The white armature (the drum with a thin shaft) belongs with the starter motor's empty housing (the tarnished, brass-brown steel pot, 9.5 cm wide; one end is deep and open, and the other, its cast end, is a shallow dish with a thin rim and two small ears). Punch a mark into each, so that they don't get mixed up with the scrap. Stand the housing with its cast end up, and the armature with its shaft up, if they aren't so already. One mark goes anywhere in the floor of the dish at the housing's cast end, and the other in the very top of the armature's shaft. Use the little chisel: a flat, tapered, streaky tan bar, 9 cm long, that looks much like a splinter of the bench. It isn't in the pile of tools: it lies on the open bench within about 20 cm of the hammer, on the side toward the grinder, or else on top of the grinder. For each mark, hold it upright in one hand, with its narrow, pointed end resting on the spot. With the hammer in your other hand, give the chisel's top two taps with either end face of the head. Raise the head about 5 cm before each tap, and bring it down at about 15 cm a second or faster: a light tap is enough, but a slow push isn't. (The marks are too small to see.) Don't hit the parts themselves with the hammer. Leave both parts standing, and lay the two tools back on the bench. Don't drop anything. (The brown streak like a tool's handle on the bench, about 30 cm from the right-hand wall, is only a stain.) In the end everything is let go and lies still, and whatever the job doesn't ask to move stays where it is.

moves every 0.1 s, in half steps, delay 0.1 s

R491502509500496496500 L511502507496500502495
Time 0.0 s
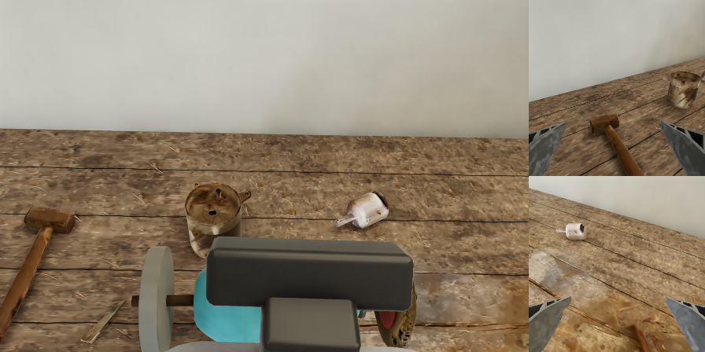C545 R631622334461557572587497549082e612577226 L383623338548527583587500450082e403600227

R482506516497492490500 L524504514490500505495
R458510537494484481500 L551510529481502512482
R441516550491478473500 L571516541474502517484
R417520569490468467500 L596518550468504519472e488498515
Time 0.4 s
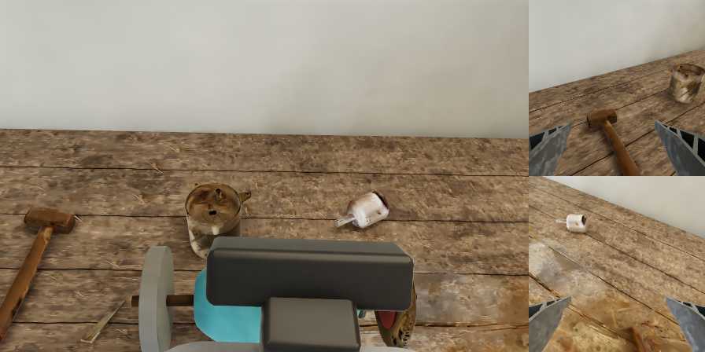C545 R627624339463564568583490555082e614576229 L389625343545538581587500451068e403598227

R408524578490464461500 L608522553464504522480e477504533
R400524583488462459500 L611524543468506521479
R398524581488462459500 L609540525468508521488
R396524583488462461500 L598564496468506519492
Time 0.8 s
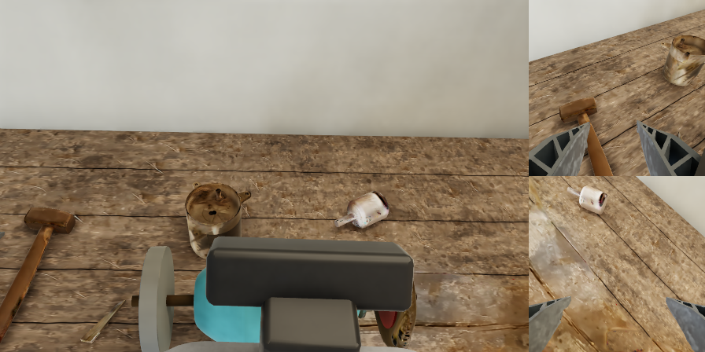C545 R611629354470579554563474573082e621575243 L408631351538563567587500451037e399597232

R396524583488462461500 L596576476468504519500e485500526
R394524580488460461500 L593586462468504517500e487502526
R391524576488460461500 L595584462471506515500
R390524566488460461500 L585578463473504515500
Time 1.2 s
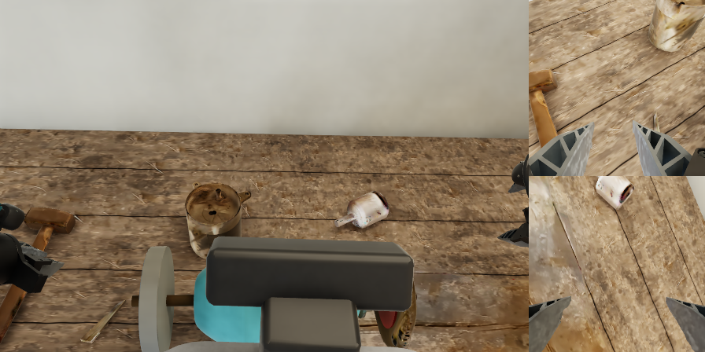C545 R594634369485591540534467588082e625579269 L425647347528582550587501450033e395595239

R387522558488460461500 L577568468477504512500
R388522548488460461500 L556544478485504508500e473466551
R390522542488460459500 L536532480486504505500e478468543
R393522537488460459500 L517516490494504503500
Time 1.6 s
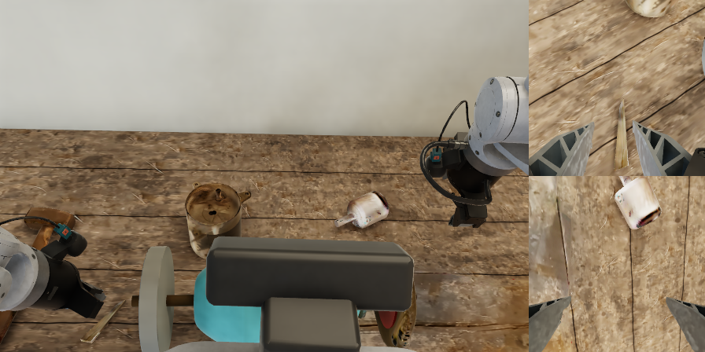C545 R576640379505596529501471596082e619583298 L438659342522590538586500449033e390593247

R393520537487460457500e407460628 L508506495
R397520537487460457500e390444620
R402514541489462455500
R413512535492466459500 Le496486504
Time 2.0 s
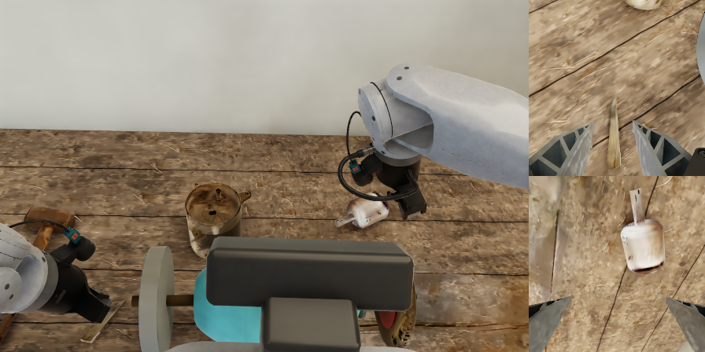C545 R557645386526594523469485594082e601577322 L439660341522591536585500448033e389591249

R421514530492468465500 Le496486504
R444508520493478475500
R461506514496486484500e432470523
R483500508499494492500
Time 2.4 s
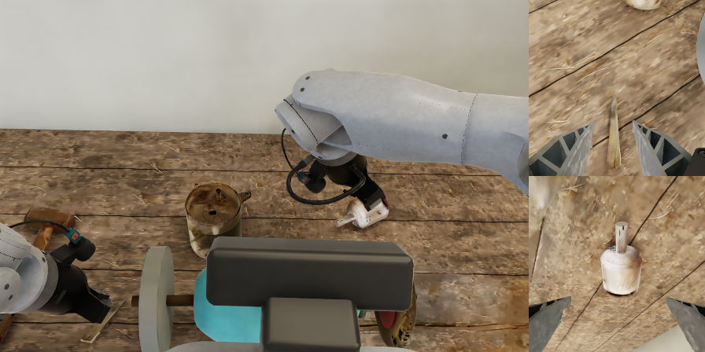C545 R544648391541588524451499587082e581571334 L439660341522590536585500448033e389590250

R497496506
hold
hold
hold
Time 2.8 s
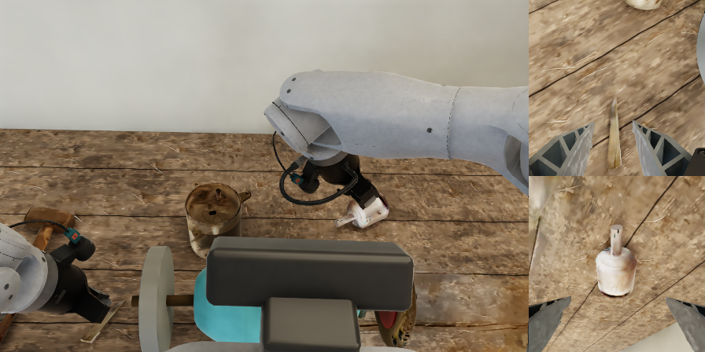C545 R543648392543587525449500586082e577569335 L439660341522591536585500448033e389589250

hold
R513510505 L502516502
R523520512 L502532504500502500500
R542538520500502500500 L505554506498504500500
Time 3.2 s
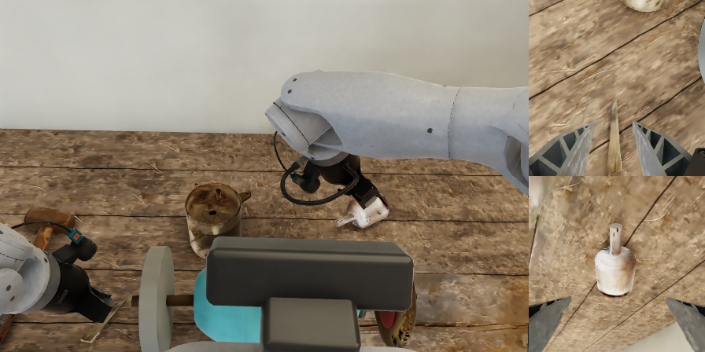C545 R543648392543587526449500586082e577569335 L440661341522590537585500448033e389589250

R555552524e506502497 L505566510
R544552515498504500500e498496500 L505556508
R532536513 L504540504
R511530507 L502522504
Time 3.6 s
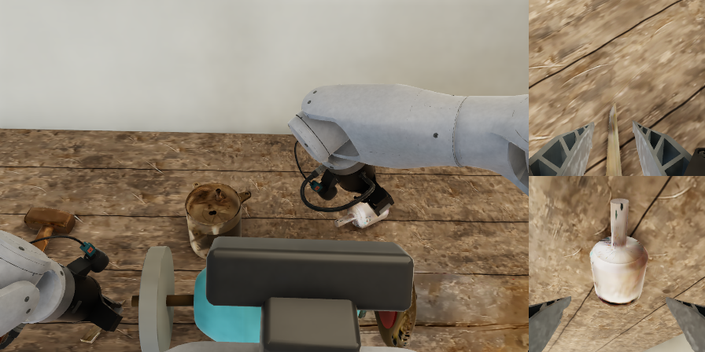C545 R552657396543587525450500587082e579570335 L441671343523590537584500446033e387587258

R506536501 L500514502
R504536500e486506505 L500506502
R504536500e485504506
R506528503 Le502512496
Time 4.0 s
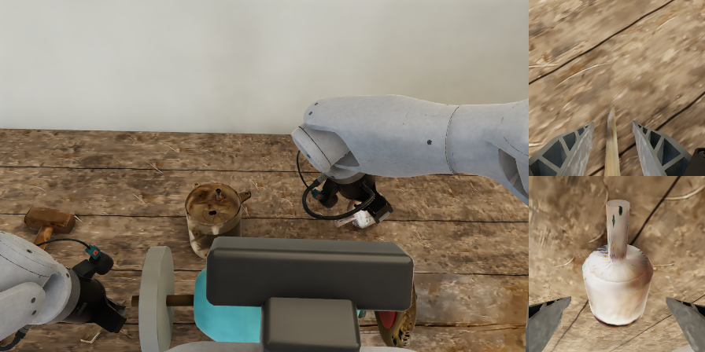C545 R553664397543587525450500587082e577573336 L442674344523590536584500446033e386586261

R504528504 L498502498e502512496
R504526498 L496502498
R502520498 L496502498
R500510500500500500460 L498502500498502502467
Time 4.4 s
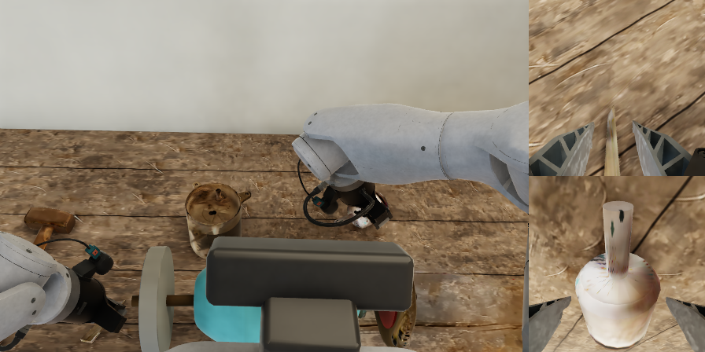C545 R554668397543587525450500587082e576574336 L442674344523590536584500446033e386587261

R500504500500500500460 L498502500498502502467
R500502500500500500460 L502502498498500500481
R500502500500500500460 L500502496500500498493
R500502500500500500460 L500502496500500500493
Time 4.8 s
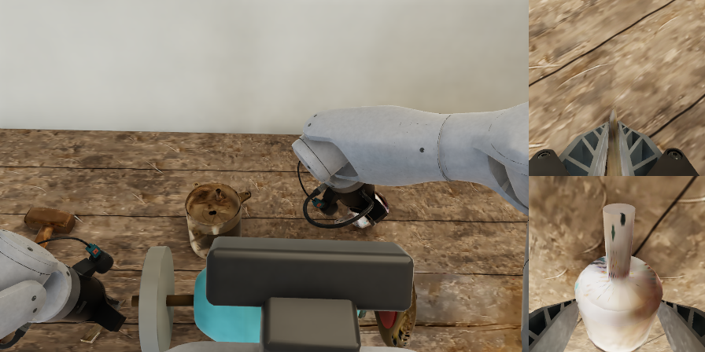C545 R554669397543587524450500587058e576575336 L442674344523590536584500446008e386587261

R500502500500500500460 L500502498498500500493
hold
hold
hold
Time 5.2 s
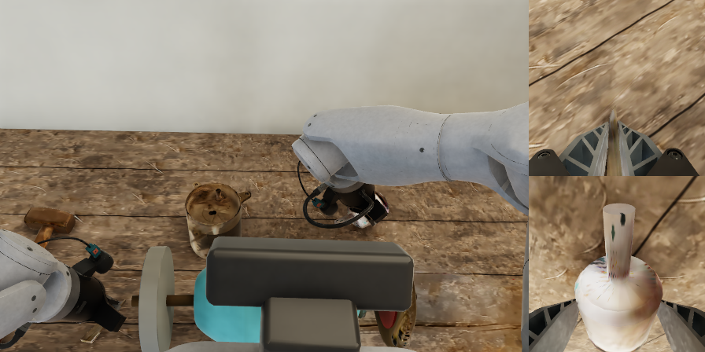C545 R554669397543587524450500587058e576575336 L442674344523591536584500446008e386587261

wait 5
R500492500 L500492498
R500484500 L500480498
R496464500500502504490 L503454506502498496493
R494446505501504508490 L506430515503498494493
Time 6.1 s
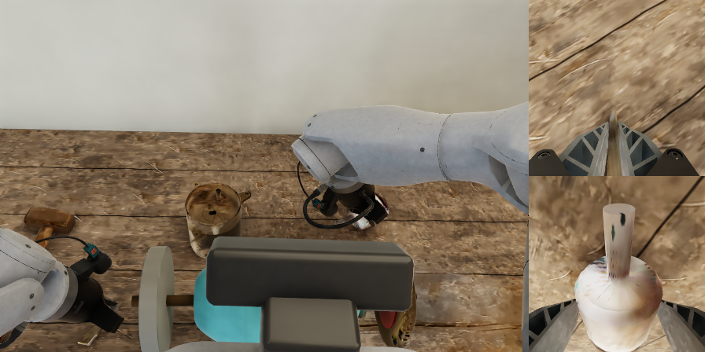C545 R554669396543587523451501587058e577574336 L441672343523591534584499446008e386588260

R485450510501508524490 L510420537502494480493
R475464509498512536490 L516418557501490468493
R470478505495518547490e548496479 L510422577500484458493
R468486505494520553490e550508477 L513422585499484450493
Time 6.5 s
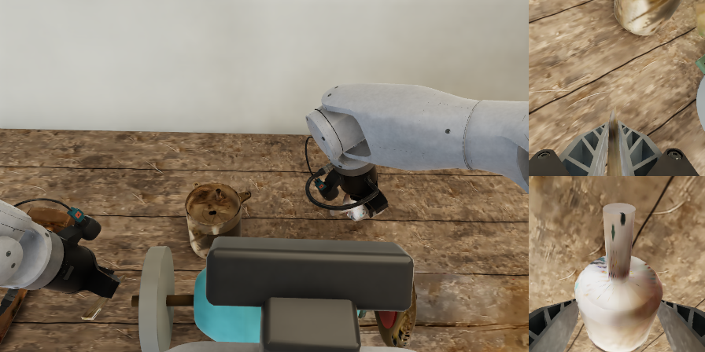C545 R550663395527595518456496590058e583572334 L445658349538587533585482451008e387588260

R470486505494522555490 L509424590497482450493e492470553
R470486505494522555490 L511424589497482450493e494464557
R468490501494522555490 L517430585495484450493
R468490503494522555490 L519434581495484448493
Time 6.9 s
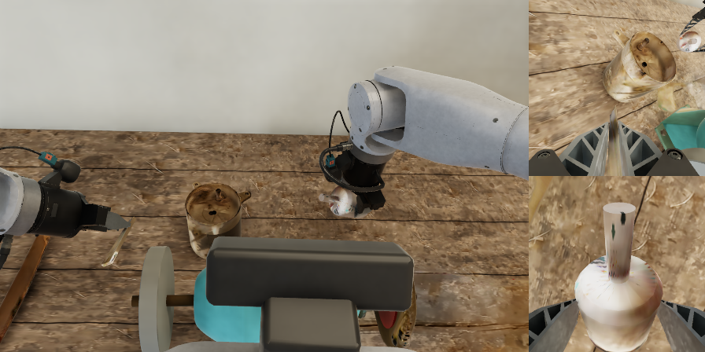C545 R542662395491599510473488595058e592576329 L449643366563568537577448463008e385583270

R468490503492520555490 L532438579495482448493
R468490503492520555490 L544446574493482450493
R466490502492522555490 L559452568493486450493
R466488502492522555490 L567454567493486448493
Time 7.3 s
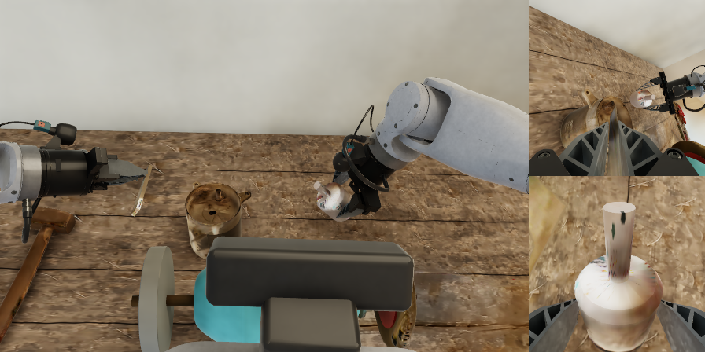C545 R535661394456589508492488599058e599584324 L456629382580542544555420475008e387578283

R466488502492520557490 L571458565493484448493
R466488502494520557490 L573458565493484450493
R468492501494520553490 L571458561493486452493e537480587
R468494499493518549490 L571456561495488452493e543482588
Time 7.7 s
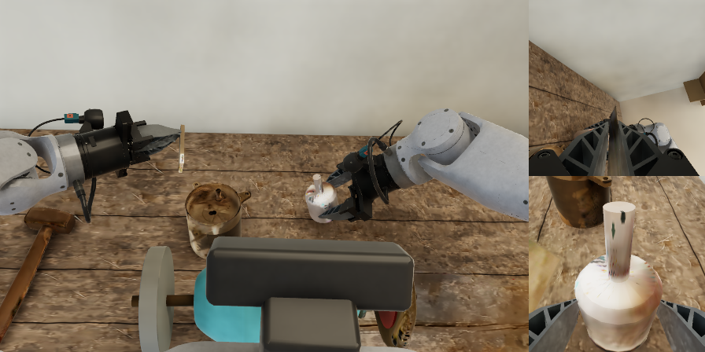C545 R528661394427567511509494599058e603593319 L470619396584512553523404485008e391576297

R476506503496512535490 L551472543497492468493
R484516504498506522490 L537482526498496480493
R490516505499502512490 L515488512501498490493
R488508505501500508490 L507490505
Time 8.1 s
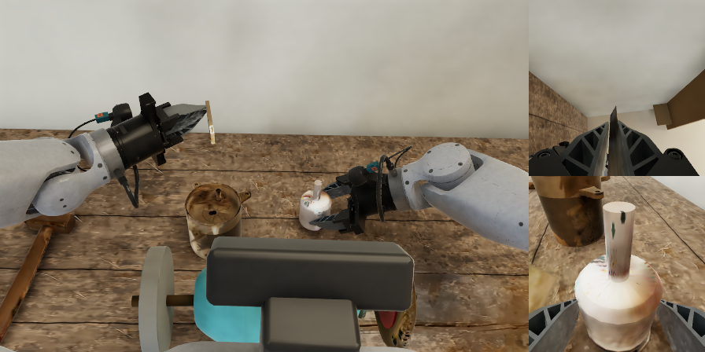C545 R525665393417553515517500598058e603600317 L479615404582497558503401489008e397575308

R491496507503500506490 L500494502e507482509
R491492507 L502492500e509480509
R492490505 L502492500
R492490505 L502490502
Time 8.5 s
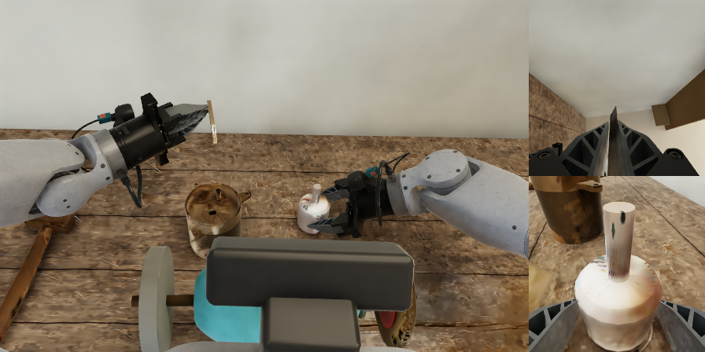C545 R524668393415551515517501598058e601602318 L479614404581495558502401489008e398573310

R492490505 L500496500
R492490505
R494490503
R494490503
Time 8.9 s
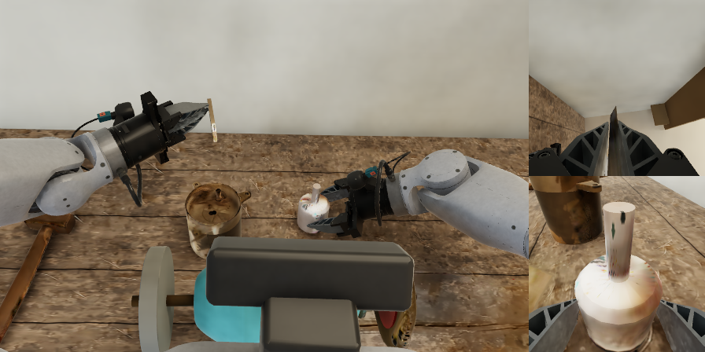C545 R524668393415551515518501598058e601603318 L479614404582495558502401488008e398573310

R494490503
R494490503
R494490503
R496492502
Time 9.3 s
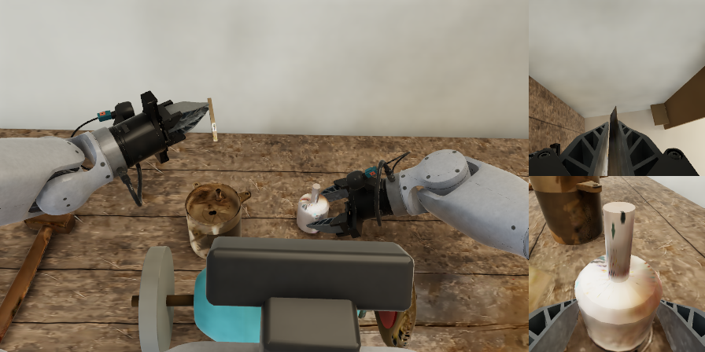C545 R524668393415551515518501598058e601603318 L479613404582495558502401488008e398573310

R498492502
R498494502
R500496502
R502498502
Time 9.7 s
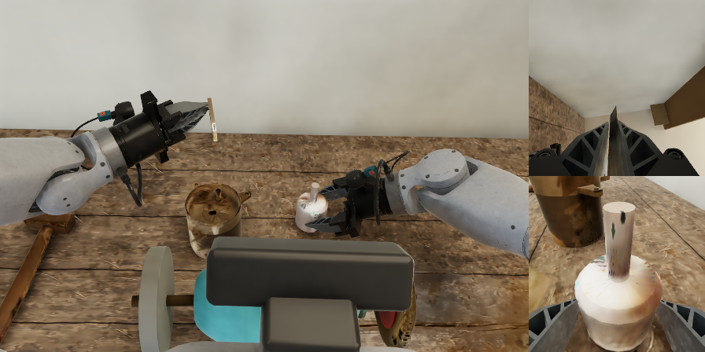C545 R523667393415550515517501598058e601603318 L479613404582495558502401488008e398572310

hold
R502504502
R502510502
R500510500500500500524
R498508496500500500524
R500508496500500498520
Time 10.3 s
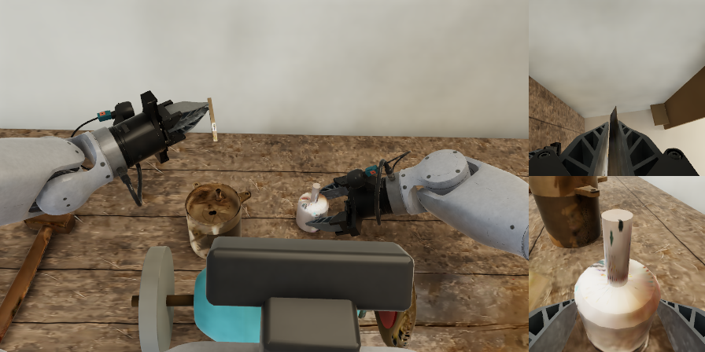C545 R523666395414549516518499598068e601603318 L479613404582495558502401488008e398572310

R505520489
R507522491495500494500
R507522491495500494500
R505516493
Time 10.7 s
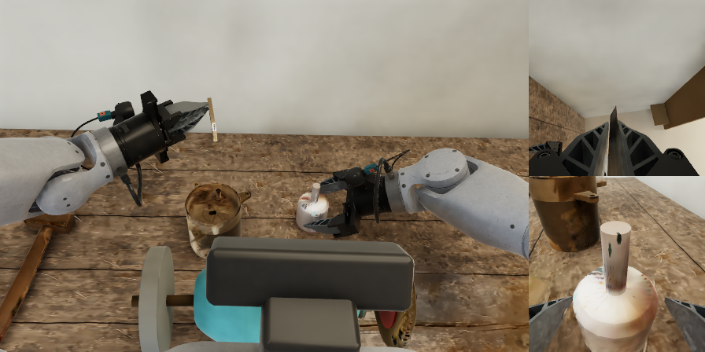C545 R523666395414549516518499598080e601603318 L479613404582495558502401488008e398572310

R507504493
R511496493
R523478494
R534464496
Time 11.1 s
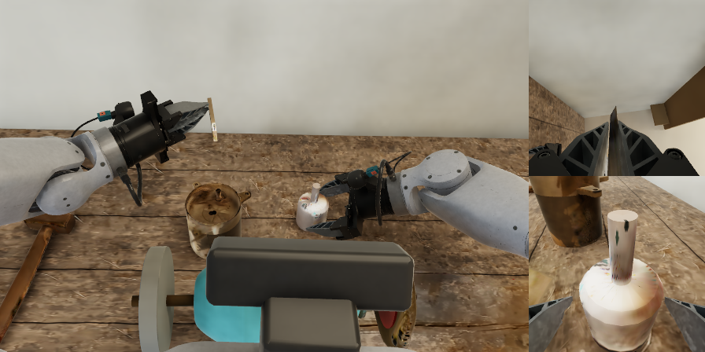C545 R525666393415550515518500598080e602602317 L479613404582495558502401488008e398572310

R542442498
R544426497
R534412498510500501500
R522406500516498500500
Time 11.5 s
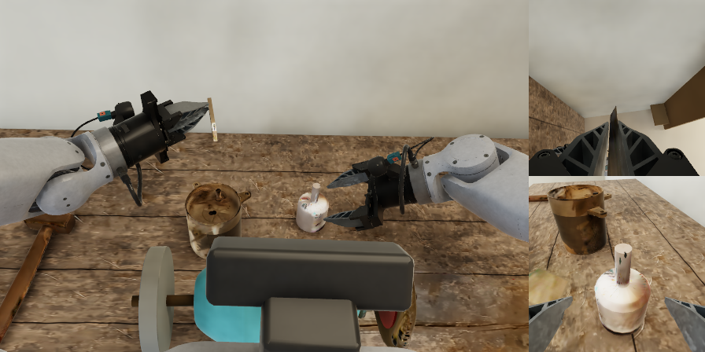C545 R531655392415550515517500598080e608597313 L479613404582495558502401488008e398572310

R494416501532494501494
R474428505544492501494
R450444499555488502490
R440452502563486503493
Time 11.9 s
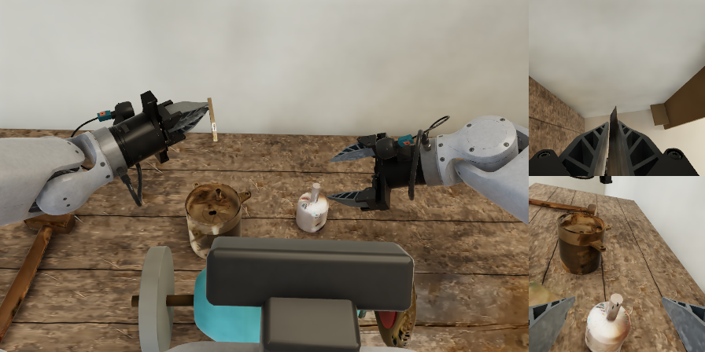C545 R530641392414546522514480597075e612592308 L479613404582495558502401488008e398572310

R432458499565484503490
R431462497565486503493
R429460495565486505489
R429460495563484503493
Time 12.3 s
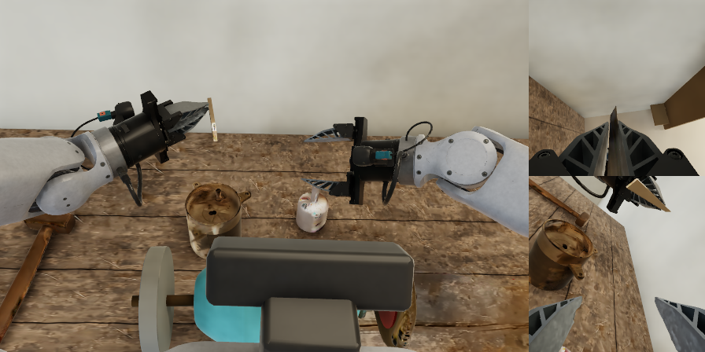C545 R516631394410529533505432573061e612593308 L479613404582495558502401488008e398572310

R427462498563484503490
R426460500565484505493
R427462498565486503489
R430462499563486503493
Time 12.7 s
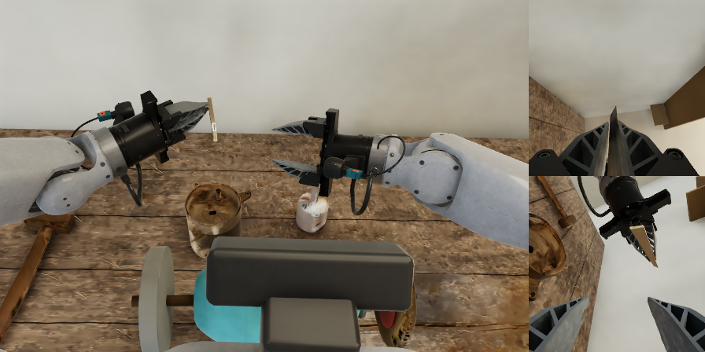C545 R503623394406511533500406533049e608597312 L479613404582495558502401488008e398572310

R436464501557488504491
R442470500549488505494
R458480500534492502495
R472486501520496502500
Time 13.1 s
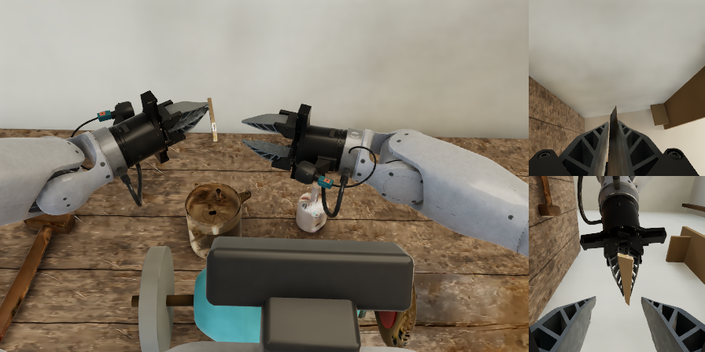C545 R491616393404498526501400495038e602600318 L479613404582495558502401488008e398572310

R488492503510498501500
R496496502
hold
hold
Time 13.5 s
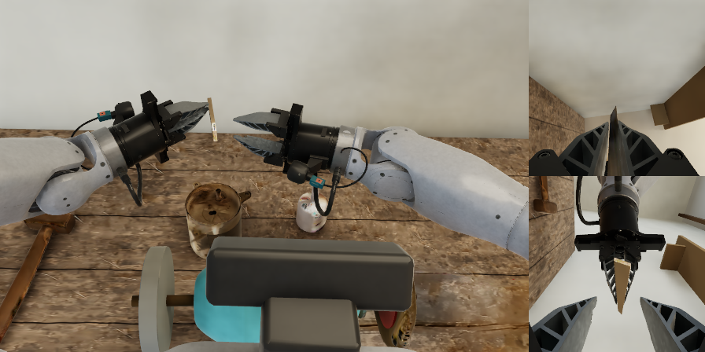C545 R489615394403496525502401488037e600601319 L479613404582495558502401488008e398572310

hold
R490496503
R482496504500502500500
R469494507498504500500
R458492506498504500500
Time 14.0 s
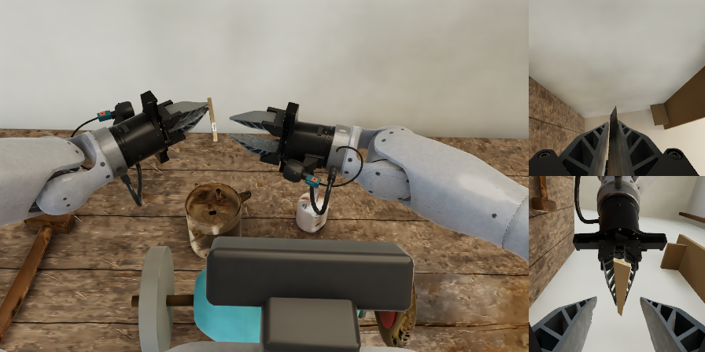C545 R487615394403496525501401488037e599601320 L479613404582495558502401488008e398572310

R456492505
R460494506
R475498507
R484498504
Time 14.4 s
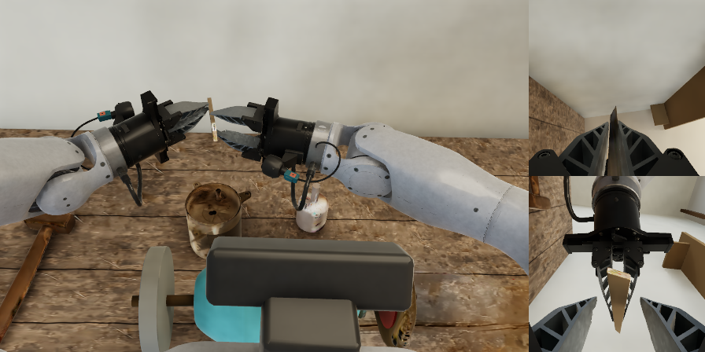C545 R479614396404496527501401489037e595602323 L479613404582495558502401488008e398572310

R492500503498502498463
R496500502498502498463
R500498500500500500477
R500498500500500500489
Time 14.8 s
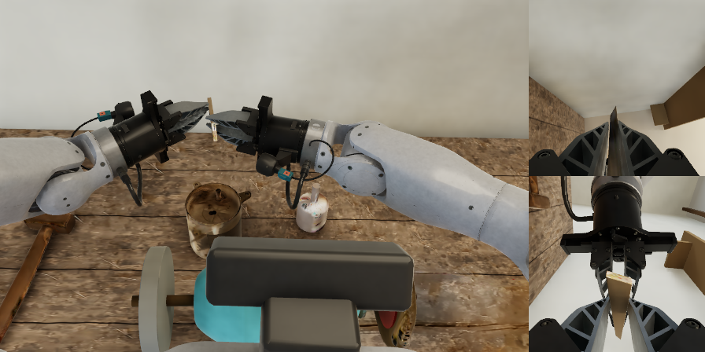C545 R478614396404497528500401490013e594602324 L479613404582495558502401488008e398572310

R500498500500500500489
R500500500500500500489
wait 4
L500500500500500500523
L500500500500500500523
L500500500500500500517
hold
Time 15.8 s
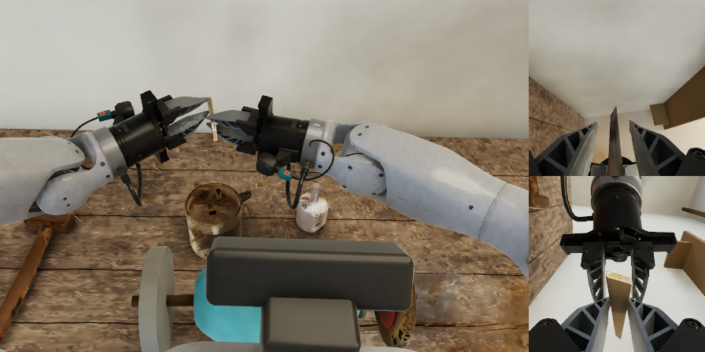C545 R478614396404497528501401490013e594602324 L479613404582494558502401488028e398572310

hold
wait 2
L489500493
L478502484
R502500500 L454508469501498506500
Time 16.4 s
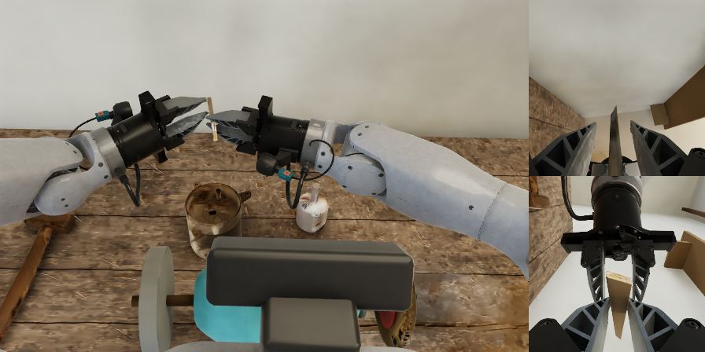C545 R478614396404497528501401490013e594602324 L479613404581495558502401488029e398573310

R504500500496500500490 L437514458501498512500
R516504500484500498490 L417528452503494526500
R526508499474502497490 L406538452506492538500
R544508499459504496490 L403542454507490546506
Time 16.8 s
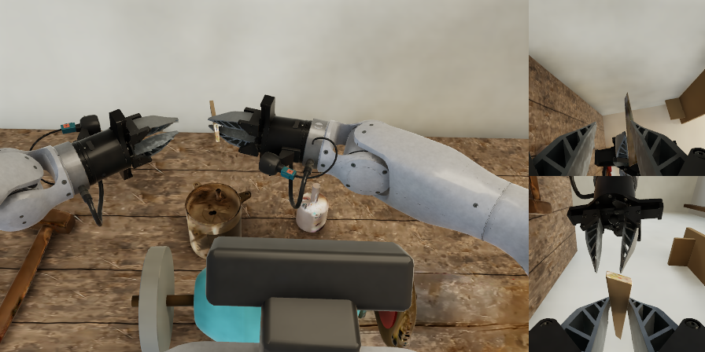C545 R479615396404500528500400498013e595601323 L465619395580507559518403486029e391574295

R554512498449504493490 L403546458507488552506
R562510499445504492490 L405546460510488553506
R564510499443504492490 L405544460512488553500
R564512499443504492490 L407542459512488553500
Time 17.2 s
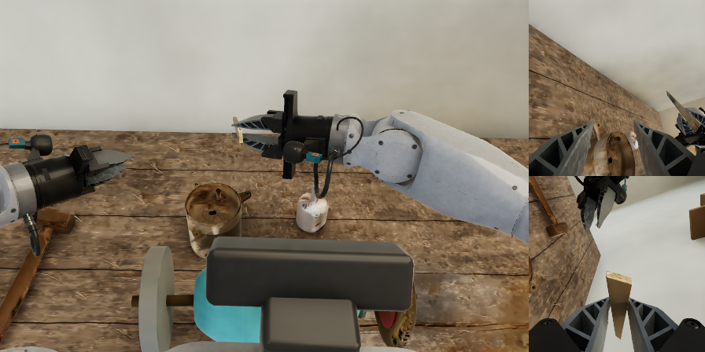C545 R488617395405512528497405531013e601597320 L447631387570531564552416485035e385581275

R564512501443506492490 L407544459512488553500
R567514503443506492490 L409548457510490553506
R567512503443506492490 L409554455508490553506
R565512505441506492490 L409556455508488555506
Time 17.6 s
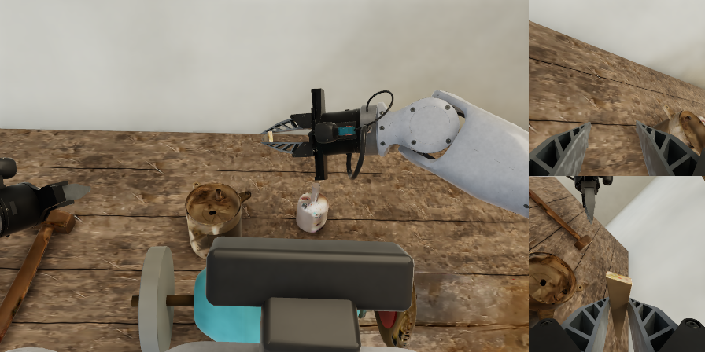C545 R502621394407530519493432573013e605592318 L425643378544552573585450485040e388594255

R563512503441506492490 L409558453508488555500
R563514503443506492490 L421552456505490550500
R561512502443506492490 L429548459505492544500
R555516502447504494490 L455534473503496530500
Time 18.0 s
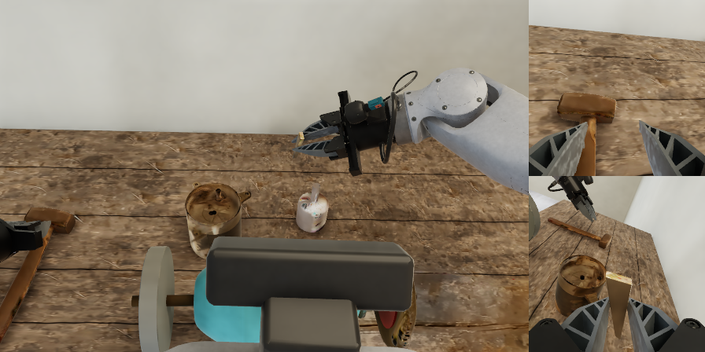C545 R513623393409540508493465593013e605589319 L408652371518560578598484490044e392596245

R546520501453504495490 L472526479500496518500e512510481
R530528503467504495490 L491512489501498508500e509516489
R520530502480502498490 L500504496
R508526499490500499490 L504500502
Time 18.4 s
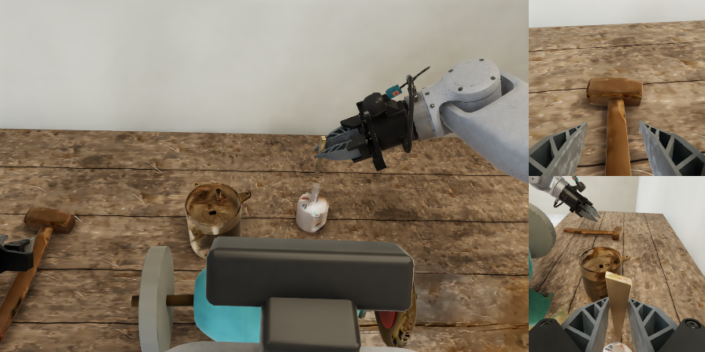C545 R523627393411545497495497600013e602588322 L400657367506560580600500493044e394596240

R502522500 L504500502
R498512500
R500506500
R500504498
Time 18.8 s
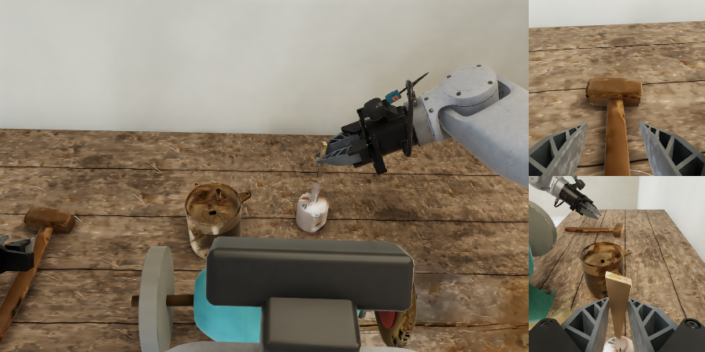C545 R524631393411545495495501600013e600590323 L401657367506560580600500493044e394597240

hold
hold
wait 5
L501508514
L503516528
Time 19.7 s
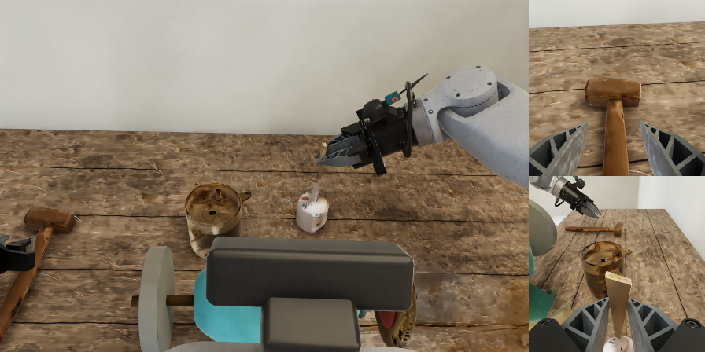C545 R523631393411545495495502600013e600590323 L401658367506560580600500492044e393597242

L503536544
L504550556498498500500
L502556542
L501554528
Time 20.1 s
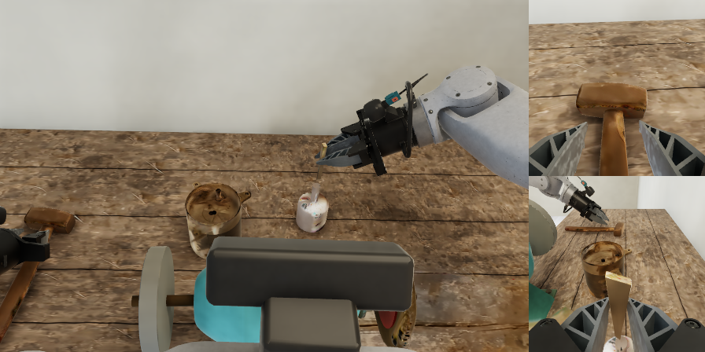C545 R523631393411545495495502600013e600590323 L402665376506560580600500493044e389595252

L497548512
L496536504
L496522500
L496514500
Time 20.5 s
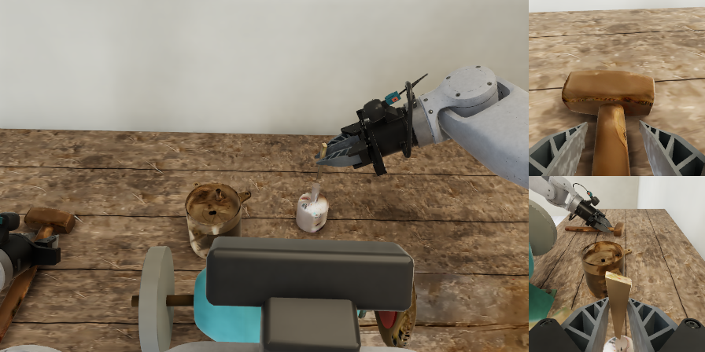C545 R523631393411545495495502600013e600590323 L403673379506560580600500493044e387592262

L496506500500498500460
L496502500500498500460
L498502498500498500469
L500502498500500498477
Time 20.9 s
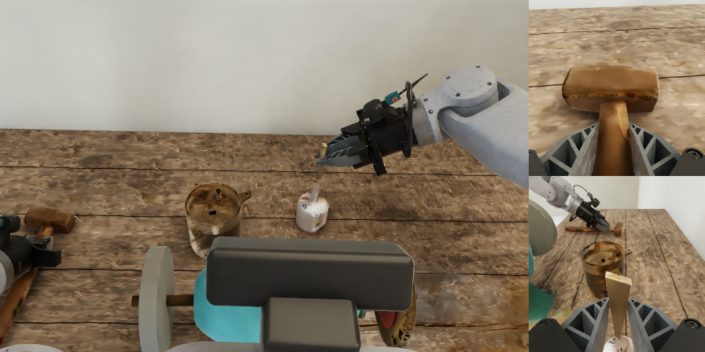C545 R523631393411545495495502600013e600590323 L402674379505560580600500493023e387591263

L500502498500500498477
L500502500500500500477
L500500500
hold
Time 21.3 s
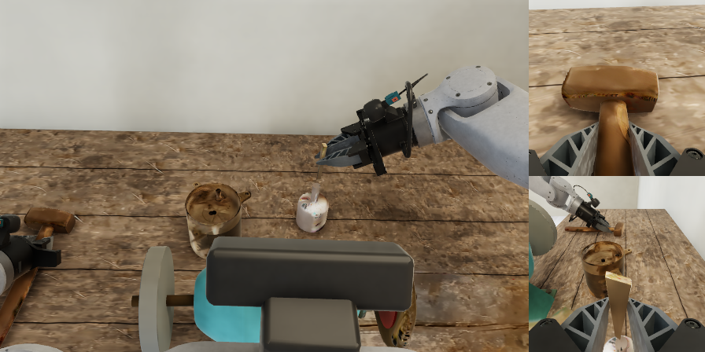C545 R523631393411545495495502600013e600590323 L402674379505560580600500493024e387592263

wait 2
L500492498
L500484498
L500462502
L500444504
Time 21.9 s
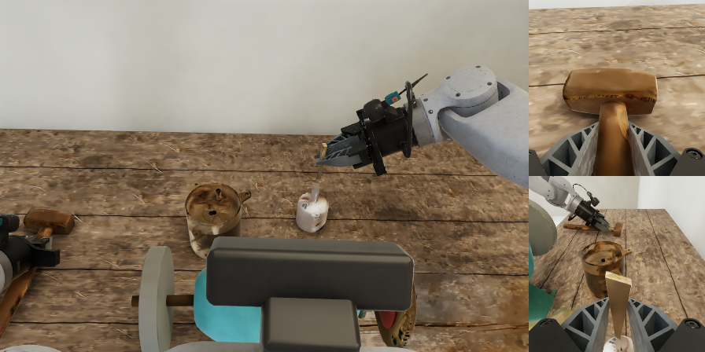C545 R523631393411545495495502600013e600590323 L402672378505561579600500493023e387592261

L509422511508504501490
L520408516515508505490
L545394527525518511490
L563396530534526517490
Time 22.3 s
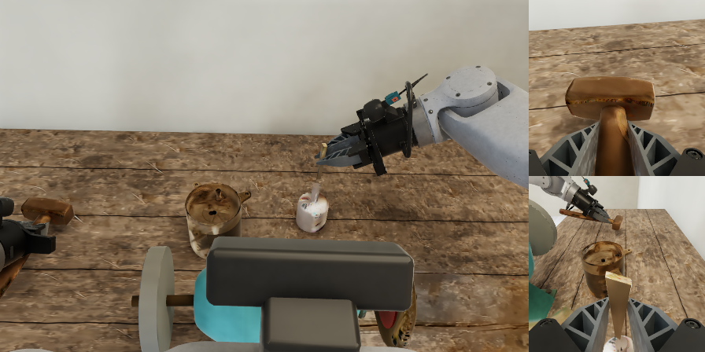C545 R523631393411545495495502600013e600590323 L404662378506560580600502491023e389595254

L584396533540532520490
L592396535544534521490
L598394536545538523490
L600396532545540523490
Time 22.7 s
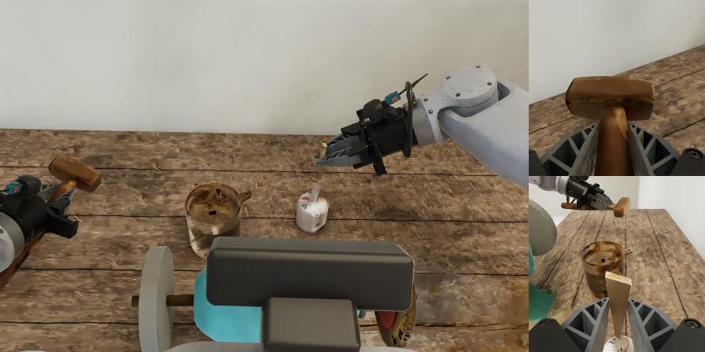C545 R523631393411545495495502600013e600590323 L421641384519538591593524471023e389594254

L602400532545538523490
L606402531545538523490
L615416526545540525490
L619426524547540525490
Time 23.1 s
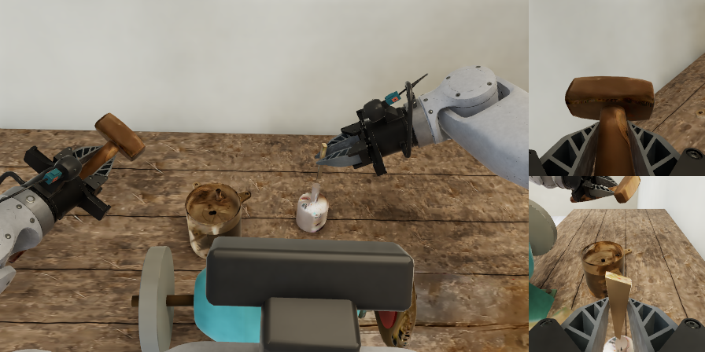C545 R523631393411545495495502600013e600590323 L441625390539516591576550459023e387589263

L627446519545538523490
L632456516543538524490
L640466511541540526490
L638468512541540526490
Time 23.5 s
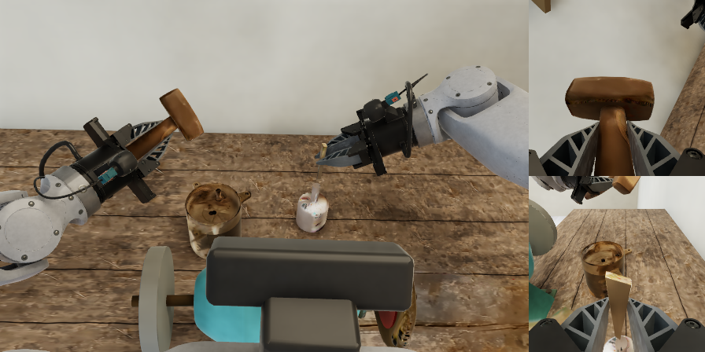C545 R523631393411545495495502600013e600590323 L465615393560498580554574461023e388576286

L638464512543540524490
L636462514543540524490
L636462514543538524490
L634458514543538522490
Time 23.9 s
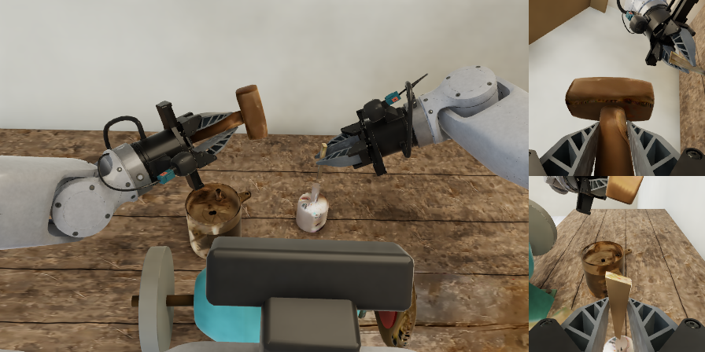C545 R523631393411545495495502600013e600590323 L492611395581492558529592473023e399568309

L622458513540534520490
L610460515536530516490
L578466512525522509490
L551470509517514504490
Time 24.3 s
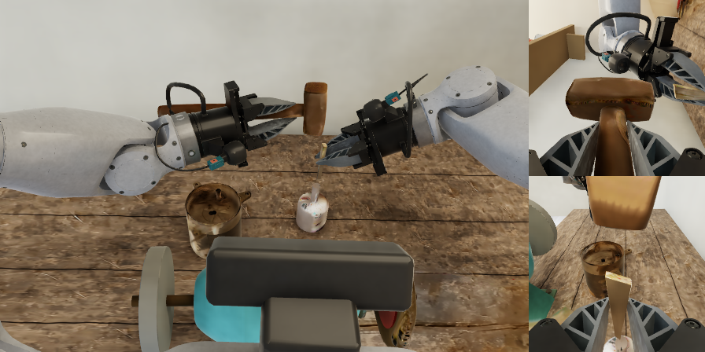C545 R523631393411545495495502600013e600590323 L515606397593494536510599492023e412565324

L523478508510506501490e526484513
L510480503506502497490e515486506
L502482504
L499480506
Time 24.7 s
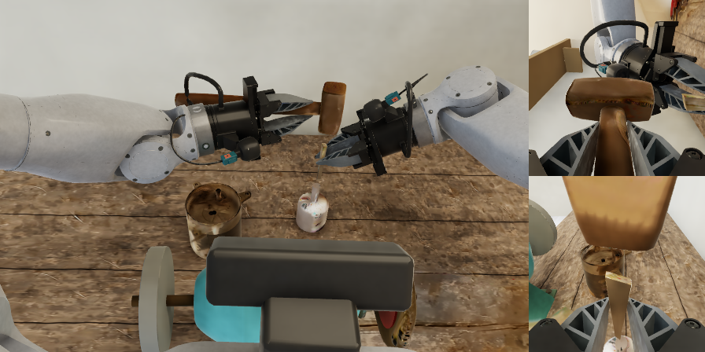C545 R523631393411545495495502600013e600590323 L519606397595495532507600497023e417563327

L500480504
L500480504
L500484504
L500490504
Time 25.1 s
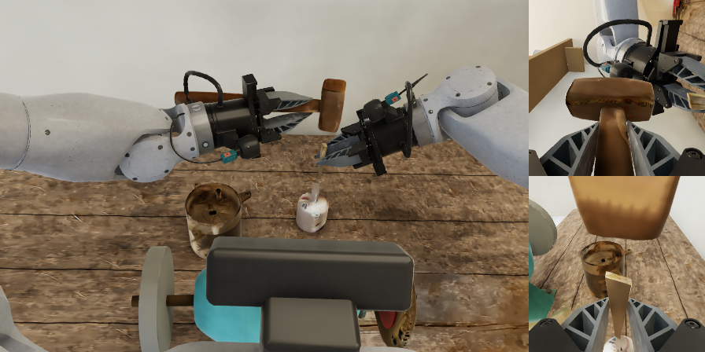C545 R523631393411545495495502600013e600590323 L519604398595494532508600497023e417563327

L500492502
hold
hold
hold
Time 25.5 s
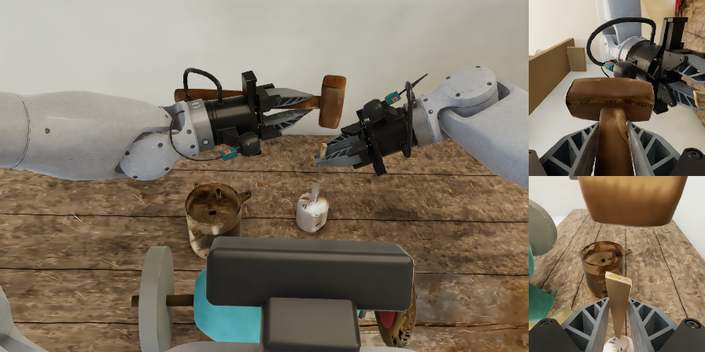C545 R523631393411545495495502600013e600590323 L519603398594493532508600498023e417563327

hold
R500504500
R500510502
R500516502
R500520500
R500518500
R498518500
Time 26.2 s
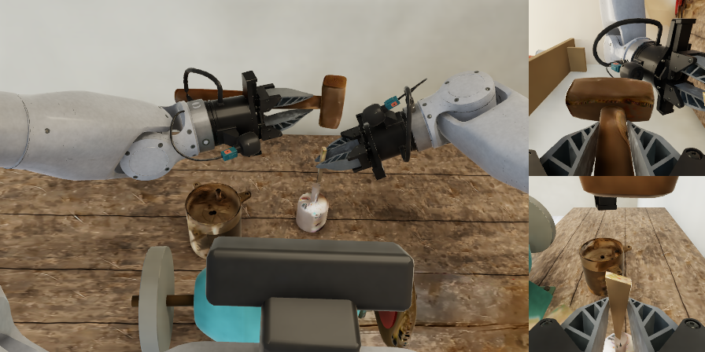C545 R524634393411545495495502600013e600591323 L519603398594493532508600498023e417563327

R498518500
R498520500
R500518500
R502518498
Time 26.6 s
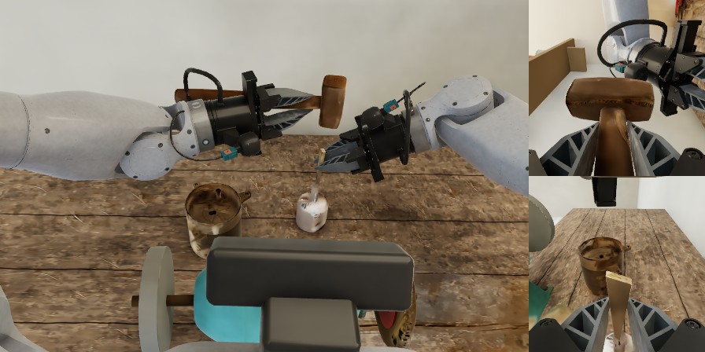C545 R523635393410544495495501600013e599592323 L519603398595493532508600498023e417563327

R504520498
R504518498
R504516498
R504514498
R504514498
R504512498
R504512498
R504510498
R504508498
R504508498
R504508498
R504508498
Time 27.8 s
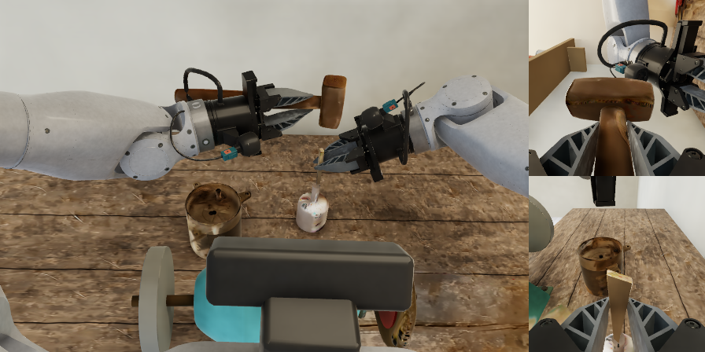C545 R523635394410544495495501600013e599592323 L519603398595493532508600498023e417563327

R504508498
R504506498 L499500490
R504506498 L496500480
R504506498 L496500484
R504506498 L497504494
R504506498 L498572500
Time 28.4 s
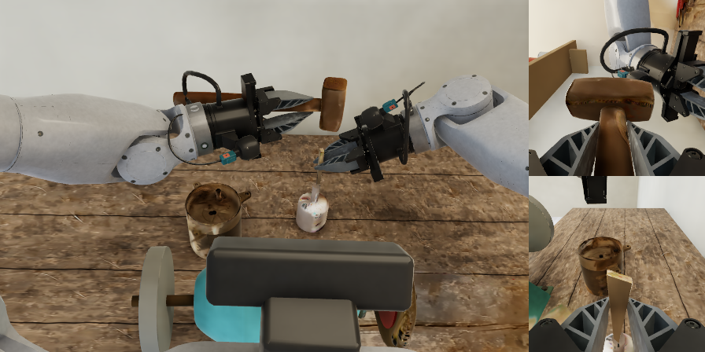C545 R523635394410544495495501600013e599592323 L519602395595492532509600498023e416563326

R502506498 L498642500
R502504498 L498558498494500505490
R502504498 L500422496494500505490e487440475
R502504500 L500396500e487436475
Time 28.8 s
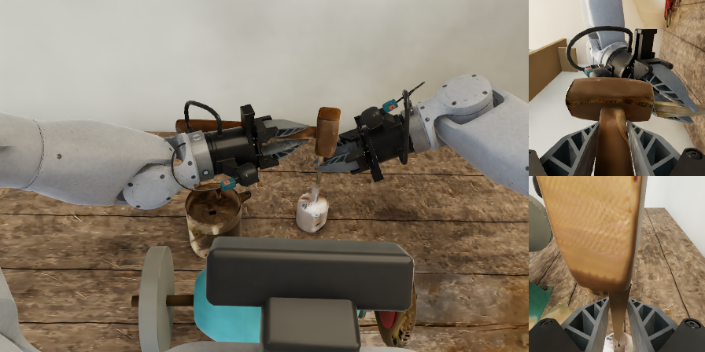C545 R523635393410544495495501600013e599592323 L519616395594493532508600496023e418569329

R502504500 L500454500
R502504500 L498584496
L498648498
R502502500 L498558498496500504490
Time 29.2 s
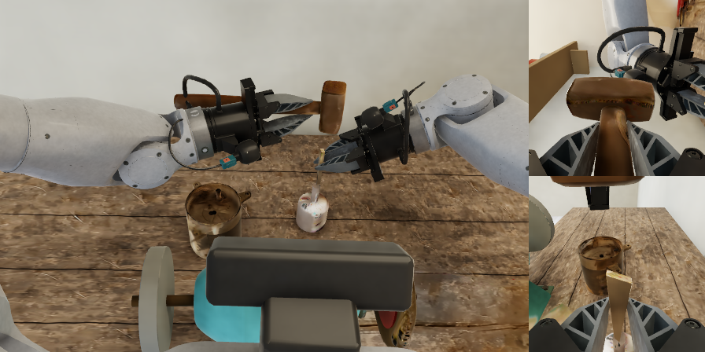C545 R523635393410544495495501600013e599592323 L519604396594490531510599500023e417563327

L500422496
R502500500 L500396502
L500452502
L500512496
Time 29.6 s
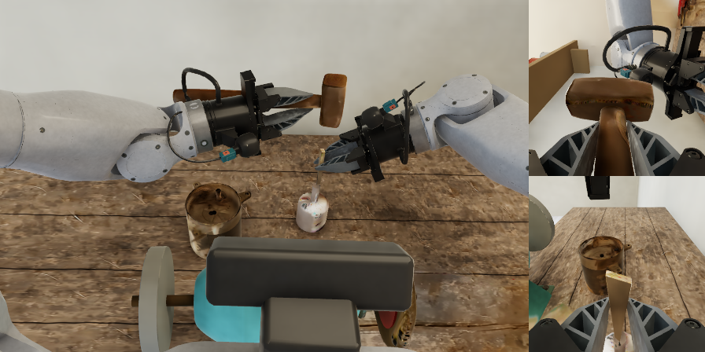C545 R523635393411544495495502600013e599592323 L519601396594491532509600499023e416561326

L500512498
L498510500
L498510500
L498508500
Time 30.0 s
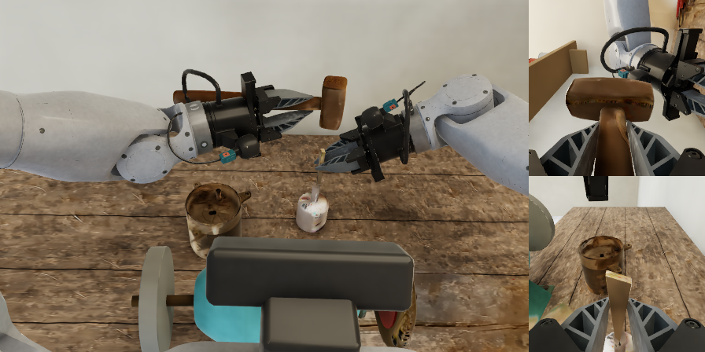C545 R523635393411545495495502600013e599592323 L519602396595492531509600499023e416561326

L500504500
hold
hold
R500492500 L500494500
R500482500 L500486500
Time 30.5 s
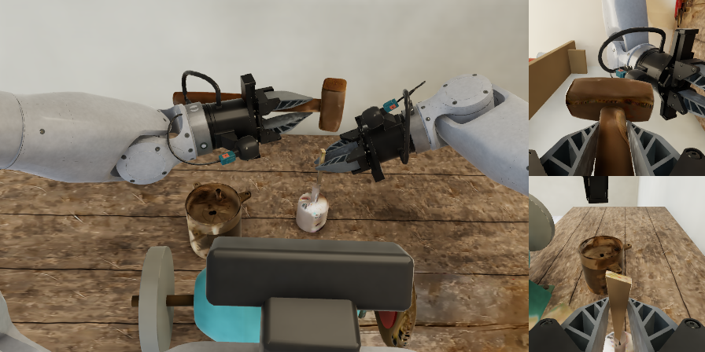C545 R524635393411545495495502600013e599591323 L519603395595493531508600498023e416561326

R487468495 L487472495
R471452493 L477464492
R444454484 L450474483
R423462478 L429488473
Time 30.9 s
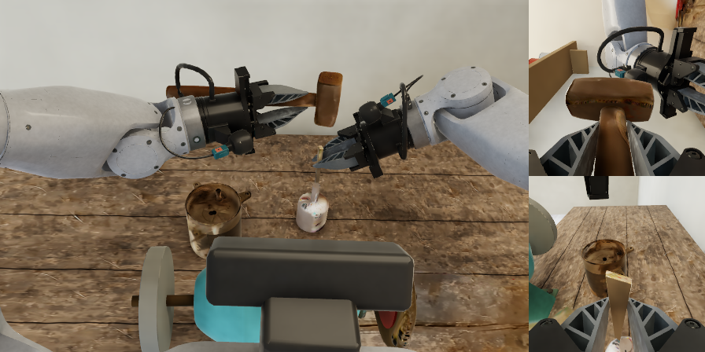C545 R521631392412546495496503600013e600590322 L516599394595493531508600498023e413559322

R402476464500498504490 L406504468
R391484459 L396510465
R383488454 L390514463
R383492454498496502490 L390514463
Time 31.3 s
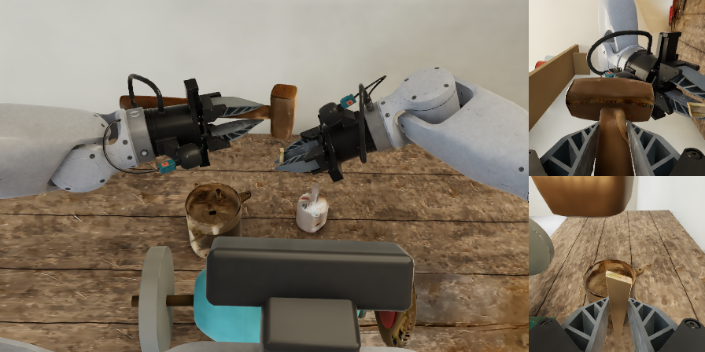C545 R503629386412547496497503600013e600589323 L497601387595494530507600498023e402561311

R393496457 L402516468e446542427
R401500460 L413520473e457544434
R429508471 L438524482
R450512479 L459526490
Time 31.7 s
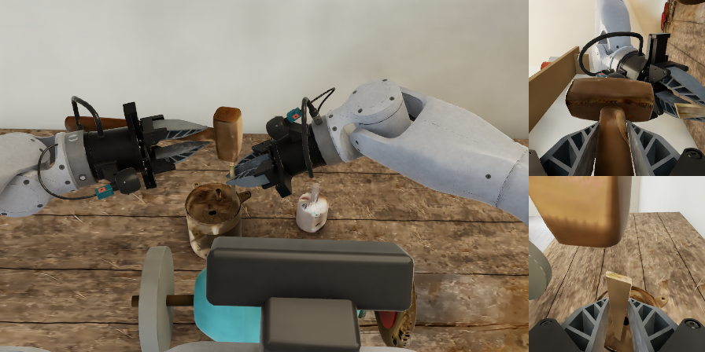C545 R485631379412547495496503600013e595591326 L479606380595494531507600498023e392568299

R475512491 L483524494
R487510493 L494518499
R492500499 L502506500
R492494501
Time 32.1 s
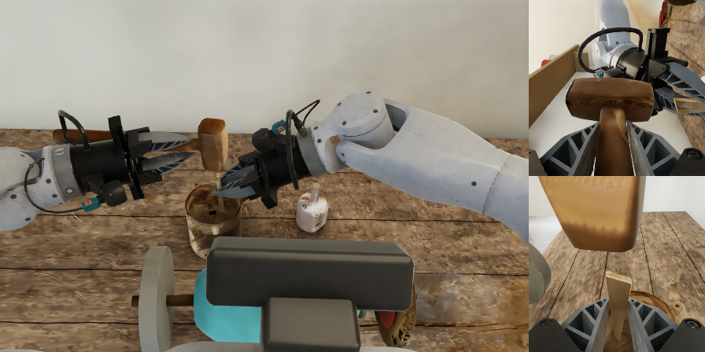C545 R481635377412547494495504600013e593593327 L475610379595493531508600498023e391570297

R492490501
R494490501
R494490501
R494490501
R494490501
R496494500
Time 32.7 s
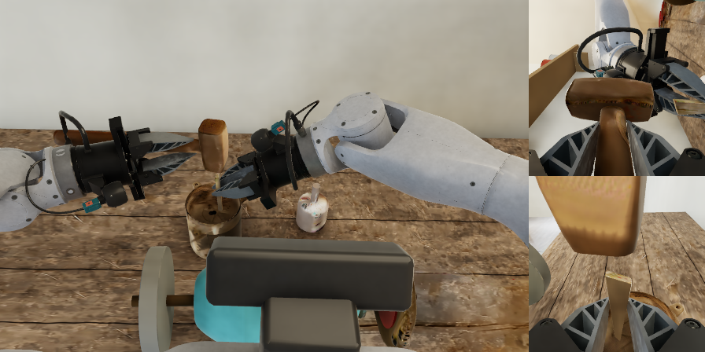C545 R481635377412546494495504600013e593593327 L475610379595493531508600498023e391570298

R498496500
hold
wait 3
R500506498
R500514498
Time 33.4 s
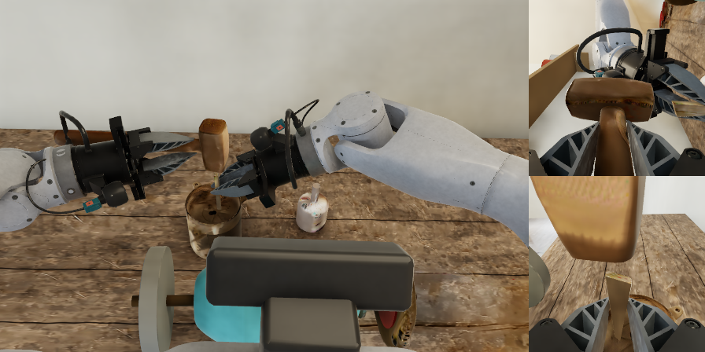C545 R480634377411546494495503600013e592594328 L476610379595493531508600498023e392570298

R500522498
R500526500
R502522500
R502522500
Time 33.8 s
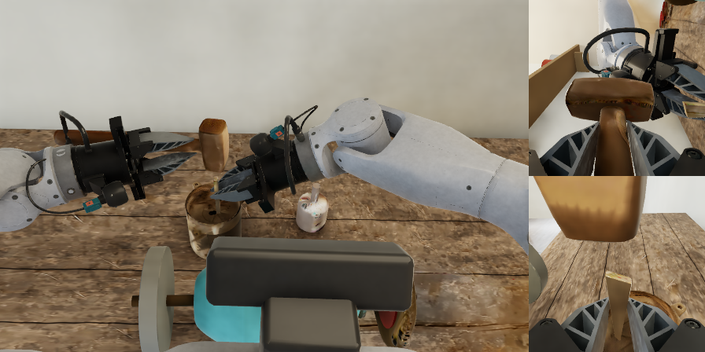C545 R480637377411545494495503600013e592595327 L476610379595493531508600498023e392570298

R502522500
R502524498
R502522498
R502522498
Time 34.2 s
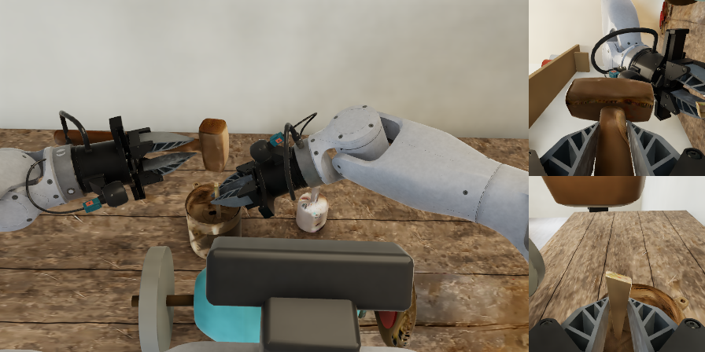C545 R480640377411545494495503600013e592596327 L476610379595493531508600498023e392570298

R500520500
R502522500
R504524500
R506526499
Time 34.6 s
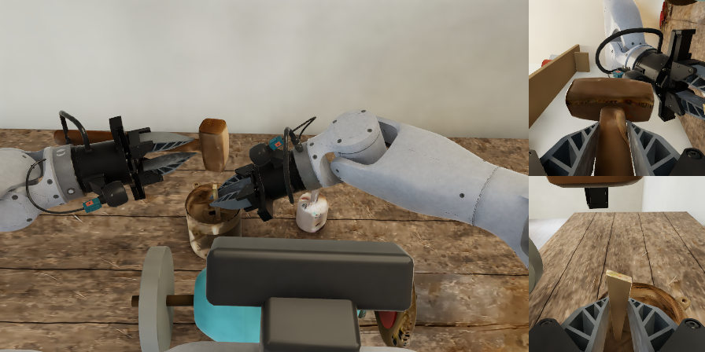C545 R479641377410544494495502600013e591597327 L476610379595493531508600498023e392570298

R506524499
R508526499497502494490
R508526499497502494490
R508526497497502494490
R508524497497502494490
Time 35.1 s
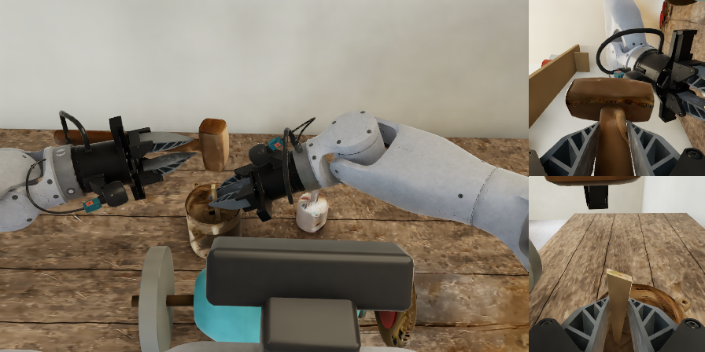C545 R479641377410543494495502600013e591597328 L476610379595493531508600498023e392570298

R510522497497502494490
R510520497497502494490
R510518497497500494490
R510518497497500494490
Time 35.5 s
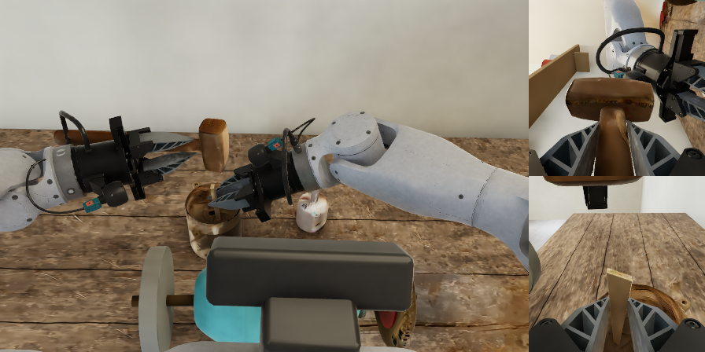C545 R479641377410543495495502600013e591597327 L476610379595493531508600498023e392570298

R510516499497500494490
R510516499
R510516499
R508514497
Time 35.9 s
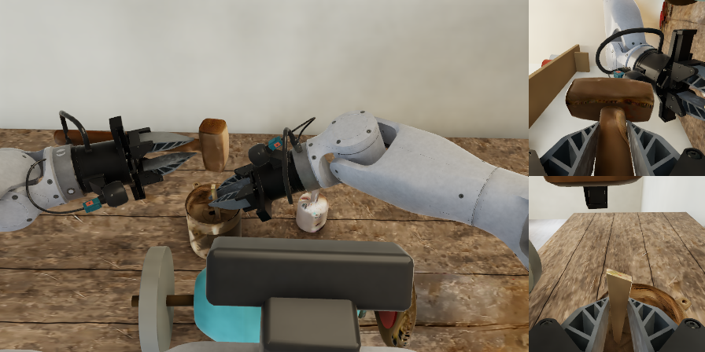C545 R479641377410544495495502600013e591597328 L476610379595493531508600498023e391570298

R508514497
R508514499
R508514499
R508512499 L498498500
R508512499 L496494500
R508512499 L496494500
R508512499 L498496500
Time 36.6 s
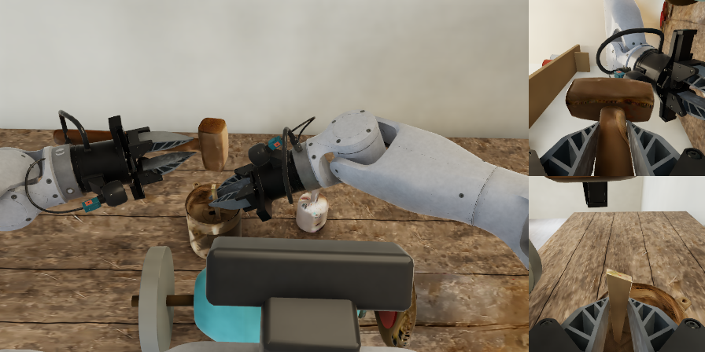C545 R479641377410544495495503600013e591597328 L475610379595493531508600498023e392570298

R508512499 L500568498
R508512499 L500636498
R506510499 L500554496492500505490
R506510499 L501418494492502505490
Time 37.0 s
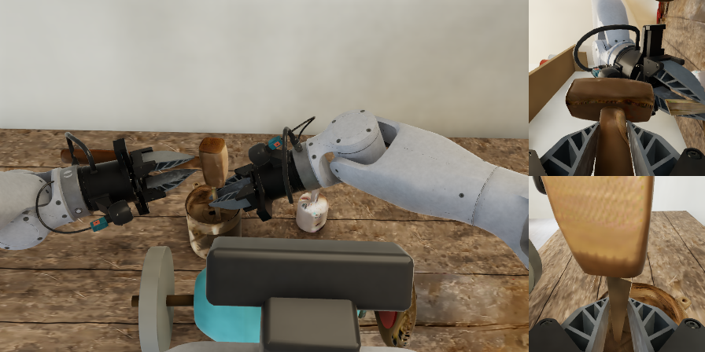C545 R479641377411544494495503600013e591597328 L475621380594492532509600499023e394572303

R506510499 L500396498
R506510499 L496446502508498497490
R506510499 L498574496
R506508499 L498642498
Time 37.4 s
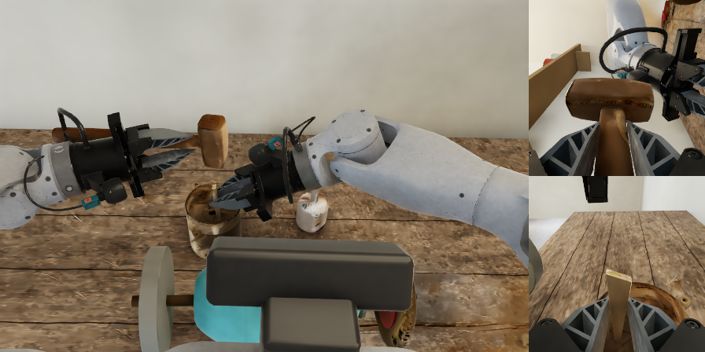C545 R479641377411545494495503600013e591597328 L475610380594491532509600499023e391570297

R506508499 L500554496494502505490
R506508499 L501418494494502503490
R504508500 L500396498
R504508500 L498448502506500497490
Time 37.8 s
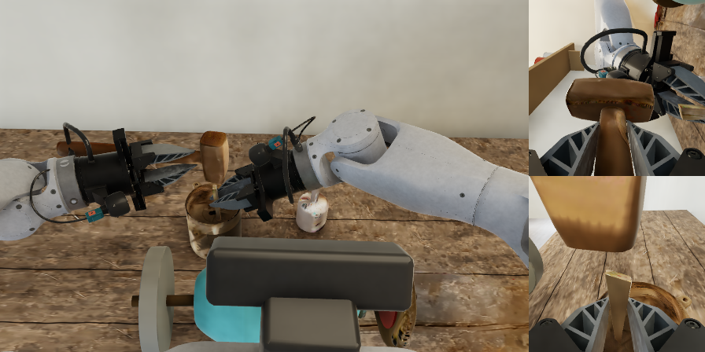C545 R479641377411545494495503600013e591597327 L475612379594493532508600497023e392570299

R504506500 L500506496
R504506500 L500504498
R504506500
R504506500
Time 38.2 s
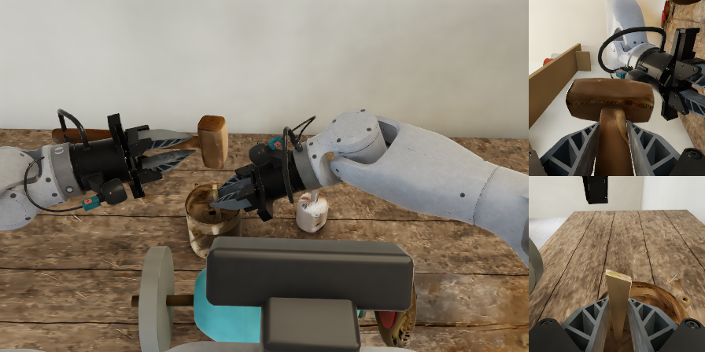C545 R479641377411545494495503600013e591597327 L475609379594492532509600498023e391570297

R504506500
R504506500
R504506500
R504504500
R504496500 L487496495
R504488500 L475490493
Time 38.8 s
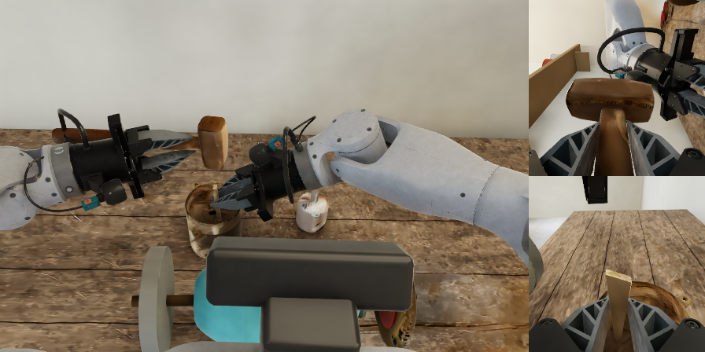C545 R480641377411545494495503600013e591596327 L475609379595493531508600498023e391570296

R502464500 L453486491496494496490
R498442500 L436484489491490493490
R510430503504500496490 L425500492480480486490
R526434503503500486490 L425516496472472479490
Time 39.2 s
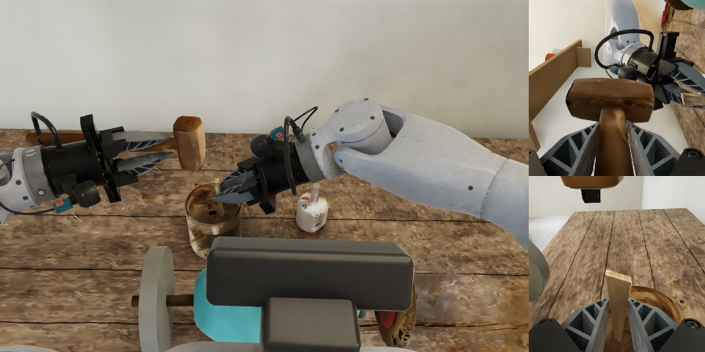C545 R481636376412548494496505600013e593593327 L465608377593493536511599492023e388574286

R559452506505498471490 L429538497465466476490
R581468508506498459490 L436546501461462472490
R600486510506500447490 L438550503459460470490
R606490509508498443490 L440550500461462470490
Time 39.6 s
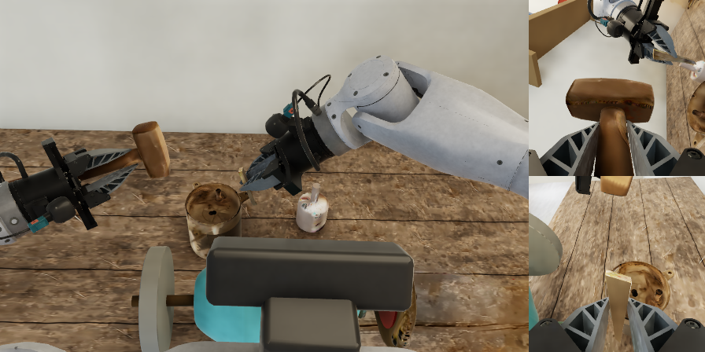C545 R495631377428569494497505600013e596582326 L451617377579492560531591472023e386586269

R610498509508498443490 L439552498459462472490
R610504509508498443490 L439556498457462474490
R607522505506498445490 L441554498459464472490
R603536503505498447490 L443554498459464472490
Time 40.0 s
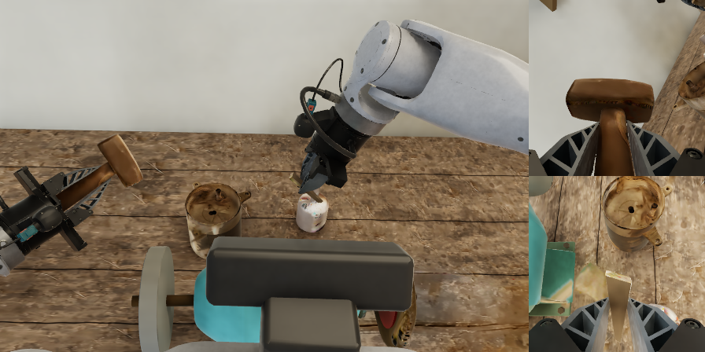C545 R516634378458591496498503600013e597570325 L439627378561499580554574460023e388593257

R605552501503498447490 L443556496459464474490
R605560501505498447490 L445554496461466474490
R605566501503496447490 L445554498459466474490
R604566499503496447490e467478515 L445552498459466474490
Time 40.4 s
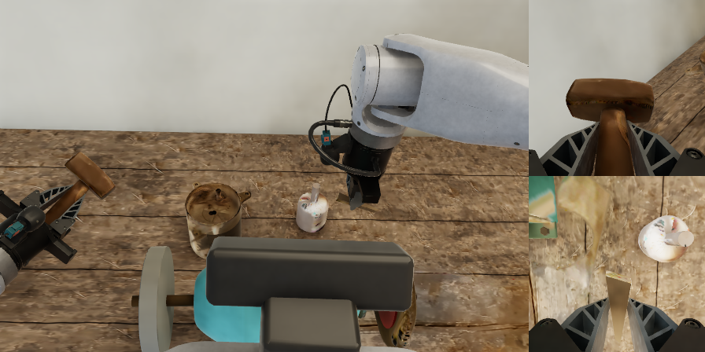C545 R542646379501600499498501600013e594563326 L424641379535518592580545461023e390594250

R603566501503498449490e460482520 L448550499461466476490
R601564501503498449490 L448550501461466476490
R581558502502498458490 L448548503461466476490
R558556500501496468490 L446542506463468476490
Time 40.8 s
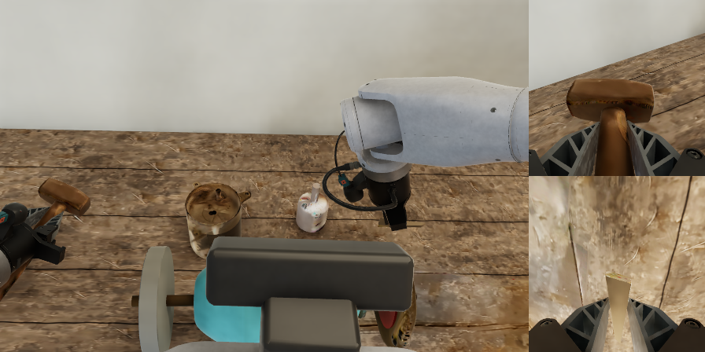C545 R564660379536593501498499600013e588562329 L412654378515543589595517475023e390594250

R530548499500496482490 L454540507472474481490
R510544497499498494490 L463536508478478486490
R500534500 L483536506485488494490
R496530498 L492534505494496497490
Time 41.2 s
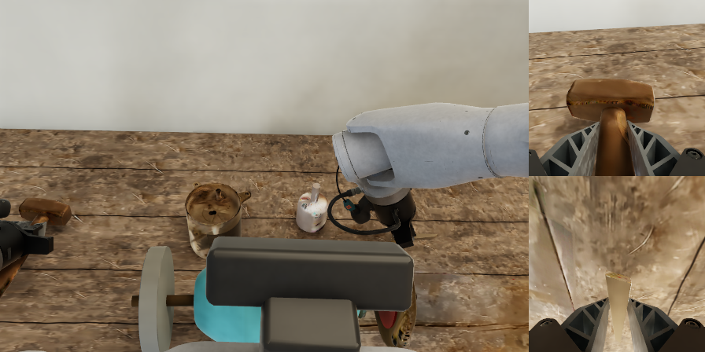C545 R570669379546589502497499600013e584566332 L402663378505559580600501493023e388594255

R494520501e485506508 L503530506e496500521
R492514501e485500508 L502532504
R494502503 L504526504
R494498503 L502524504
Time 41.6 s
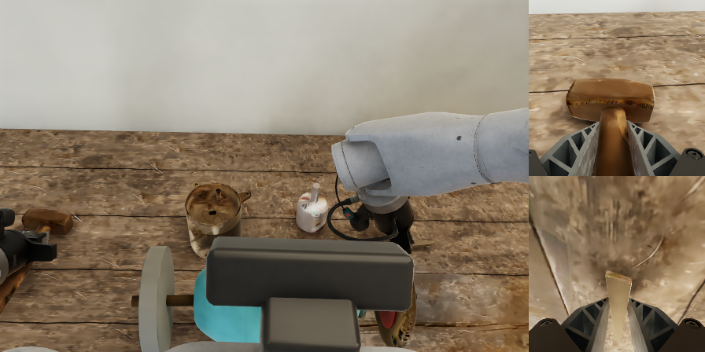C545 R571673379547588502497499600013e583568333 L402670379505560580600499495023e387593259

R494498503 L502524498
R494498503 L502520496
R494498503500500500523 L502512496498502502523
R494498501500500500523 L501510494498502502523
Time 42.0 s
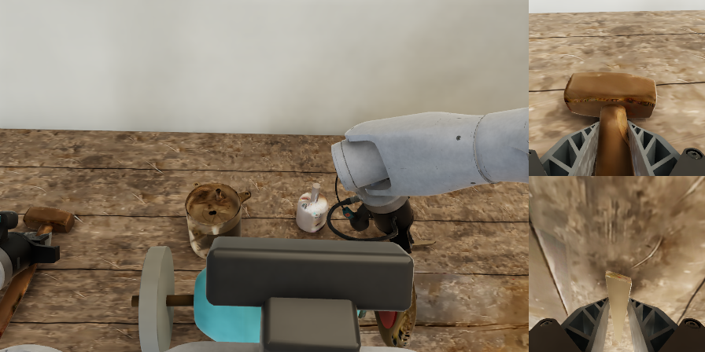C545 R570673379547588502497499600014e583568333 L402672380505559580600500495024e387592262

R496500500498500500518 L503508494498502500520
L503510492
L503510492
L503510492
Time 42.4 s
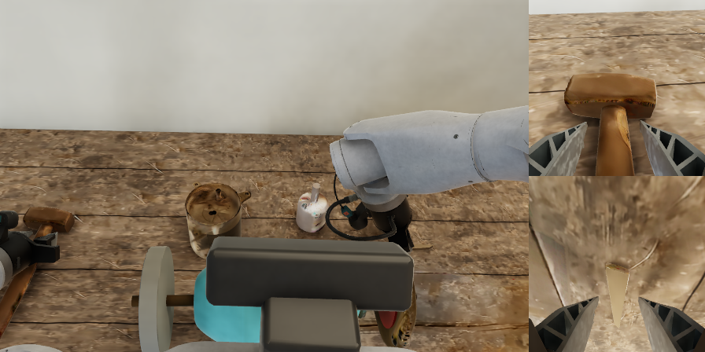C545 R570673379547588502497500600034e582568333 L402672380505559581600500494045e387592262

L501510492
L501508494
L502506496
hold
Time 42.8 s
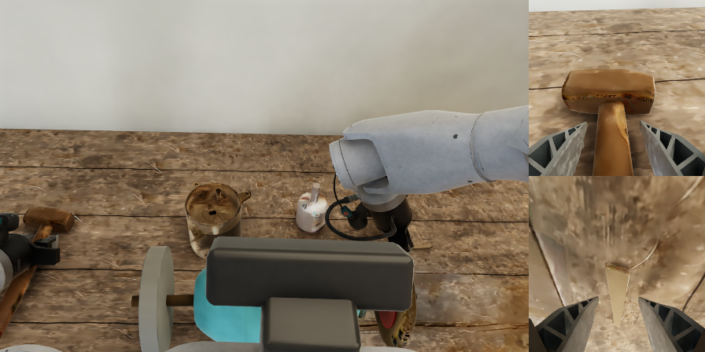C545 R570673379547588502497500600034e582568333 L402673379505560580600500494045e387592262

hold
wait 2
R498492500 L500492498
R496484500 L500484498
R492462501 L502462496
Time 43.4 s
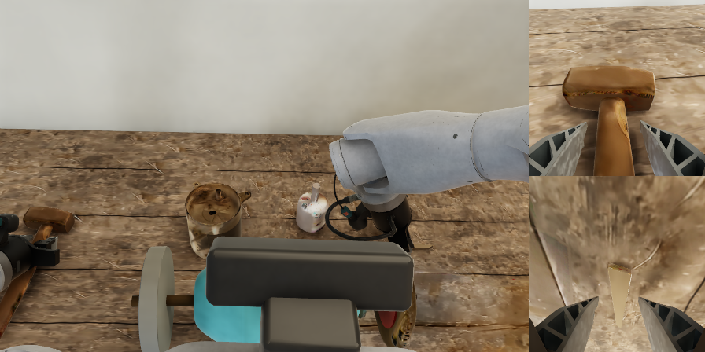C545 R570672379547588501497500600034e582567333 L402673379505560580600500494045e387592261

R490446501 L501448490
R486420503 L498424482
R484402504 L497410476
R481394508 L497404474
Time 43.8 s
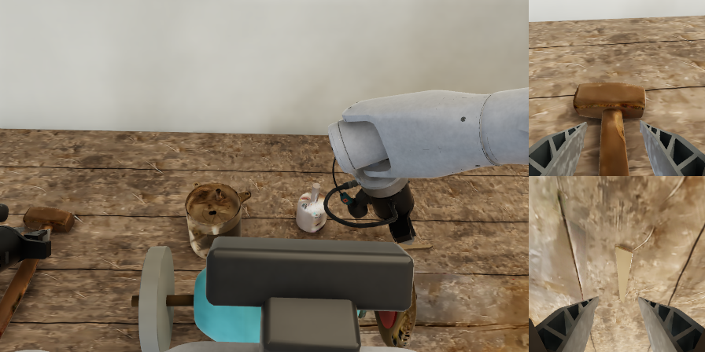C545 R568661378547588500498501600034e581560331 L402662375505561579600500493045e390595252

R481396508e479420474 L497410472
R486422505e476434478 L498434478
R493444509506498497500 L499454486
R496474504 L501478494
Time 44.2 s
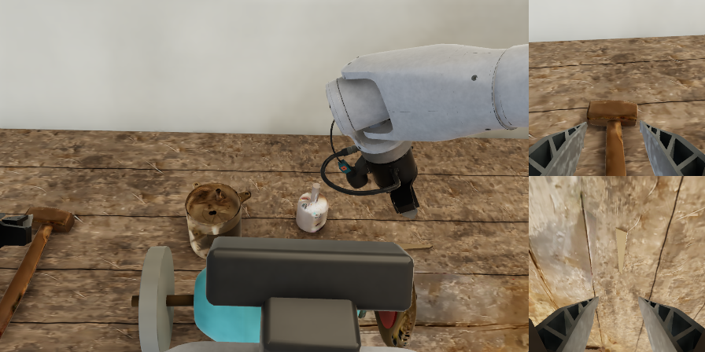C545 R564644378546589501497501600034e578548328 L401647370505560580600500494045e393597242

R498490502 L502490500
hold
hold
hold
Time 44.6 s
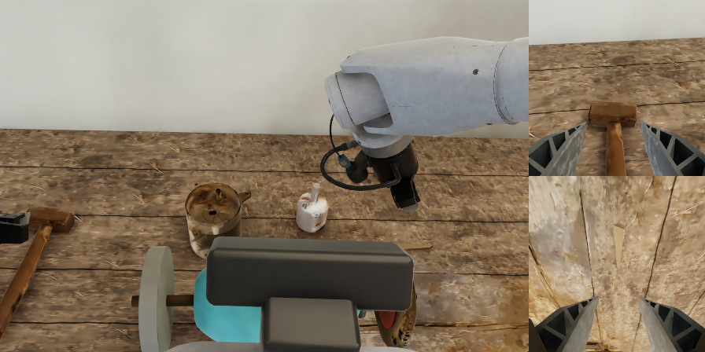C545 R564642379547588502497500600034e578546327 L401645370505560580600500494045e394597241

hold
hold
hold
hold
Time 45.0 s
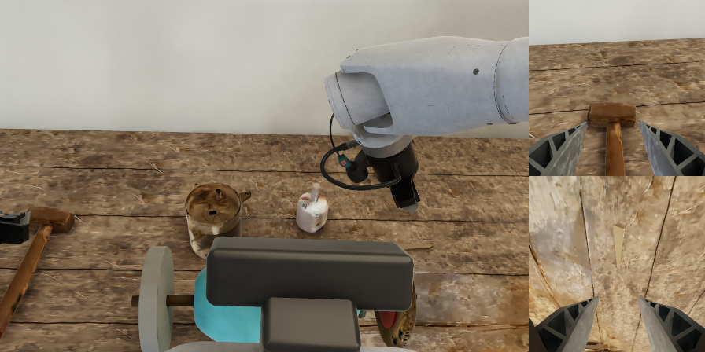C545 R564642379547588502497499600034e578546327 L401645370505560580600500494045e394597241

hold
hold
hold
hold
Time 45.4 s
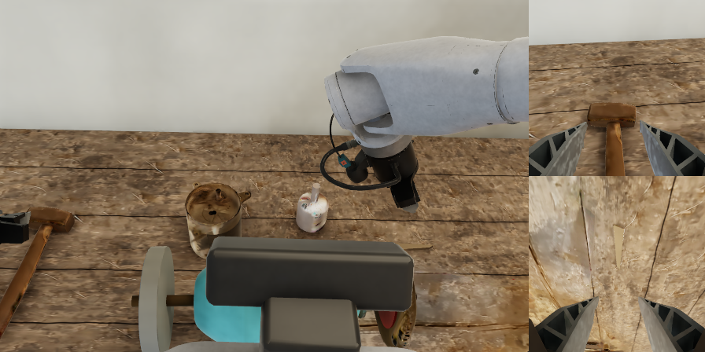C545 R564642379547588502497499600034e578546327 L401645370505560580600500494045e394597241

hold
hold
hold
hold
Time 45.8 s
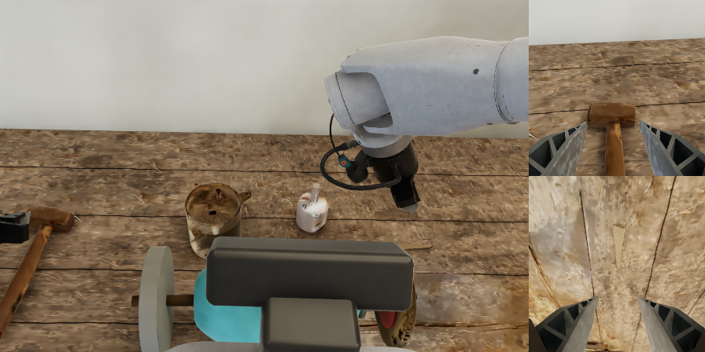C545 R564642379547588502497499600034e578546327 L401645370505560580600500494045e394597241

done
